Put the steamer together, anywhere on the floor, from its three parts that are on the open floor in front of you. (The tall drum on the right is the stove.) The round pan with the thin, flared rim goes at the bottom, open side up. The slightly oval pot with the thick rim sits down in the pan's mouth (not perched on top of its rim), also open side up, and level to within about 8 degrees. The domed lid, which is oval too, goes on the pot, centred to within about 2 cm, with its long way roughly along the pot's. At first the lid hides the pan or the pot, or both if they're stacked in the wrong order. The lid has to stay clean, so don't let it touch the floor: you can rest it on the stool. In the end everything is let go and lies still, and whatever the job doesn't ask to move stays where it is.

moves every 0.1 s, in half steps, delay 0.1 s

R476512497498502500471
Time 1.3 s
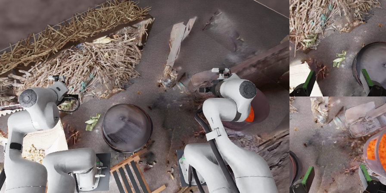C562 R591704366498586550600501503091e582666215 L383709357497588547600502503090e405665208

R450524495496504500471
R425536492496508500473
R409542491494510500484
R407542489496510500494
R407540491496512502500
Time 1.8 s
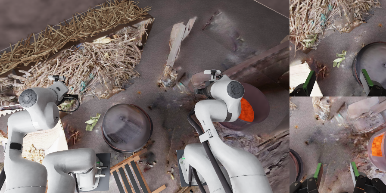C562 R581709365500588547600500500062e581665215 L383709357497588547600502503090e405665208

R409540491496514502500
R409540493496514502500
R408542495494514502500
R408542497494514504500
R408544499494516504500
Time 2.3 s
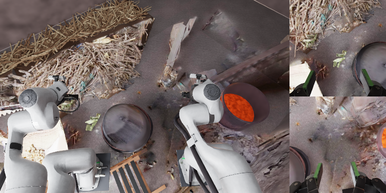C562 R564717362504591542600499492062e579664216 L383709357497588547600502503090e405665208

R406544499492516504500
R406542499492518504500
R402540500490518505500
R400536502490518505500
R398536502490518507500
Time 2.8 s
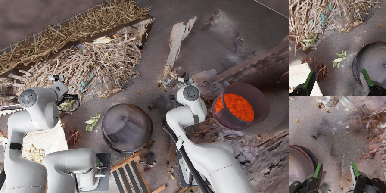C562 R549726360508593537598499482062e577660221 L383709357497588547600502503090e405665208

R398538502488518507500
R398538502488518507500
R396540502488518507500
R396540504488518507500
R398540506488520507500
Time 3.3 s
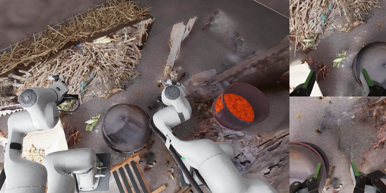C562 R532734357510595529596499471062e573653230 L383709357497588547600502503090e405665208

R400540508488520509500
R400540508488520509500
R400540508488520509500
R398540506488520509500
R398540506486522509500
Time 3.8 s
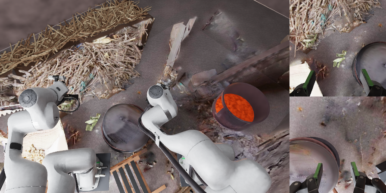C562 R515742356510597522592499461062e567646242 L383709357497588547600502503090e405665208

R396540504487522511500
R396540506487520511500
R396540506489520511500
R396540506488518509500
R398540506490518509500
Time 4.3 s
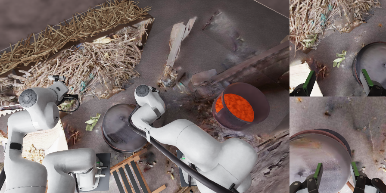C562 R498750354509599514587499450062e561642257 L383709357497588547600502503090e405665208

R396540506490518509500
R396540506491518511500
R394538504489516511500
R392538502487516513500
R384536501485516517500
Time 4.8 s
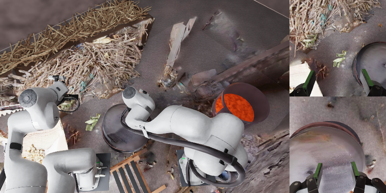C562 R483759353511599511582498443062e560640279 L383709357497588547600502503090e405665208

R380540497481518521500
R387546490479518517500
R419540491484512509500
R431534492488510503500
R440524499494508500500
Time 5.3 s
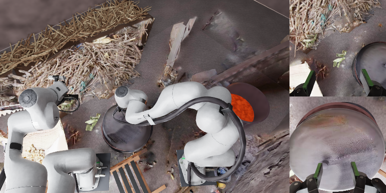C562 R466766351501600503577501436062e565646312 L383709357497588547600502503090e405665208

R444518503498508500500
R456514504498506498500
R464514506500506498500
R470512510500506498500
R474510509
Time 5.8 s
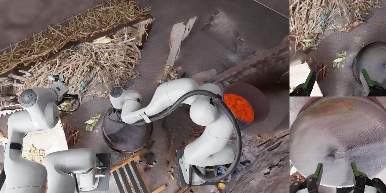C562 R457770350499600500575500434062e561652320 L383709357497588547600502503090e405665208

R476508509
R478506509
R480506509
R480506509502504498500
R485504511
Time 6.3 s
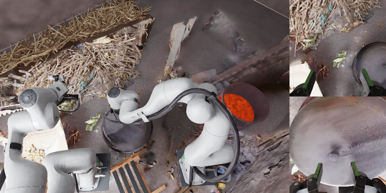C562 R453772349499600499574500433062e558654323 L383709357497588547600502503090e405665208

R491502511
R495500512
R497500512
R499498512504502496500
R499498512504502496500
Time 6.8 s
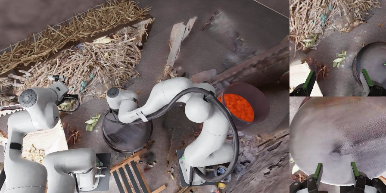C562 R452772349499600498574500432062e557656324 L383709357497588547600502503090e405665208

R498498508
R498498506
hold
hold
hold
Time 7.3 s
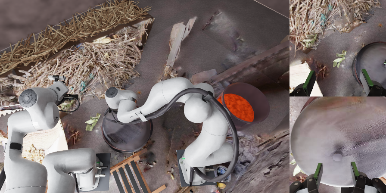C562 R451772351500600500573500432062e556656324 L383709357497588547600502503090e405665208

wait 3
R502514498500496500500
R502530498500490500500
R502542498500488500500
R500546496498488502500
R496540496498490504500
R494532498498492506500
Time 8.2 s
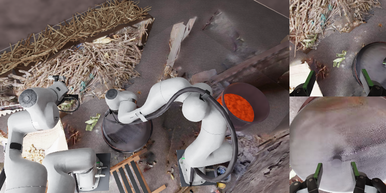C562 R452777351503600500575498434062e555658326 L383709357497588547600502503090e405665208

R492526498500494506500
R492522498500494506500
R494522498500494506500
R494516498500496506500
R494516498500496506500
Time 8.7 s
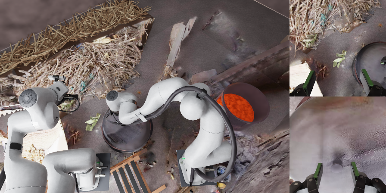C562 R452782351502600500576498435062e553660328 L383709357497588547600502503090e405665208

R494516498500496506500
R494512496500496506500
R494508496
R494504496
R494502498
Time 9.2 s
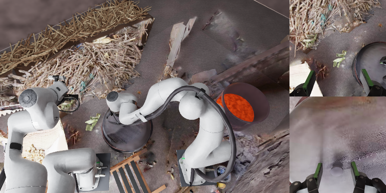C562 R452784351502600500577498436062e553661328 L383709357497588547600502503090e405665208

R494502498
R498502498
R502504498500498502460
R504502498500498500460
R504500500500498500460
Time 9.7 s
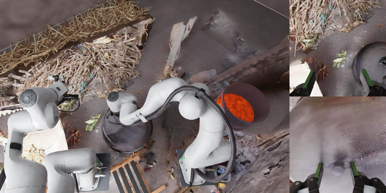C562 R451784350500600500577500436054e553661328 L383709357497588547600502503090e405665208

R502498500500500500460
R502500502500500500462
R504502502500500500471
R504500504500500500473
R504500504500500500473
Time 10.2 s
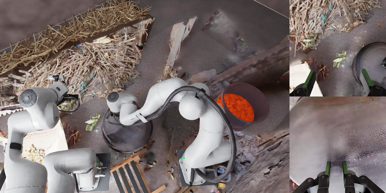C562 R451784350500600500578500437028e553661328 L383709357497588547600502503090e405665208

R504500504500500500473
R504500504
R504500504
R504500504
R504500504
R504500504
R504500504
R504500504
R504500504
R504500504
R504500504
R506492500
R510484497
R516466493
R523448487
R519416485
R511384483
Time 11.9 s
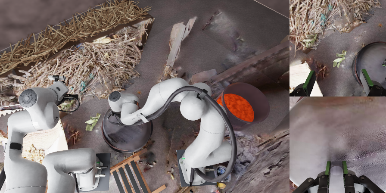C562 R454783350500600499578500437027e555659326 L383709357497588547600502503090e405665208

R501348482502498498490
R499326480504496496490
R501358480504496496490
R501354478504494496490
R501350474502492496490
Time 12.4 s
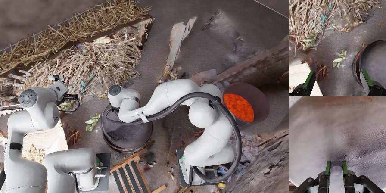C562 R455764350498600499579501439027e560650316 L383709357497588547600502503090e405665208

R506336462500488496490
R502364466502490496490
R506358458504490496490
R516362437502488496490
R525354414500486496490
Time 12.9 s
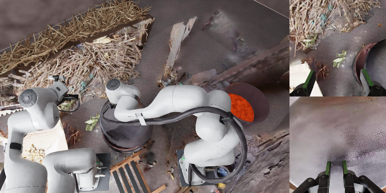C562 R456745346498600499583501444027e562643300 L383709357497588547600502503090e405665208

R533368404504486494490
R536388400510484493490
R538410398512486493490
R538424396510486493490
R538432392506486496490
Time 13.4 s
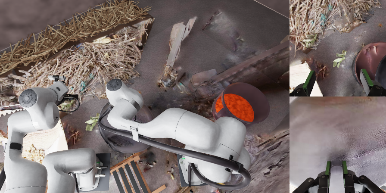C562 R462729333498600498587501451027e561640269 L383709357497588547600502503090e405665208

R534438390502486496490
R534442386500484498490
R534446384500484498490
R532450384498484498490
R531454380498484498490
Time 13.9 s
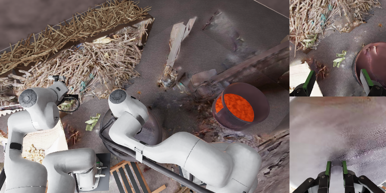C562 R469722318499600501591501458026e567643249 L383709357497588547600502503090e405665208

R531458378498484496490
R531460378498484496490
R531462376498484496490
R529464376498484498490
R527466378496484498490
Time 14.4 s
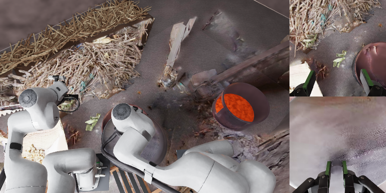C562 R474718301499600502594501466026e576648236 L383709357497588547600502503090e405665208

R527468376496484496490
R525470374496484496490
R523474375496486496490
R519478375496486496490
R517482373498486496490
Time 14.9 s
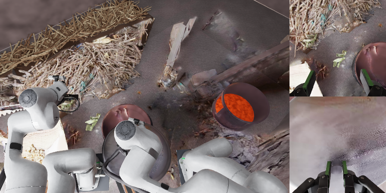C562 R478716283498600502597502474026e586654228 L383709357497588547600502503090e405665208

R513484373498488494490
R507492371498490494490
R499500372498490494490
R495504372498492494490
R485514379498492492490
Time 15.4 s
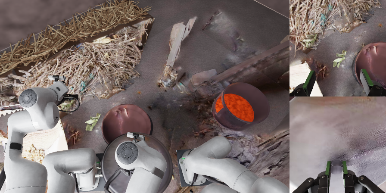C562 R479717266497600502598503483026e593658224 L383709357497588547600502503090e405665208

R475520381498492492490
R468524388498492494490
R458526402496494496490
R457524416496496496490
R458520430496496494490
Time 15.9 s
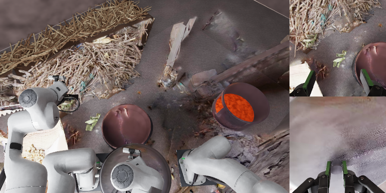C562 R476724251498600503599502488026e593660222 L383709357497588547600502503090e405665208

R463510440494498494490
R465506446494498494490
R467502450492498494490
R471502450492498494490
R473500449492498494490
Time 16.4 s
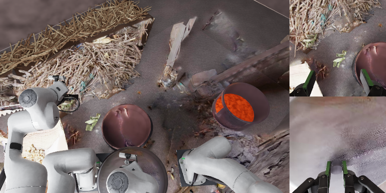C562 R471730248498600504599502490026e590660221 L383709357497588547600502503090e405665208

R475498449492498494490
R475498451492498494490
R477500451494498496490
R479496453494498496490
R481492453494498494490
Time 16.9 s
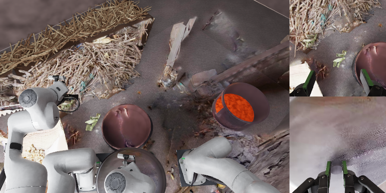C562 R469733248498600503599502490026e588660221 L383709357497588547600502503090e405665208

R485488453492498494490
R485486455492500494490
R485484455492500494490
R485484455492498496490
R488484457492498496490
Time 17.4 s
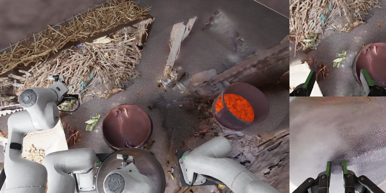C562 R468734247498600503599502490026e587659222 L383709357497588547600502503090e405665208

R494484464494498496490
R499486476
R501492490
R504498500
R504502504
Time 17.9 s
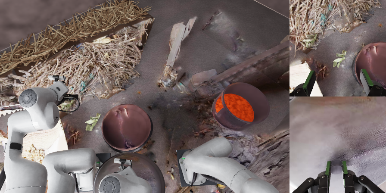C562 R467731241500600499600500491026e585658223 L383709357497588547600502503090e405665208

R504504506
R504502504
R502502504
R502502504
R502502504
R502502504
R502502506
R502502506
R502516508502500494490
R504532508499500488490
R505544510499500486490
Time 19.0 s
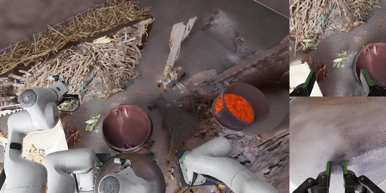C562 R467732241501600499600499491026e585658223 L383709357497588547600502503090e405665208

R502544508497500484490
R500538504495498486490
R500528500493496490490
R498520496494496494490
R498512494494496496490
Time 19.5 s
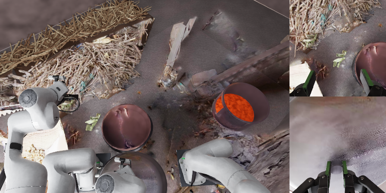C562 R468741244508600500599492489026e580658222 L383709357497588547600502503090e405665208

R496512492494496498490
R496514494494496498490
R496512494494496500490
R494514494494496500490
R494514494494496500490
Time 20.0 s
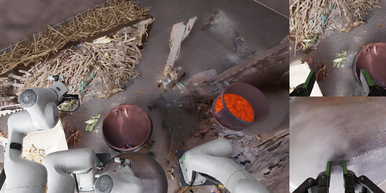C562 R469742243510599500599490489026e579658223 L383709357497588547600502503090e405665208

R494514494494496500490
R494514494494496502490
R494512492496496502490
R494512492496496502490
R494512492496496502490
R494512492496496502490
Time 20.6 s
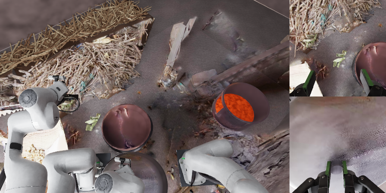C562 R469743244511599500599489489026e578658223 L383709357497588547600502503090e405665208

R494510492
R496508492
R498506494
R498506494
R500504496
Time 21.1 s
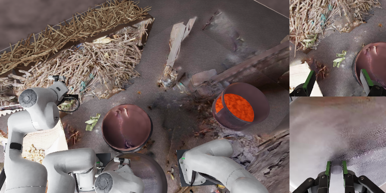C562 R468744243510599498599490491026e578657224 L383709357497588547600502503090e405665208

R500504496
R502504496
R502504496
R502504496
R502504496
R502502496
R502502496
R502502496
R502502496
R502502498
R502502500500500500536 L510526503498502498471
R502500502500500500536 L521552509496506496471
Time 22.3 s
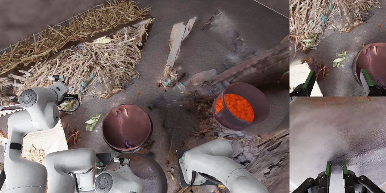C562 R468744243510600498599490491026e578657224 L383709357497588547600502503089e405665208

R502496502500500500536 L529572512494510494474
R506492504500502498527 L535580518492512492484
R506468508500502498518 L537580520491514490494
R507444510500502498508 L537576522489514489500
R518436537 L535570522491516488500
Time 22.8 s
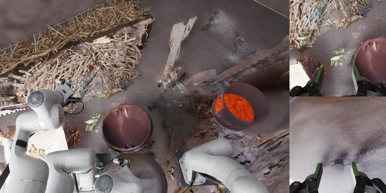C562 R467743242508600498599492492063e578656225 L387721357500590543600500499062e403663210

R534436564500504496500 L533566522491514488500
R545448580502504494500 L529556520491514490500
R555462593502504496500 L527554519491512490500
R562474599 L527552517491514490500
R564480599504502496500 L527552517491512490500
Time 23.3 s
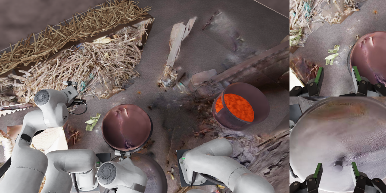C562 R468735251505600497599495488063e581655226 L391732359506593537600496493062e398657216

R566484600504502496500 L527554515491514490500
R566486602506504498500 L527556515491514490500
R566486598506502500500 L527554515491512490500
R564490601506504500500 L527554515489512491500
R564492603506504502500 L527556513489512491500
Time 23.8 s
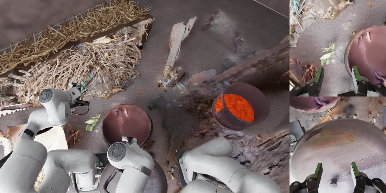C562 R475734267504600496599495485063e583654227 L395741359512594531599492487062e394652224

R560496599506504502500 L527554513489512491500
R560502601506504504500 L527554513489512491500
R558508601508504504500 L527554513489514491500
R558510599508504502500 L525552515489512491500
R558518599508504502500 L523552515489512491500
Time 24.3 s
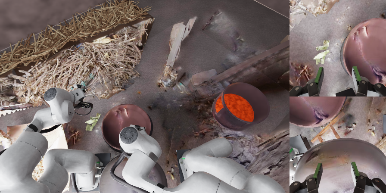C562 R481736283501600497598499480063e585655227 L399750359518595524597486481062e391646233

R556524599506504502500 L523554517489512491500
R556526597506504502500 L521550517490512493500
R553536591504504502500 L521552517488512493500
R549546585504506504500 L521554517488512493500
R544550576502506504500 L521552517490512493500
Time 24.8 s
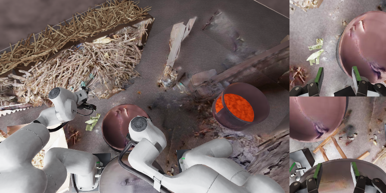C562 R488743298497600500597502476063e583654227 L403759359524596516595480476062e388642244

R538562564500506504500 L521554517490512495500
R533570554500504504500 L521556517488510495500
R529574548500504504500 L519554517490510495500
R526580543500504504500 L519554517490510495500
R524584539498504504500 L517556515490510497500
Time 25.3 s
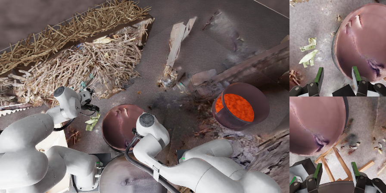C562 R493756309494600503596507471063e580652230 L407768359528596508593475472062e387639257

R522582535498504504500 L517556515490510497500
R520586533498504504500 L517556515490510497500
R520588533498504502500 L517558515490510497500
R518586531496504502500 L515556515490508499500
R520588535494504502500 L515558515490508499500
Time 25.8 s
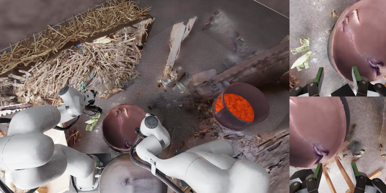C562 R495772314491599506594511467063e572648238 L410777359532595500590470469062e390638270

R520588537494504504500 L515560515492508498500
R518586537494502504500e430464638 L515558515492508498500
R518582533492502504500e436470652 L517566515492508498500
R516570531492502502500 L517566515492508500500
R512558527490500503500 L515566513492508500500
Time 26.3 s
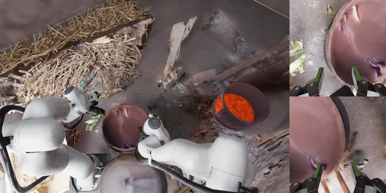C562 R499787321489599509592513464063e562642257 L414786359534594493588466467062e396638284

R509544524492498502500 L511554513494508500500
R509536520492500502500 L511548513494506500500
R509530518492502502500 L513540511496506500500
R513526515494502500500 L515534509496504498500
R515522515 L515530509
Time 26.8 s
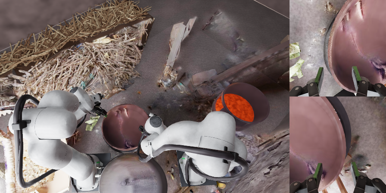C562 R499794324487599507592515464063e557640277 L415794359533594489587465466062e403641295

R519522519 L514526507
R521522521 L514524507498504498500
R519524525 L514524507
R519522525500498494500 L514522507
R519522523500498494500 L510516507
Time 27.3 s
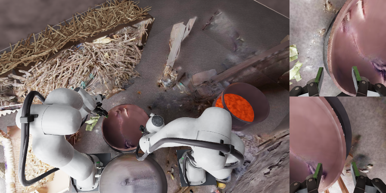C562 R500796325484599506591517462063e556641281 L417798359533593487587464466062e406643299

R517518521500498492500 L508512508
R515516519500496492500 L506508508
R515514517500496494500 L508506506
R515514515498496494500 L508506506
R513512511498498494500 L506506504
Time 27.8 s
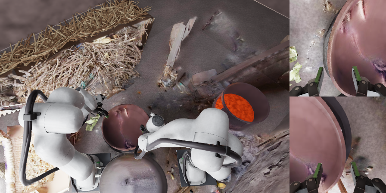C562 R501797326485599507591516463063e553642280 L417799360534593487587464465062e407644301

R508510506 L504504504
R502506502
hold
hold
hold
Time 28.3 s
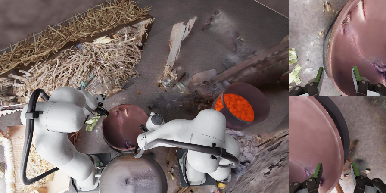C562 R502799327488599506592514463063e551643279 L418800360534593487586464465062e408644302

hold
hold
hold
hold
R500498496
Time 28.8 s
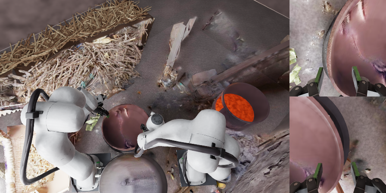C562 R502799328488599506592513463063e550643279 L418800360534593486586464465062e408644302

R498498496
R498498496
R500518494 L500514498
R500538494 L502528498
R500538496 L500528498
R502548504 L498538500
R502552508 L496540504
R502554506 L494540506
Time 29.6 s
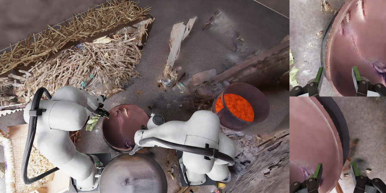C562 R502802326485599504592515464063e545645279 L419803359535592486586462465062e409646304

R502546508 L492534506
R502542508e436538472 L488532507
R502538506e442536469 L486530507
R502536506 L486530507
R502534506504502496500 L486532507
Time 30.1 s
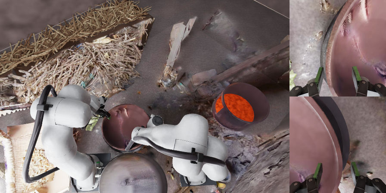C562 R502808326486599503592515464063e537649277 L420807359536592486586462465062e412648309

R504526506504502496500 L486526507
R504526506504502496500 L488524507
R504524504504502498500 L488524507
R504522502 L488520507
R506518502504502498500e472522472 L486518507
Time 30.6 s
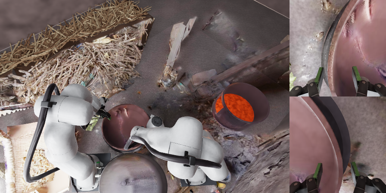C562 R502811327486599503592514464063e533652275 L420810359536592486586462465062e413650312

R506516502504502496500e476520473 L486514505
R506512502506502496500 L486510505
R506512502506502496460 L488510505500500504460
R506512502504504498460 L488510505500500504460
R506510504504504498460 L490508505500500504460
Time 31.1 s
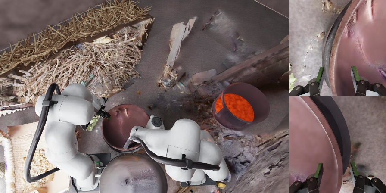C562 R502813327486599504592514464055e531654273 L419811360535592486586462465054e413651313

R504506504504502498460 L492506502500500502460
R502502504502500498461 L496504500500502502460
R500500502502500500471 L498500500500502500470
R500498502500500500481 L500500500500502500478
R502498500500500500484 L500498500500500500487
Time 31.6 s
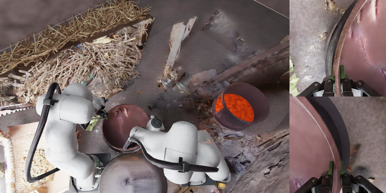C562 R502814327487599505592514463017e529655271 L418813360534593486586463465013e413651314

R502498500500498500484 L500498500500500500487
R502498500500498500484 L500498500500500500487
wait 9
R502492502 L500492500
R500484502500500500490 L500484500
R500464502 L500464500
R500444502 L500444500
R508418506 L508418506
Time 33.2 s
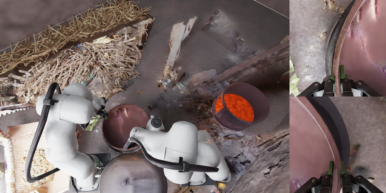C562 R502813327488599505593513464017e531654272 L418813360533593485586464463012e413651313

R514398503500506504490 L519394513504494498490
R537406508500508508490 L545394523506494496490
R556422507497508510490 L570404530506492494490
R566442504495508510490 L580422530504492494490
R571464508493508512490 L586436533502494494490
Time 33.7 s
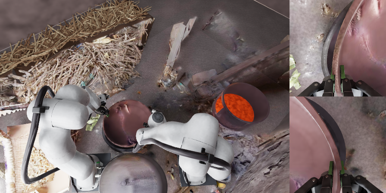C562 R508801335492599508594511468016e546645278 L422802363532594485586465464013e410646306

R544476494493510512490 L564450526502496496490
R519484483493510510490 L539460522
R524480491494508508490e505496442 L542458530502494496490
R532476504496506506490e481500405 L550454541504494496490
R555470523496506504490e465502380 L571448556504492496490
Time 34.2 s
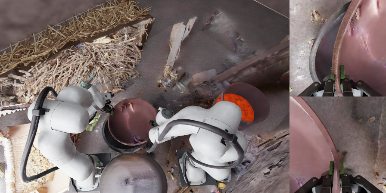C562 R518798336489599506593513466015e563640289 L432799364532593484586465464013e412645303

R576462540e456504360 L592444567506490494490
R587458549e447506349 L600444570504490494490
R599452556500500504490e441508343 L608446570504490494490
R606448560e431508338 L614446568502490494490
R603448558500498506490e417510336 L612448564502490494490
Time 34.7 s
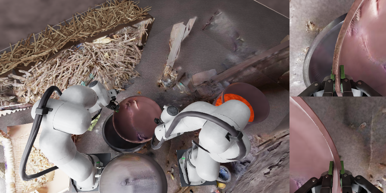C562 R528797341490599505593512465016e569639291 L442796370531594485587466464012e415646304

R605450556500498506490e399512345 L612452564502490494490
R597456551500498506490e382514358 L608456562502492494490
R580464540e363516376 L593464557502492494490
R574474536e352516402 L587472555500492496490
R574480536e350514426 L587478555500492496490
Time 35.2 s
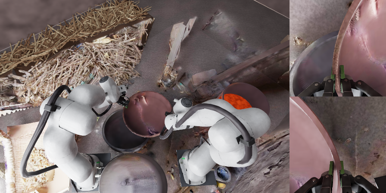C562 R548793351489599505594513467015e579638287 L461792378533594487587465466012e420648306

R572482536498500504490e351514442 L583480555500492496490
R574490540e362512470 L587484555502492496490
R576496542e375510493 L587490557502490496490
R572502542e388510510 L583494555502490496490
R574512542498500502490e414510535 L585502555502490498490
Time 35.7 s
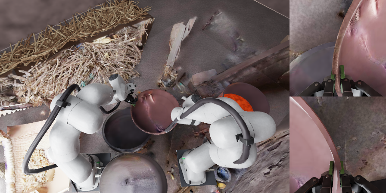C562 R563793357488599505594513469015e581638288 L476793382533593486587464467012e426653310

R576520542e443512555 L587510553502490498490
R572524540e467512562 L583512551502490498490
R574530542e506516570 L585518551504488498490
R577532544500500502490e542520572 L587520551504488498490
R575532544e570522564 L583518551504488496490
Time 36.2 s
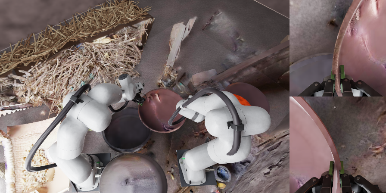C562 R578798360488599504595513470015e579639296 L490799385533593485588464468012e433660315

R577534546e604526562 L585520555506488496490
R579538550500500502490e631532557 L587524557506488496490
R575538548e651534548 L583522557506488496490
R573548548e677542548 L581530558506488498490
R573556548e699548547 L581544554506490498490
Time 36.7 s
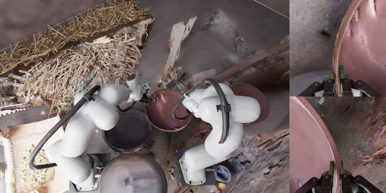C562 R591805365487599503595513472015e577644310 L503806389533593486588464470012e440669319

R569560546502502502490e716550538 L575546552506490498490
R555562543e734552529 L563548549506490498490
R540556540e747548514 L549542545506490498490
R530548536e760540495 L538532542506490498490
R522534531e769526477 L530518540506490496490
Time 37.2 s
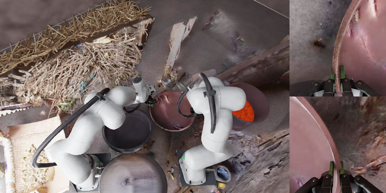C562 R600816368487599502595513473015e573653326 L512818392533593486589464471012e446680324

R518526527e778518464 L526508537506490496490
R513518523504504500490e786510454 L524500535506492496490
R511514521504504500490e792504447 L522496535506492496490
R511510519504504500490e797502443 L520492533504492496490
R509506518504504500490e801498439 L520490531504492496490
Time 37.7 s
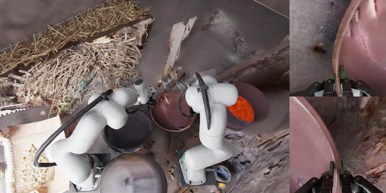C562 R602823370487599501596513474015e571660333 L514825393533594487589465471012e448686326

R509506516506504500490e805496439 L520490531504492494490
R509506516506504500490e809496436 L518490529506492494490
R507504516504504500490e811494434 L518486529506492494490
R505498516504504500490e811488430 L516482529504492494490
R505494514504506500490e812484426 L516476531504492494490
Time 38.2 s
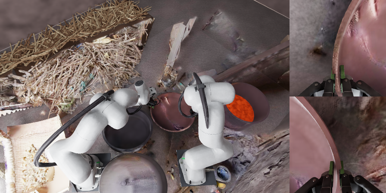C562 R603826371487599502596513474015e570663336 L515828393533594487589465471012e449688327

R503490514504504502490e814480422 L514474531504492494490
R503490514504504502490e814480422 L514474531504492494490
R503490512504504502490e814480422 L514474529504492496490
R503490510504506502490e814480422 L514474527504494496490
R502492506e814480422 L513478521504494496490
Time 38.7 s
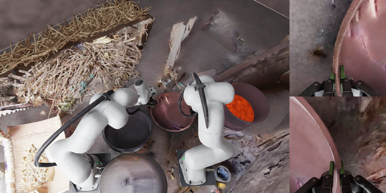C562 R603826372487599503595513474015e570663336 L515827394534593488589464472012e449689327

R500494500e814480422 L511484511
R498494496e812480422 L506488506
R494496494e812480422 L502492500
R494496494e812480422 L500494500
R494496494e812480422 L500494498
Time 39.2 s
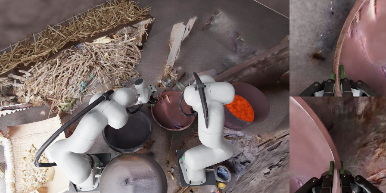C562 R604826373487599504595514471015e571663336 L516826397536593489589463474012e449689327

R494496494e812480422 L500494498
R494496494e810480422 L500494498
R494496494e810480422 L500496498
R494498494e810482424 L500496496
R494498496e810484424 L500498496
R494500498e810484426 L500498496
R494500498e810486426 L500500496
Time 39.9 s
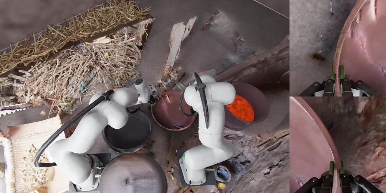C562 R604825372486599504595514471015e571663336 L516825397536593490589463474012e449688327

R496500500e808486428
R496502500e808486428
R496502502e808486428
R496502502e808486428
R496502502e808486428
R496502502e808486428
R496502502e808486428
Re808486428
Re808486428
Re808486428
R500504504 L502500502502500500490
R504508506504500502490 L502502504502500502490
R504514508 L504504506
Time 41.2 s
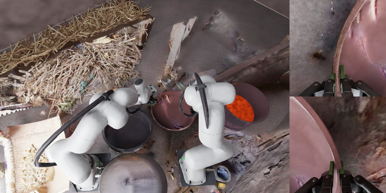C562 R604825372486599504595515472015e570663336 L516825397535593490589464474012e449688327

R507518510e465526518 L504506506504500502490
R507522510e455534521 L504510506
R509524512 L504514504
R507526512 L504518502
R509526512e445542523 L504520502
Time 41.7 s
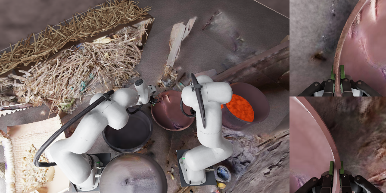C562 R603827372484599506595517473014e567664337 L516825397535594492590465474012e449688326

R511526511e439546521 L508522504
R513526511 L510524503
R513526511 L510526503
R515526513e439550517 L512526503
R517524513e437552516 L514526505
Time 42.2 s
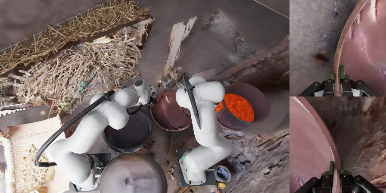C562 R602830372483598505595518473015e561668339 L515827397534594492590466474012e450689327

R519522513 L514526505
R519518515502502494490 L514522507
R519516515e465536512 L516520507
R519516517e473534512 L516520505
R519516517 L516520505
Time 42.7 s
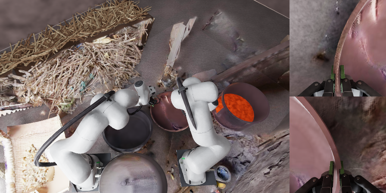C562 R602831371483598505594518473015e556672339 L515828397533594493590466474012e450689327

R519516517 L516520505
R519516517 L516520505
R519516515 L516518503
R519516515 L514518503
R519516515 L514518503
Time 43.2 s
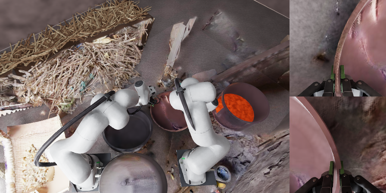C562 R602831372483598506594518473015e554672339 L515828397533594493590466474013e450690327

R519516515 L514518503
R519516515 L514518503
R519516515 L514518503
R519516515 L514518503
R519516515 L514518503
R519516515 L514518503
R510506507500500498540 L508508502500502500540
R502498500500500500540 L500500500500500500540
R502496500500500500540 L500498498500500500540
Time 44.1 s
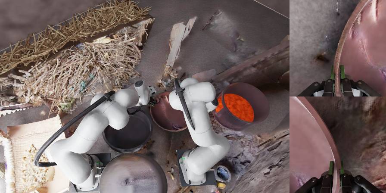C562 R602831372483598506595518473020e553673339 L515828398534594494591466475017e450690327

R506494494498504500537e480506495 L489508481496506502540
R510470491498506500528e483486481 L480500471494508504531
R513448489498506498518 L474490465492510506522
R493424478496508498509 L439478451492510508514
R468402470494510500500 L400472438491512513505
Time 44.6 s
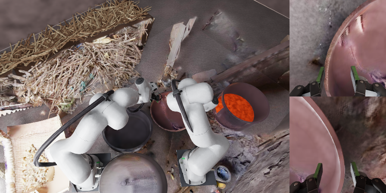C562 R601827374483598507596518477062e550671336 L520818403537593499590464477059e449686325

R438406461496514502500 L374478425491514517500
R423418456496514502500e510402393 L361484418491516517500
R423436452496514500500e513418403 L367494415491518517500
R425452450496514498500 L367500415491520517500
R425464450496514496500 L367502417493520516500
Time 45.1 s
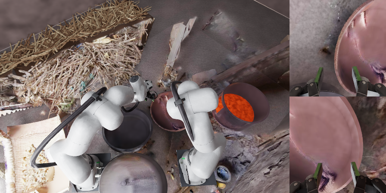C562 R589813372482598507595519475063e547658321 L507808400534594499592466479062e444673321

R431472454496514496500 L371504421493520516500
R432478458496514496500 L371504421493520516500
R430480460496514496500 L369504419495520518500
R434484464496514496500 L375508421495520516500
R432490464496514496500e499480454 L373508419495520518500
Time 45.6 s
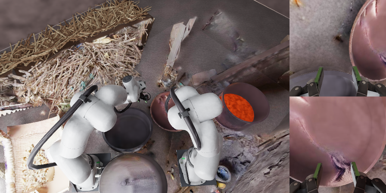C562 R572809366483598506594518472063e546652309 L491802394529596499593471477062e437663315

R428496464498516496500e490488457 L373510417495520518500
R434500466498516494500 L377512419493520518500
R436506464498516492500 L375514417493520516500
R436510464498516492500 L375516415495520516500
R440512465500516492500 L379518417495520516500
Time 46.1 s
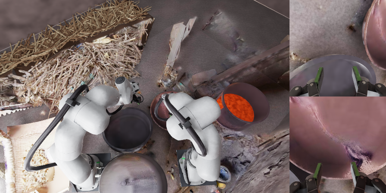C562 R555809361483598505593518468063e543650302 L475798388523597500594477476062e431655310

R440512463500518492500 L377522413495522516500
R440514461500518492500 L377524413493522518500
R444514465500516492500 L381526413493522516500
R444514463500516492500 L383532412493520516500
R444514463502516492500e464514460 L383538410493520516500
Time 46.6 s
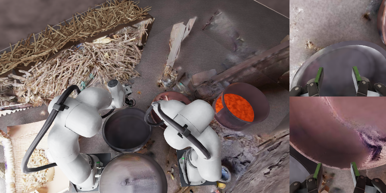C562 R539811352484599504592517465063e538651295 L459797382517599501595484473062e425650305

R448512465502516492500e462516460 L387542412493520516500
R448512461501516490500 L387548410493520514500
R448512459501516488500 L387554410493520514500
R452512461503516490500 L391554414493520514500
R450510461503516490500 L393558414493520514500
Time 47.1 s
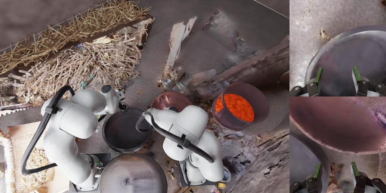C562 R525813343484599504591516461063e535652288 L444801374511599502595490472062e421647303

R450508459503516490500 L393560414493520512500
R452508463504516492500 L399558416491520511500
R454506467504514492500e477514455 L405558417490518509500
R462504474504514492500e479514455 L416554423490518509500
R471504482504512492500 L426552428490518509500
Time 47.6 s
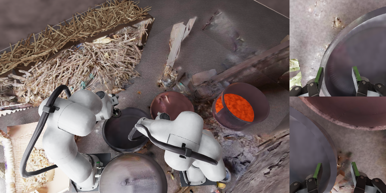C562 R512813332485599503590515458063e533652281 L429806367506600504595496470062e419647304

R484504493506512492500 L440548433488518507500
R490502503506510492500 L448548437488516507500
R494502506506510492500 L455546440488516507500
R494502506504510494500 L457546442488516505500
R496502506504510494500e487510481 L459544442486516505500
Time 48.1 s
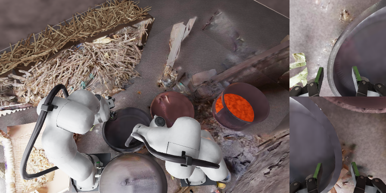C562 R506813327486599503589514456063e531653275 L422809364504600505595498469062e417648306

R496502506506508494500e487510479 L461542444486516505500
R498504504506508494500 L461542444486514505500
R496506504504508494500 L463542444488514505500
R501504510504510494500 L467540444488516505500
R505504516504510494500 L473538445488516505500
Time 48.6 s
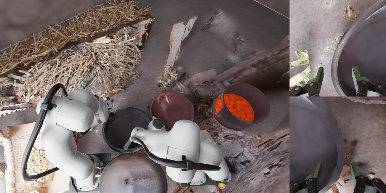C562 R503813324487599504589514456063e531654272 L418810363503600505595499469062e416648308

R509504518504508494500 L477536447486516503500
R511504519504508494500 L481536449486514503500
R511504519504508494500 L481536449486514503500
R511504519504508494500 L483536449486514503500
R511502517504508496500 L485530455488514503500
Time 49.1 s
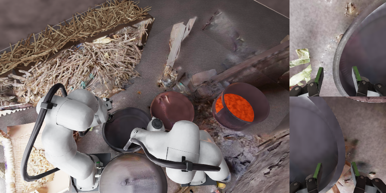C562 R503813324488599504589513455063e531654272 L417812361502600504594499467062e416649309

R507502514504506498500 L490520470492510502500
R505500510 L497510486496508500500
R500500506 L502502496
L502498502
L502496504
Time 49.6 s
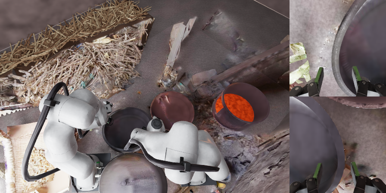C562 R504814326490599506587512453063e530655271 L415815356501600499592499462062e416650311

L502496504
L502496504
R500500494 L502496504
R500500494 L502496504
L502496502
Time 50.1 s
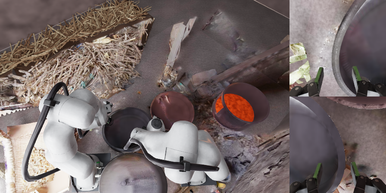C562 R504814327490599506587512453063e530655272 L415815356501600499592499462062e416650311

L502496502
L502496500
hold
hold
hold
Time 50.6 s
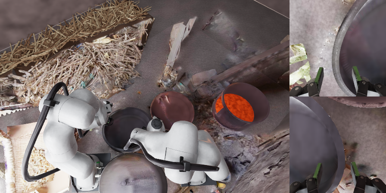C562 R504814326490599506587512452063e529655272 L415815357501600500592499462062e416650311

hold
hold
hold
hold
R498516500 L498518498
R498532500 L498536498
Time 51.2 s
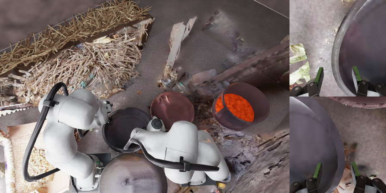C562 R504814326489599506587512453063e529655272 L415815356502600499593498462062e416650311

R498546500 L496550498
R498556504 L492558504
R496558504e440562463 L490560509
R496554506e444560461 L493558512
R496546506 L495552512
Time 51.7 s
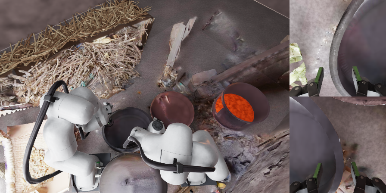C562 R505819325488599506587513452063e525659271 L415820355503600499593496463062e413653316

R494540506 L497546512
R494534506 L497542510
R492526506 L497534510
R494524504 L497534510
R494522504 L497534510
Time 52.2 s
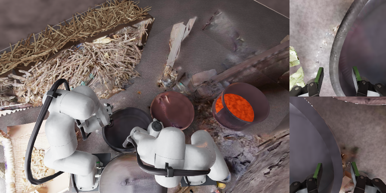C562 R505824326489599506587512452063e520665268 L415824355503600498593497463062e412657322

R494520502 L499530510
R494516502e482528465 L496526508
R494514500e486526467 L496522508
R494510500 L496520508
R494510502500498500460 L496520508502502504460
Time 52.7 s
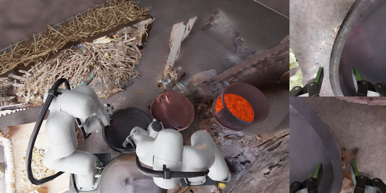C562 R505826326489599506587512453063e518667267 L415826355503600498593497463062e411659324

R494510502500498500460 L496520508502502504460
R496508504500500500460 L498518506502500504460
R498506502500500498460 L500514504500500502460
R498504500500502498461 L500508502500500500460
R500502500500502498471 L500502502500500500469
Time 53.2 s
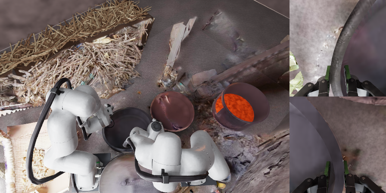C562 R504827326489599506588513454028e517669264 L414828356501600499593499463026e412661326

R502502498498500498474 L506500498500500498478
R502502498498500498475 L508500498498500498479
R502502498498500498475 L508500498498500498479e504498498
L508500498
L508500498
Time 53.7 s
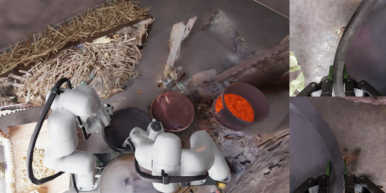C562 R504827326489599506587512453026e517669264 L414829356501600500593499462021e412662327

L508500498
L508500498
L508500498
L508500498
L508500498
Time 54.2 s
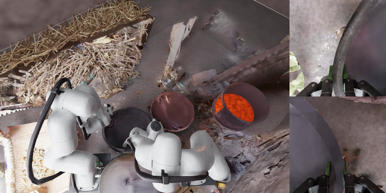C562 R504827326490599506587512452026e517669264 L414829356501600500593499462021e412662327

L508500498
L508500498
L508500498
R502494500 L504492498
R502484500500500500490 L500482500500500500490
R502464500 L500462500
R502444500 L500442500
R506414504 L506414502
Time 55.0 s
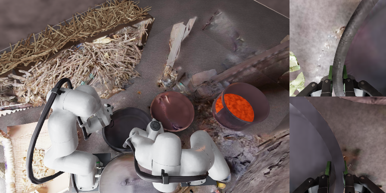C562 R504827327491599505588510453027e518668264 L414828356501600498592498462020e413661325

R510390505 L512384507
R539374518502500506490e629376545 L537364516508492500490
R566368526500498508490e654368559 L563354516508488498490
R588374531499494510490 L585358513508484496490
R600382530497494510490 L595368507506482496490
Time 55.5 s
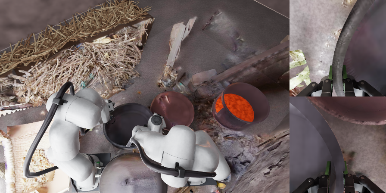C562 R510812334494600507590508456027e529656269 L418815360499600498592500462020e421652311

R591402521495494512490 L588388499504482494490
R579420512493494514490e664424529 L578406494502482494490
R568434506493494514490e611456472 L570420492502482494490
R546454497495494510490e568476458 L550438493502484494490
R553456511496490508490e537490440 L554442503504484494490
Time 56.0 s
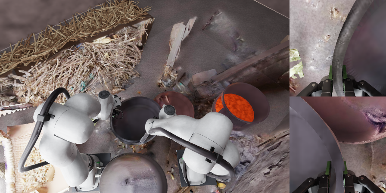C562 R526797343492599507591510460026e551642277 L433801362498600498595501468020e419644296

R557456525496488506490e518498437 L559442511504484494490
R568458534498486504490 L569440520506482496490
R551470523498490502490 L553448521506486496490
R553478525498490502490 L557454521506486496490
R557484525498488502490 L559462521504484498490
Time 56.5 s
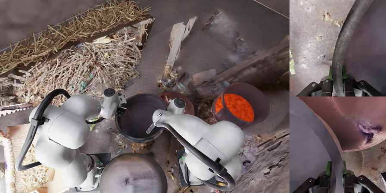C562 R538790349490599505593511465024e555641271 L443795362500600498597500474020e417642293

R568488532498486502490 L571462522504484498490
R555494525496490502490 L559466521504486498490
R560498529496490504490 L562472527504486498490
R562502533496488504490 L566476528504484498490
R572504540496486504490 L574478530504482498490
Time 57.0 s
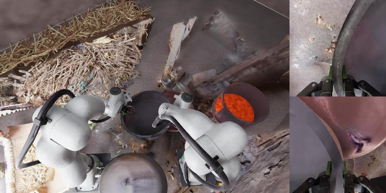C562 R549787357491599505595511471025e556641273 L453792363501600498598499480020e419643292

R556508529496490504490 L560480527504486500490
R558510529496490504490 L562482529504486500490
R560510533496490506490 L564482528504486500490
R568510540496486504490 L572482532504482498490
R554510531496490506490 L556482531504486498490
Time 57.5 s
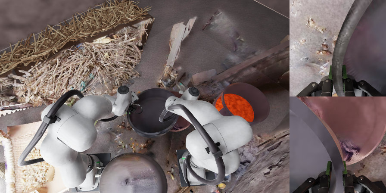C562 R561786365491600504597510478025e560640281 L465792365500600499599499487020e425645293

R556512533496490506490 L560482533504486500490
R558514535496490506490 L562482537504484500490
R567512544498488506490 L570480538504482500490
R550512531498490506490 L554480535504486498490
R554514533498490508490 L556482537504486500490
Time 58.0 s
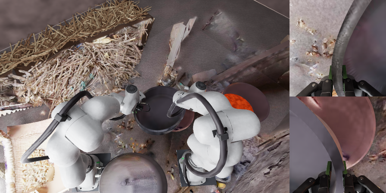C562 R573786373492600502598509484025e569639291 L478792367500600498600499493020e432648294

R556516537498490508490 L560484539504484500490
R565516544498488508490 L568484542504482500490
R573518548498488508490 L577486546504482500490
R575522550498490508490 L579488548504484500490
R573524548498492508490 L575490550504484500490
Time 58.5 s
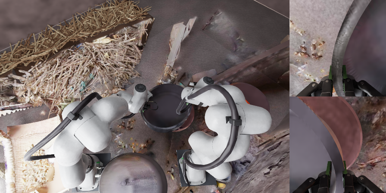C562 R586786382491600502599509492025e582640298 L492792369501600499600499500020e439652296

R571530548496492508490 L573496550504484500490
R571536548496492508490 L573502552504484500490
R567540546496494508490 L569504552504486500490
R544536530496496508490 L543498548504488502490
R533544524494498506490 L531504544502490502490
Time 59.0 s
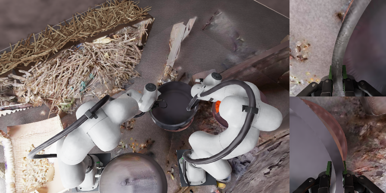C562 R601789392491600502600509499024e598644305 L508796372501600499600499507020e448660298

R523546519494498506490 L520508541502490502490e513524525
R521548517494498504490 L518510537502490500490
R515542513496498504490 L512506537502492500490
R507542510 L502504538504492502490
R500540506 L496502536504492502490
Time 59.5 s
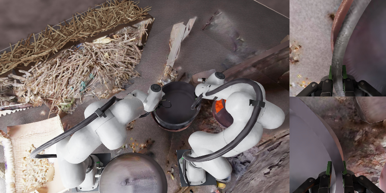C562 R607794396489599501599511501024e607649310 L515801374501600499600499510020e453666301

R498538504 L492500533504492500490
R496536502 L490500533504494500490
R494532500498500502490 L490496533504494500490
R494532500 L488496535504494500490
R494532500 L488498535504494500490
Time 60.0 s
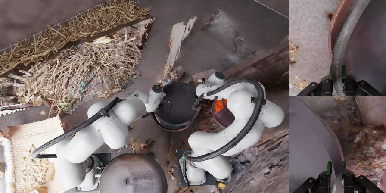C562 R608798397489599500599511502024e611652313 L516805374501600498599500511020e455669302

R494532500 L488496535506494500490
R494526498 L486492535506494500490
R492522498 L486486535506494500490
R492518496 L486482535506494498490
R492516496 L484480533506494498490
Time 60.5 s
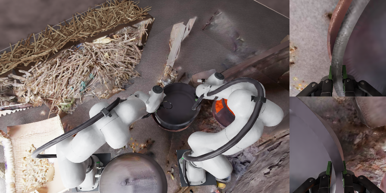C562 R609800398489599500599511503024e612654315 L517807374500600498599500511020e456670303

R492516494 L484480533506494498490
R492516492 L486480531506494498490
R493518488 L487482527504494500490
R497516484 L489482521
R499510482 L495482514
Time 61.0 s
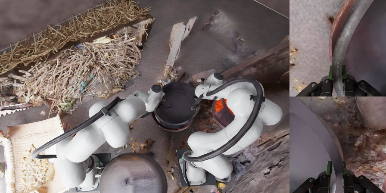C562 R608801399489599502599511502024e612654316 L515806376501600499599499512020e456670304

R501506482 L498484508
R501502484 L500486504
R503500486 L500486504
R501500488 L500488502
R499498490 L500492500
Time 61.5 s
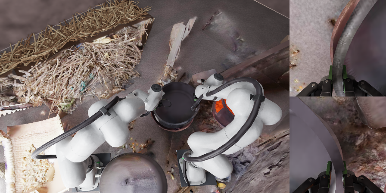C562 R608803398488599501599512500025e612655317 L515805378500600500599500513020e455670304

R500498492 L500494500
R498496494
R498496494
R498496496
R498498496
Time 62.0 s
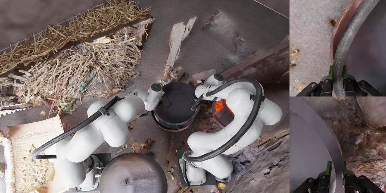C562 R608803397488599501599512501025e612655317 L515804378501600500599499514021e454669304

hold
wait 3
R500504502
R502506504496500502490 L502500502496500502490
R504510504
R504514508494500502490 L502500506494500502490
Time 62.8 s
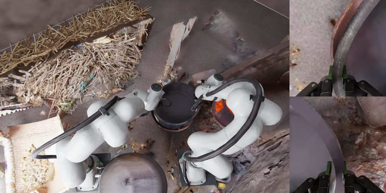C562 R608803396488599500599512502026e612654316 L514804378500600499599500514021e454669304

R505518512494502502490 L504504508494500502490
R505520516 L505508510
R505524518 L507512512
R507526518 L507518512
R507526516 L509520512
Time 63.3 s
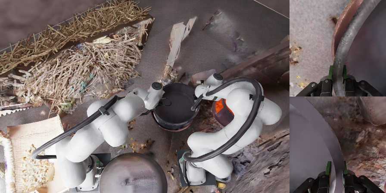C562 R608803396488599497599512502026e612655317 L514803377499600497599502514021e454669304

R509526516 L509522510
R509526518 L509524510
R507526518 L509526510
R507526518 L509528510
R507526520 L508528508
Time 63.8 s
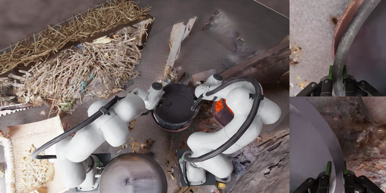C562 R608805395487599496599513502026e613656318 L514804377498600497599502514021e455670304

R507528520 L508530508
R509528520 L508530508
R509524520 L510528507
R509522522 L510526507
R509518522 L510524507
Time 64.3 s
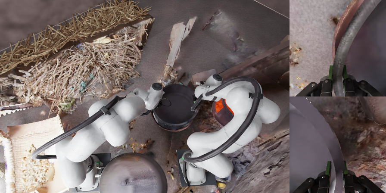C562 R607807395487599495599513502026e613657320 L514806377498600496599503514021e455671305

R509518522 L510524507
R509518522 L510522507
R509516522 L510520507
R505512518 L506514506
R503506514 L504508502
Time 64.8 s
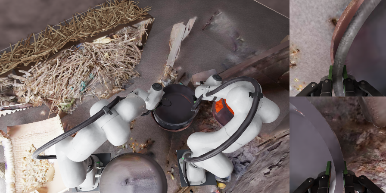C562 R608809396487599496599513502026e614658321 L515808379498600497599502514021e456672306

R500500508
R500498508
R500498508
R500498508
R500498508
R500498508
R500498508
R500498508
R500498508
R500498508
R500498508e530510490
R501498510e555520479
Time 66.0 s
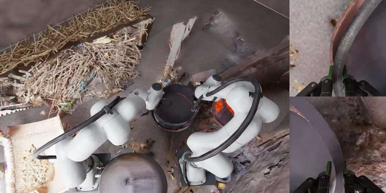C562 R608810397488599496599513501026e616660321 L515809379499600497599502515021e456673306

R501496510e580532467
R500498508e594542461
R500498508e596548459
R501496510e592552459
R501496510
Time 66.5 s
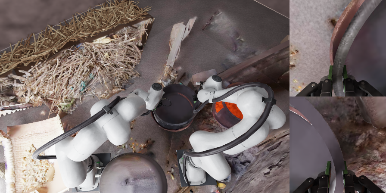C562 R608810397488599497599512501026e626664316 L515809379499600496599502514021e456673306

R501496510
R501496510
R500496508
R500496508
R500496508
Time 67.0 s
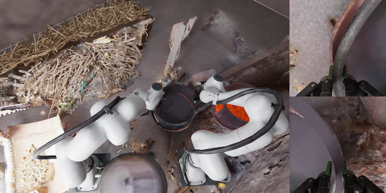C562 R608810397485599496599515499025e634669312 L515809379499600496599501514021e456673306

R500496508
R500496508
R500496508
R500496508
R500496508
R500496508
R500496508
R500498504500498498538 L500498500500500500540
R502498500500500500538 L500498500500500500540
R502496500500500500538 L500496500500500500540
R493494488498498500529 L495498490498500502533
R485472479496496500520 L489484481496500504524
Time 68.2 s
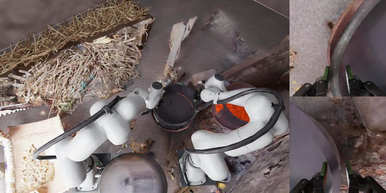C562 R611809400485599498599515498047e635669312 L517806381501600498599499515042e456673307

R482450473496496500510 L485464477496502504516
R466432460494496498500 L477462477496502504507
R453424443492496496500 L465466476496502506500
R440422425492496494500 L454478475494502508500
R447442421490494493500 L452494469494502508500
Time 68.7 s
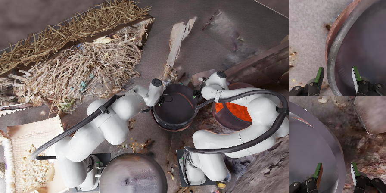C562 R607800402482598501598518498063e635666308 L518799384504600499599496515062e454669306

R445452409489496491500 L450498469494502508500
R438460403487496491500 L446498469496504508500
R428460398489498491500 L444496473496504506500
R443472405489498491500 L448498473498504506500
R442476403489500489500 L449498475498502506500
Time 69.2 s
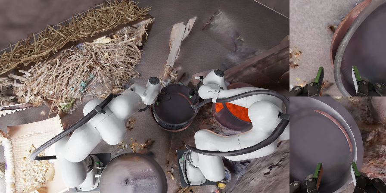C562 R596788397481598501598519500063e628657301 L514795385504600499599496515062e451666305

R440478401489502489500 L449498477500502504500
R432476400489502489500 L447496479
R447488409489502487500 L453500477
R447494405489502487500 L451500477500504504500
R444496403487504487500 L451498479
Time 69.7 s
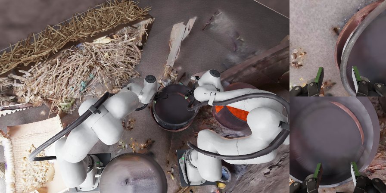C562 R584779390482598502598518500063e622650293 L509792386505600500599495516062e448663304

R434494400487504489500 L449498479500504502500
R449504409487504489500 L453500477
R445506407487504491500 L453500477500504504500
R441504405487504491500 L453500477502504502500
R430498402488502493500 L451498477
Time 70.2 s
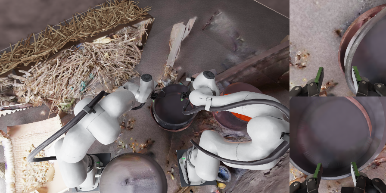C562 R574772382485599503599515498063e618647285 L504788388507600502599492515062e444660303

R441502411488502493500 L454502475
R441502411488502493500 L452500475500502502500
R441500409490502493500 L453500477
R434496404490502493500 L449498479502504502500
R447504411490500493500 L455502477
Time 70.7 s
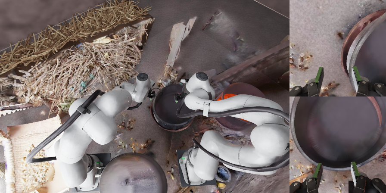C562 R561766374486599502599514497063e618647280 L500785390509599505598490515062e441657303

R449504409490500493500 L454500475500504502500
R447504409490502493500 L454500475500504502500
R438500403489502491500 L453498477500502500500
R451508413489502491500 L456502474
R449508411489502491500 L456502474500502502500
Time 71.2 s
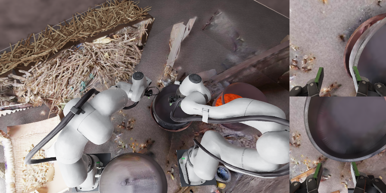C562 R549759367487599503599513496063e621648275 L495782392512599507598487515062e437654302

R447508407489502491500 L456502474500504500500
R436506401488502493500 L456500474502504500500
R447512409488502493500 L460504472
R445512407487502491500 L460502472500502500500
R444510403487502491500 L460502472500502500500
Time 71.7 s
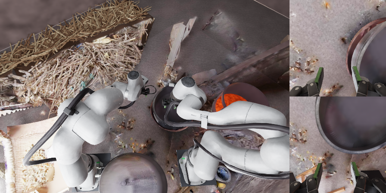C562 R538753359488599504599513495063e623649273 L490779394514599510598485514062e433651301

R436508397487502491500e501500520 L456500474500502500500
R451514409487500491500e499498522 L462504474
R453516407485500489500 L460504474500504498500
R453514405485502489500 L460502474
R446508399487502487500 L458502474500504498500
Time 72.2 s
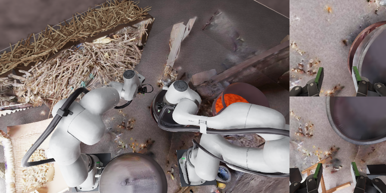C562 R526748349487599504599513494063e624650275 L486775396516598513598483513062e430649299

R459512414489502487500 L466504472
R461514412489502487500e490494537 L466504472500502498500
R463514408489504487500e492496542 L466504472500502496500
R456512398489504487500 L464502472
R469516412489502485500 L468506470498502496500
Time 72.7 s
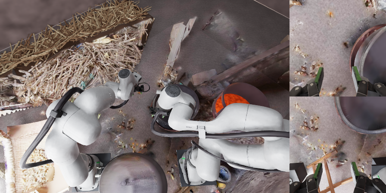C562 R515743339488599503599513493063e625650278 L481772398518597516597480512062e426647298

R473518407491502484500 L466504472
R475520405491502482500e483492547 L466504472500502496500
R470518396491502482500e481494555 L464504474
R477522407491502484500 L470508472
R481524407493502484500 L468506470498502498500
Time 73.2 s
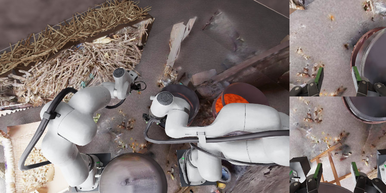C562 R506738326488599502599512492063e625651284 L476769399521596518597477511062e422645297

R485526407493502482500 L468504472500502496500
R482524397493504482500e467490552 L466504474500502496500
R489528410493502482500e469492556 L470508472
R487528407495502482500 L470506472498502496500
R487530407497502482500 L470506472500504496500
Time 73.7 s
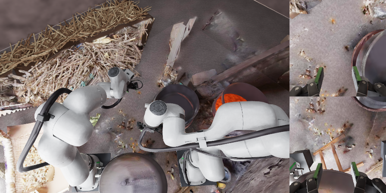C562 R498735312488599501599512491063e623651292 L471766401523595520596474510062e419644296

R486530403497502480500e445482547 L466504474
R493534418499502480500e447484547 L472508472
R491534414499502480500 L472506472498502496500
R487536415499504480500 L472506472498502496500
R483536411501504480500 L468504472500502496500
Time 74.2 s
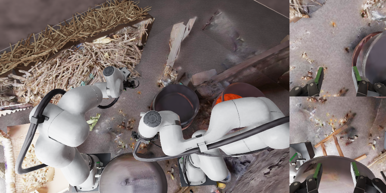C562 R492733298489599499599511490063e618650299 L467762403526594523595471509062e415643294

R490538424501504480500e423474526 L472508472
R487538417501502480500e415472525 L474508471498504498500
R485538413501502480500 L474508471498504496500
R481536409503502480500 L470506474
R490538426505502480500 L474510471498502496500
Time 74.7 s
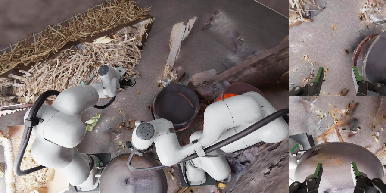C562 R485731284489599498599510489063e610648304 L462759404529592525595469507062e412641293

R488538423503504480500e408470497 L474508471
R483538417503504480500e403470491 L476508471498504496500
R479536407503504480500 L474506473
R488540425503504480500 L478510471
R486540425505504480500 L478510471496502498500
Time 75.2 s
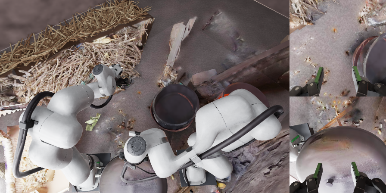C562 R479729270491600498599509489063e599644305 L457756406531591527594466506062e409641291

R484540421505504480500e408472461 L478510469496504496500
R479538411505504480500e401474455 L474508471496504496500
R486540425505504482500 L478510469496504496500
R488542431505504482500 L470504472496504496500
R493542440505504482500 L466500474496504494500
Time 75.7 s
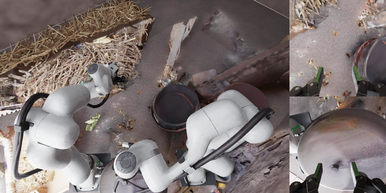C562 R472727257492600498599508488063e588641302 L452752408532590530593465505062e407640290

R495542444505504482500 L465498476496504494500
R499544454505504484500 L470502472494504494500
R502546460507504484500 L478506469492506496500
R506546466507502484500 L486510467492506496500
R510546469505502484500e456494468 L490514467492506496500
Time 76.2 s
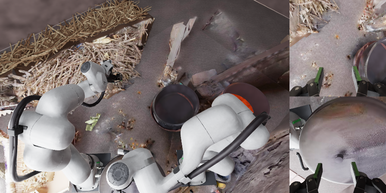C562 R467726249493600498599507488063e581639297 L445748411534588532593463503062e403639288

R512546471505502484500e458494472 L492514468492504496500
R515546473505504484500 L492516468492504496500
R517544475505504484500 L494516468492504496500
R517544475505504484500 L494516468492504496500
R519546477505504484500 L498518468490504497500
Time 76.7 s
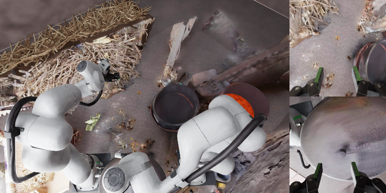C562 R465726245493600497599506488063e578639295 L442746412535587534592462503062e402639287

R521548483507504484500 L502522466490504499500
R523548489507502484500 L506524466490504499500
R526548491507502484500 L508526465490504499500
R528548492505502484500 L508526465490506499500
R528548492505502484500 L508526465490506499500
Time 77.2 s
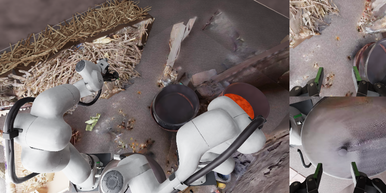C562 R464726244494600498599506487063e576639293 L441745412536587533592461503062e401639286

R522542493505502488500 L506522472492504498500
R516532495504502492500 L505516480
R510518497 L505508488
R506506500 L506502494
R504498502 L506498498
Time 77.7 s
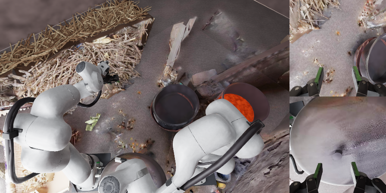C562 R467732243500600501599500487063e574638290 L441748408537588529592461503062e401639286

R504496502 L504498500
R504496502
R504496500
R504496500
R504498500
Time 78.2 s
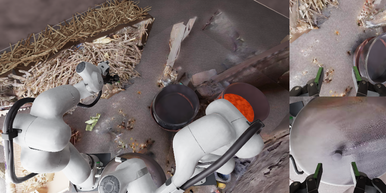C562 R467732243500600500599500486063e574638290 L442748407537588529592460502062e401639286

hold
hold
hold
hold
hold
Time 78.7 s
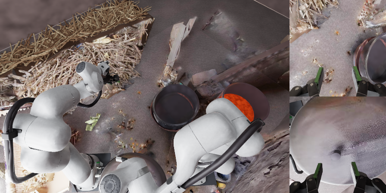C562 R468732243501600500599499486063e574638291 L442748407537588529592460502062e401639286

hold
R496516500
R496530500
R494544500
R490548501
R488544501
R488538501
R486532499
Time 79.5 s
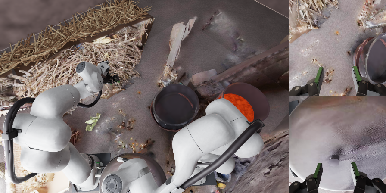C562 R469738243501600500599499486063e574638290 L442748407537588529592460502062e401639286

R486530499
R486528497
R488522497
R488520497
R488520497
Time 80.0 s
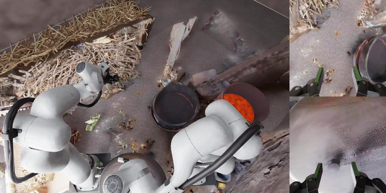C562 R469742243501600501599499486063e573638289 L442748407537588529592460502062e401639286

R488518497
R488516497
R488512497
R488510497
R488508497
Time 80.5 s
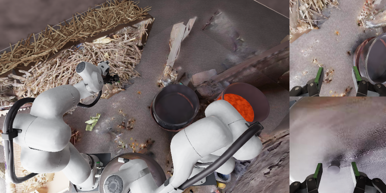C562 R469743243501600501599499486063e572638288 L442748407537588529592460502062e401639286

R488508497
R492506496500498500460
R494504498500498500460
R496500498500498500460
R498498500500498500460
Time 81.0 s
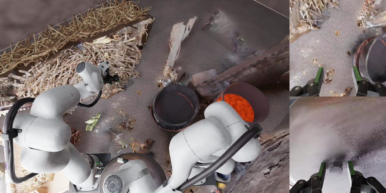C562 R467745243500600500599500486045e571638287 L442748407537588529592460502062e401639286

R498498502500500500461
R500500504502500500471
R498502504502500500473
R498502504502500500473
R498502504502500500473
R498502504
R498502504
R498502504
R498502504
R498500504
R498500504
R500500504
R498500504
R500500504
R500500504
R502492502
R506484502
R516468501
R524450501
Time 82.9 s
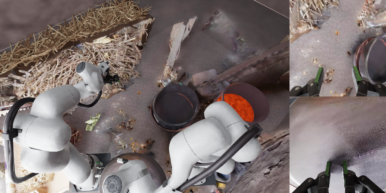C562 R467744243500600500599500486027e571638287 L442748407537588529592461502062e401639286

R528420502
R528392502
R541388522494498502490
R552394539492498502490
R563410559490496505490
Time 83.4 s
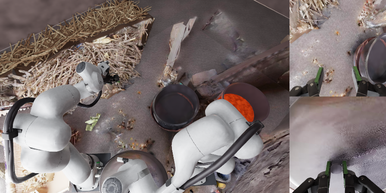C562 R470737245502600504599499488027e574639291 L442748407537588529592461502062e401639286

R568426572490494505490e593532617
R571438578488490505490e597540617
R571446578488488505490
R563454581488486505490
R555458581488484505490
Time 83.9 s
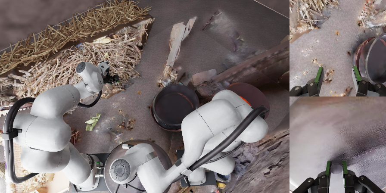C562 R477731261502600505600498492027e584642304 L442748407537588529592461502062e401639286

R549462581488484505490
R543466582490484505490
R537470584490484505490
R533474584490484505490
R531478584492482506490
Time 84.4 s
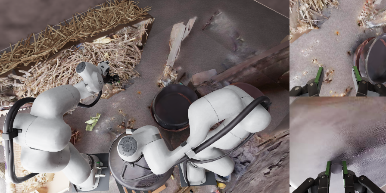C562 R483730279503600503600497500026e594647313 L442748407537588529592461502062e401639286

R529482583492482506490
R529484581492480506490
R530488578492480506490
R535490580492480506490
R534490578492480506490
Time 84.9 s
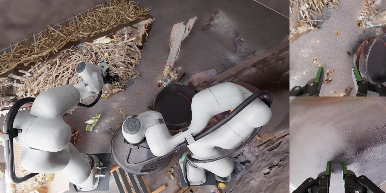C562 R486732297503600503599497510026e601651318 L442748407537588529592461502062e401639286

R540492576492480506490
R542492574492480506490
R544492572494480506490
R548492569494478506490
R552492567494478508490
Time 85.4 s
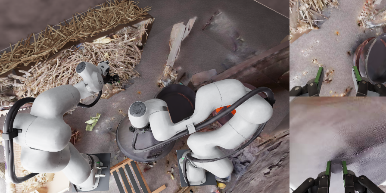C562 R492736314504600502598496521026e609657322 L442748407537588529592461502062e401639286

R552494565494478508490
R556494563494478508490
R558494561494478508490
R557494559494480508490
R559494559496480508490
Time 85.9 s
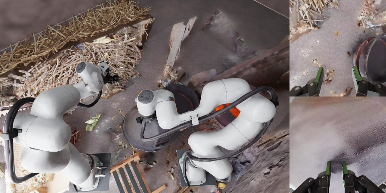C562 R501739330504600501595496532026e618663324 L442748407537588529592461502062e401639286

R561496559497478510490
R561496557497478510490
R561496555497478510490e573554482
R561496553499480510490e571552478
R561496553498480508490
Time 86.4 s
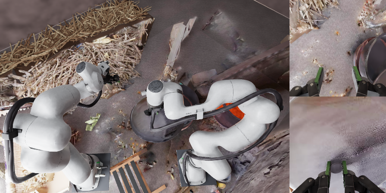C562 R513743344504600500590496543026e628671323 L442748407537588529592461502062e401639286

R561498553500480508490
R561498553500480508490
R559498551501480510490
R561498551501480510490
R561500553501480510490
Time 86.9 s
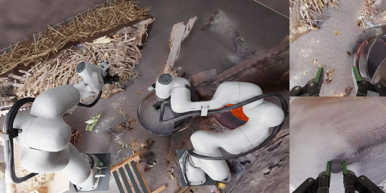C562 R526748356504600500585496552026e636676319 L442748407537588529592461502062e401639286

R559500553501482510490
R559500553501482510490
R557500553501482510490e540540472
R555502553500484508490e536538472
R555506553502484508490
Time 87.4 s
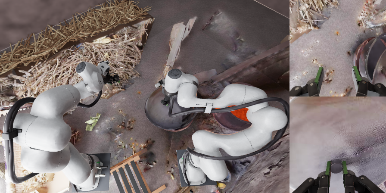C562 R539753368504600499580498560026e643683315 L442748407537588529592461502062e401639286

R553510553502484508490
R549512551503484510490
R528500532503488510490
R519502525503490510490
R511504519505490510490
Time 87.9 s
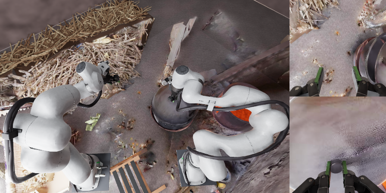C562 R551761378504600498576498565026e647687312 L442748407537588529592461502062e401639286

R509506520505490510490
R503502518505492510490
R495498512505494512490e513516487
R489494511507494512490
R484492507507494512490
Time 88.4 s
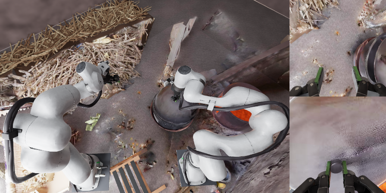C562 R556766381505600497574499568026e648690311 L442748407537588529592461502062e401639286

R484492507509494512490
R482490505507496512490
R480490505507496512490
R480492503507496512490
R478488503509494512490
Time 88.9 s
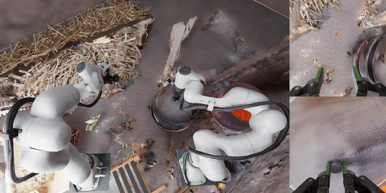C562 R558770382505600496573499568026e649691311 L442748407537588529592461502062e401639286

R476482501509496512490
R474476499507496512490
R472474498507496512490
R472474498507496512490
R472474498507496512490
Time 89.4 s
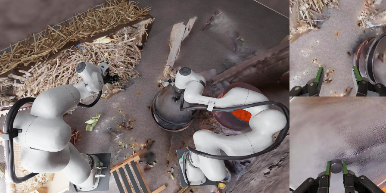C562 R558771383505600497572499569026e649691311 L442748407537588529592461502062e401639286

R476474495507496510490
R484478495504498506490
R494486494
R500496496
R502500496
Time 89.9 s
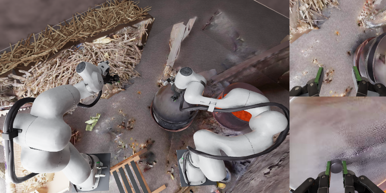C562 R555768383500600500571500570026e650692310 L442748407537588529592461502062e401639286

hold
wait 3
R500510500502502498490
R502522500506502496490
R504532500510502493490
R506540504514504491490
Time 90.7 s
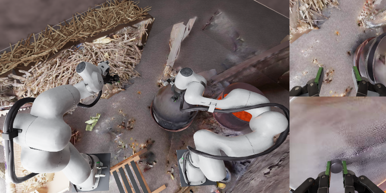C562 R555769382500600501571499570026e650692310 L442748407537588529592461502062e401639286

R510544503515506489490
R512544505513506489490
R512534505512506491490
R510530507510504491490
R510526507508504494490
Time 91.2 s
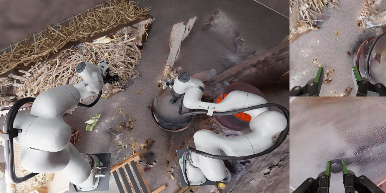C562 R555775381503600505572494569026e651693310 L442748407537588529592461502062e401639286

R511522509508504494490
R509522510508504494490
R509524510506504494490
R508522508506502494490
R508524508504502494490
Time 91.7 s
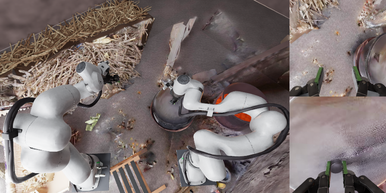C562 R555777381504600507572492569026e651694310 L442748408537588529592461502062e401639286

R508526508504502494490
R508524508504504494490
R508522508504504496490
R506520508504504496490
R508518508502504496490
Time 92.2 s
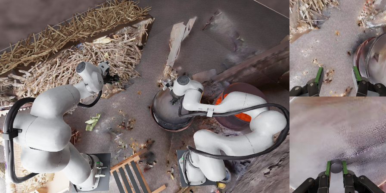C562 R555778381504600508572491569026e651694310 L442748408537588529592461502062e401639286

R508518508502502496490
R508518508502502496490
R508516506
R504512504
R502506502
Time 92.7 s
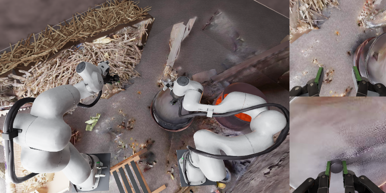C562 R556780382505600509572490568026e650693310 L442748408537588529592461502062e401639286

R502506502
R502506502
R502506502
R502506500
R502506500
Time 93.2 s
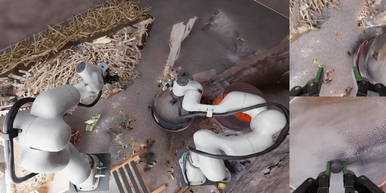C562 R556780382506599509572490568026e650692310 L442748408537588529592461502062e401639286

R502504500
R504504500
R504504500
R504504500
R502502500500500500537
R500498500500500500537
R500496500500500500537
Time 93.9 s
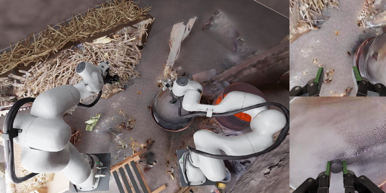C562 R556780382506599509573489568031e650692310 L442748408537588529592461502062e401639286

R496490496498500502528
R492464492498498502518
R489440491498498502509
R489400489
R493370482
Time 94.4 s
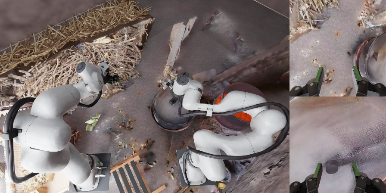C562 R556778384506599511573488567063e649691310 L442748408537588529592461502062e401639286

R499350480
R505346480496496500500e494452462
R509364479494494500500e494456464
R511384479494494498500
R513424477494494498500
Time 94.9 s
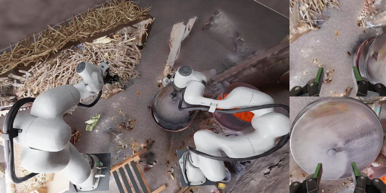C562 R554754385506599512574488566063e648685308 L442748408537588529592461502062e401639286

R513454477494494498500
R513476475492494500500
R515484475492494500500
R513484475492494500500
R511484481494496500500
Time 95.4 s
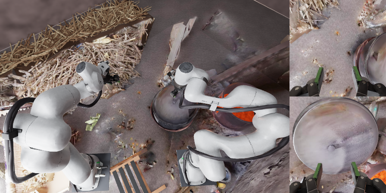C562 R555748384507599511574488567063e647682307 L442748408537588529592461502062e401639286

R507486488
R504492494
hold
hold
hold
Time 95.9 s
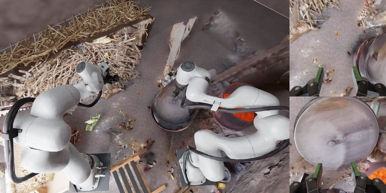C562 R556746382507599509573489568063e648682305 L442748408537588529592461502062e401639286

hold
hold
hold
hold
hold
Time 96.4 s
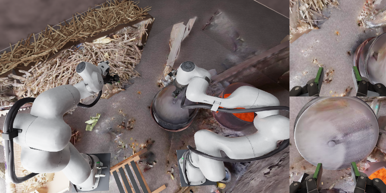C562 R556746382507599509573489568063e648682305 L442748407537588529592461502062e401639286

hold
hold
hold
hold
hold
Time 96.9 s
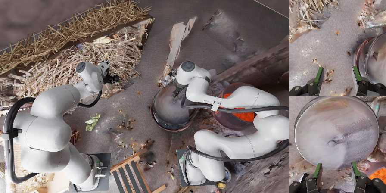C562 R556746382506599509573489568063e648682305 L442748407537588529592461502062e401639286

done
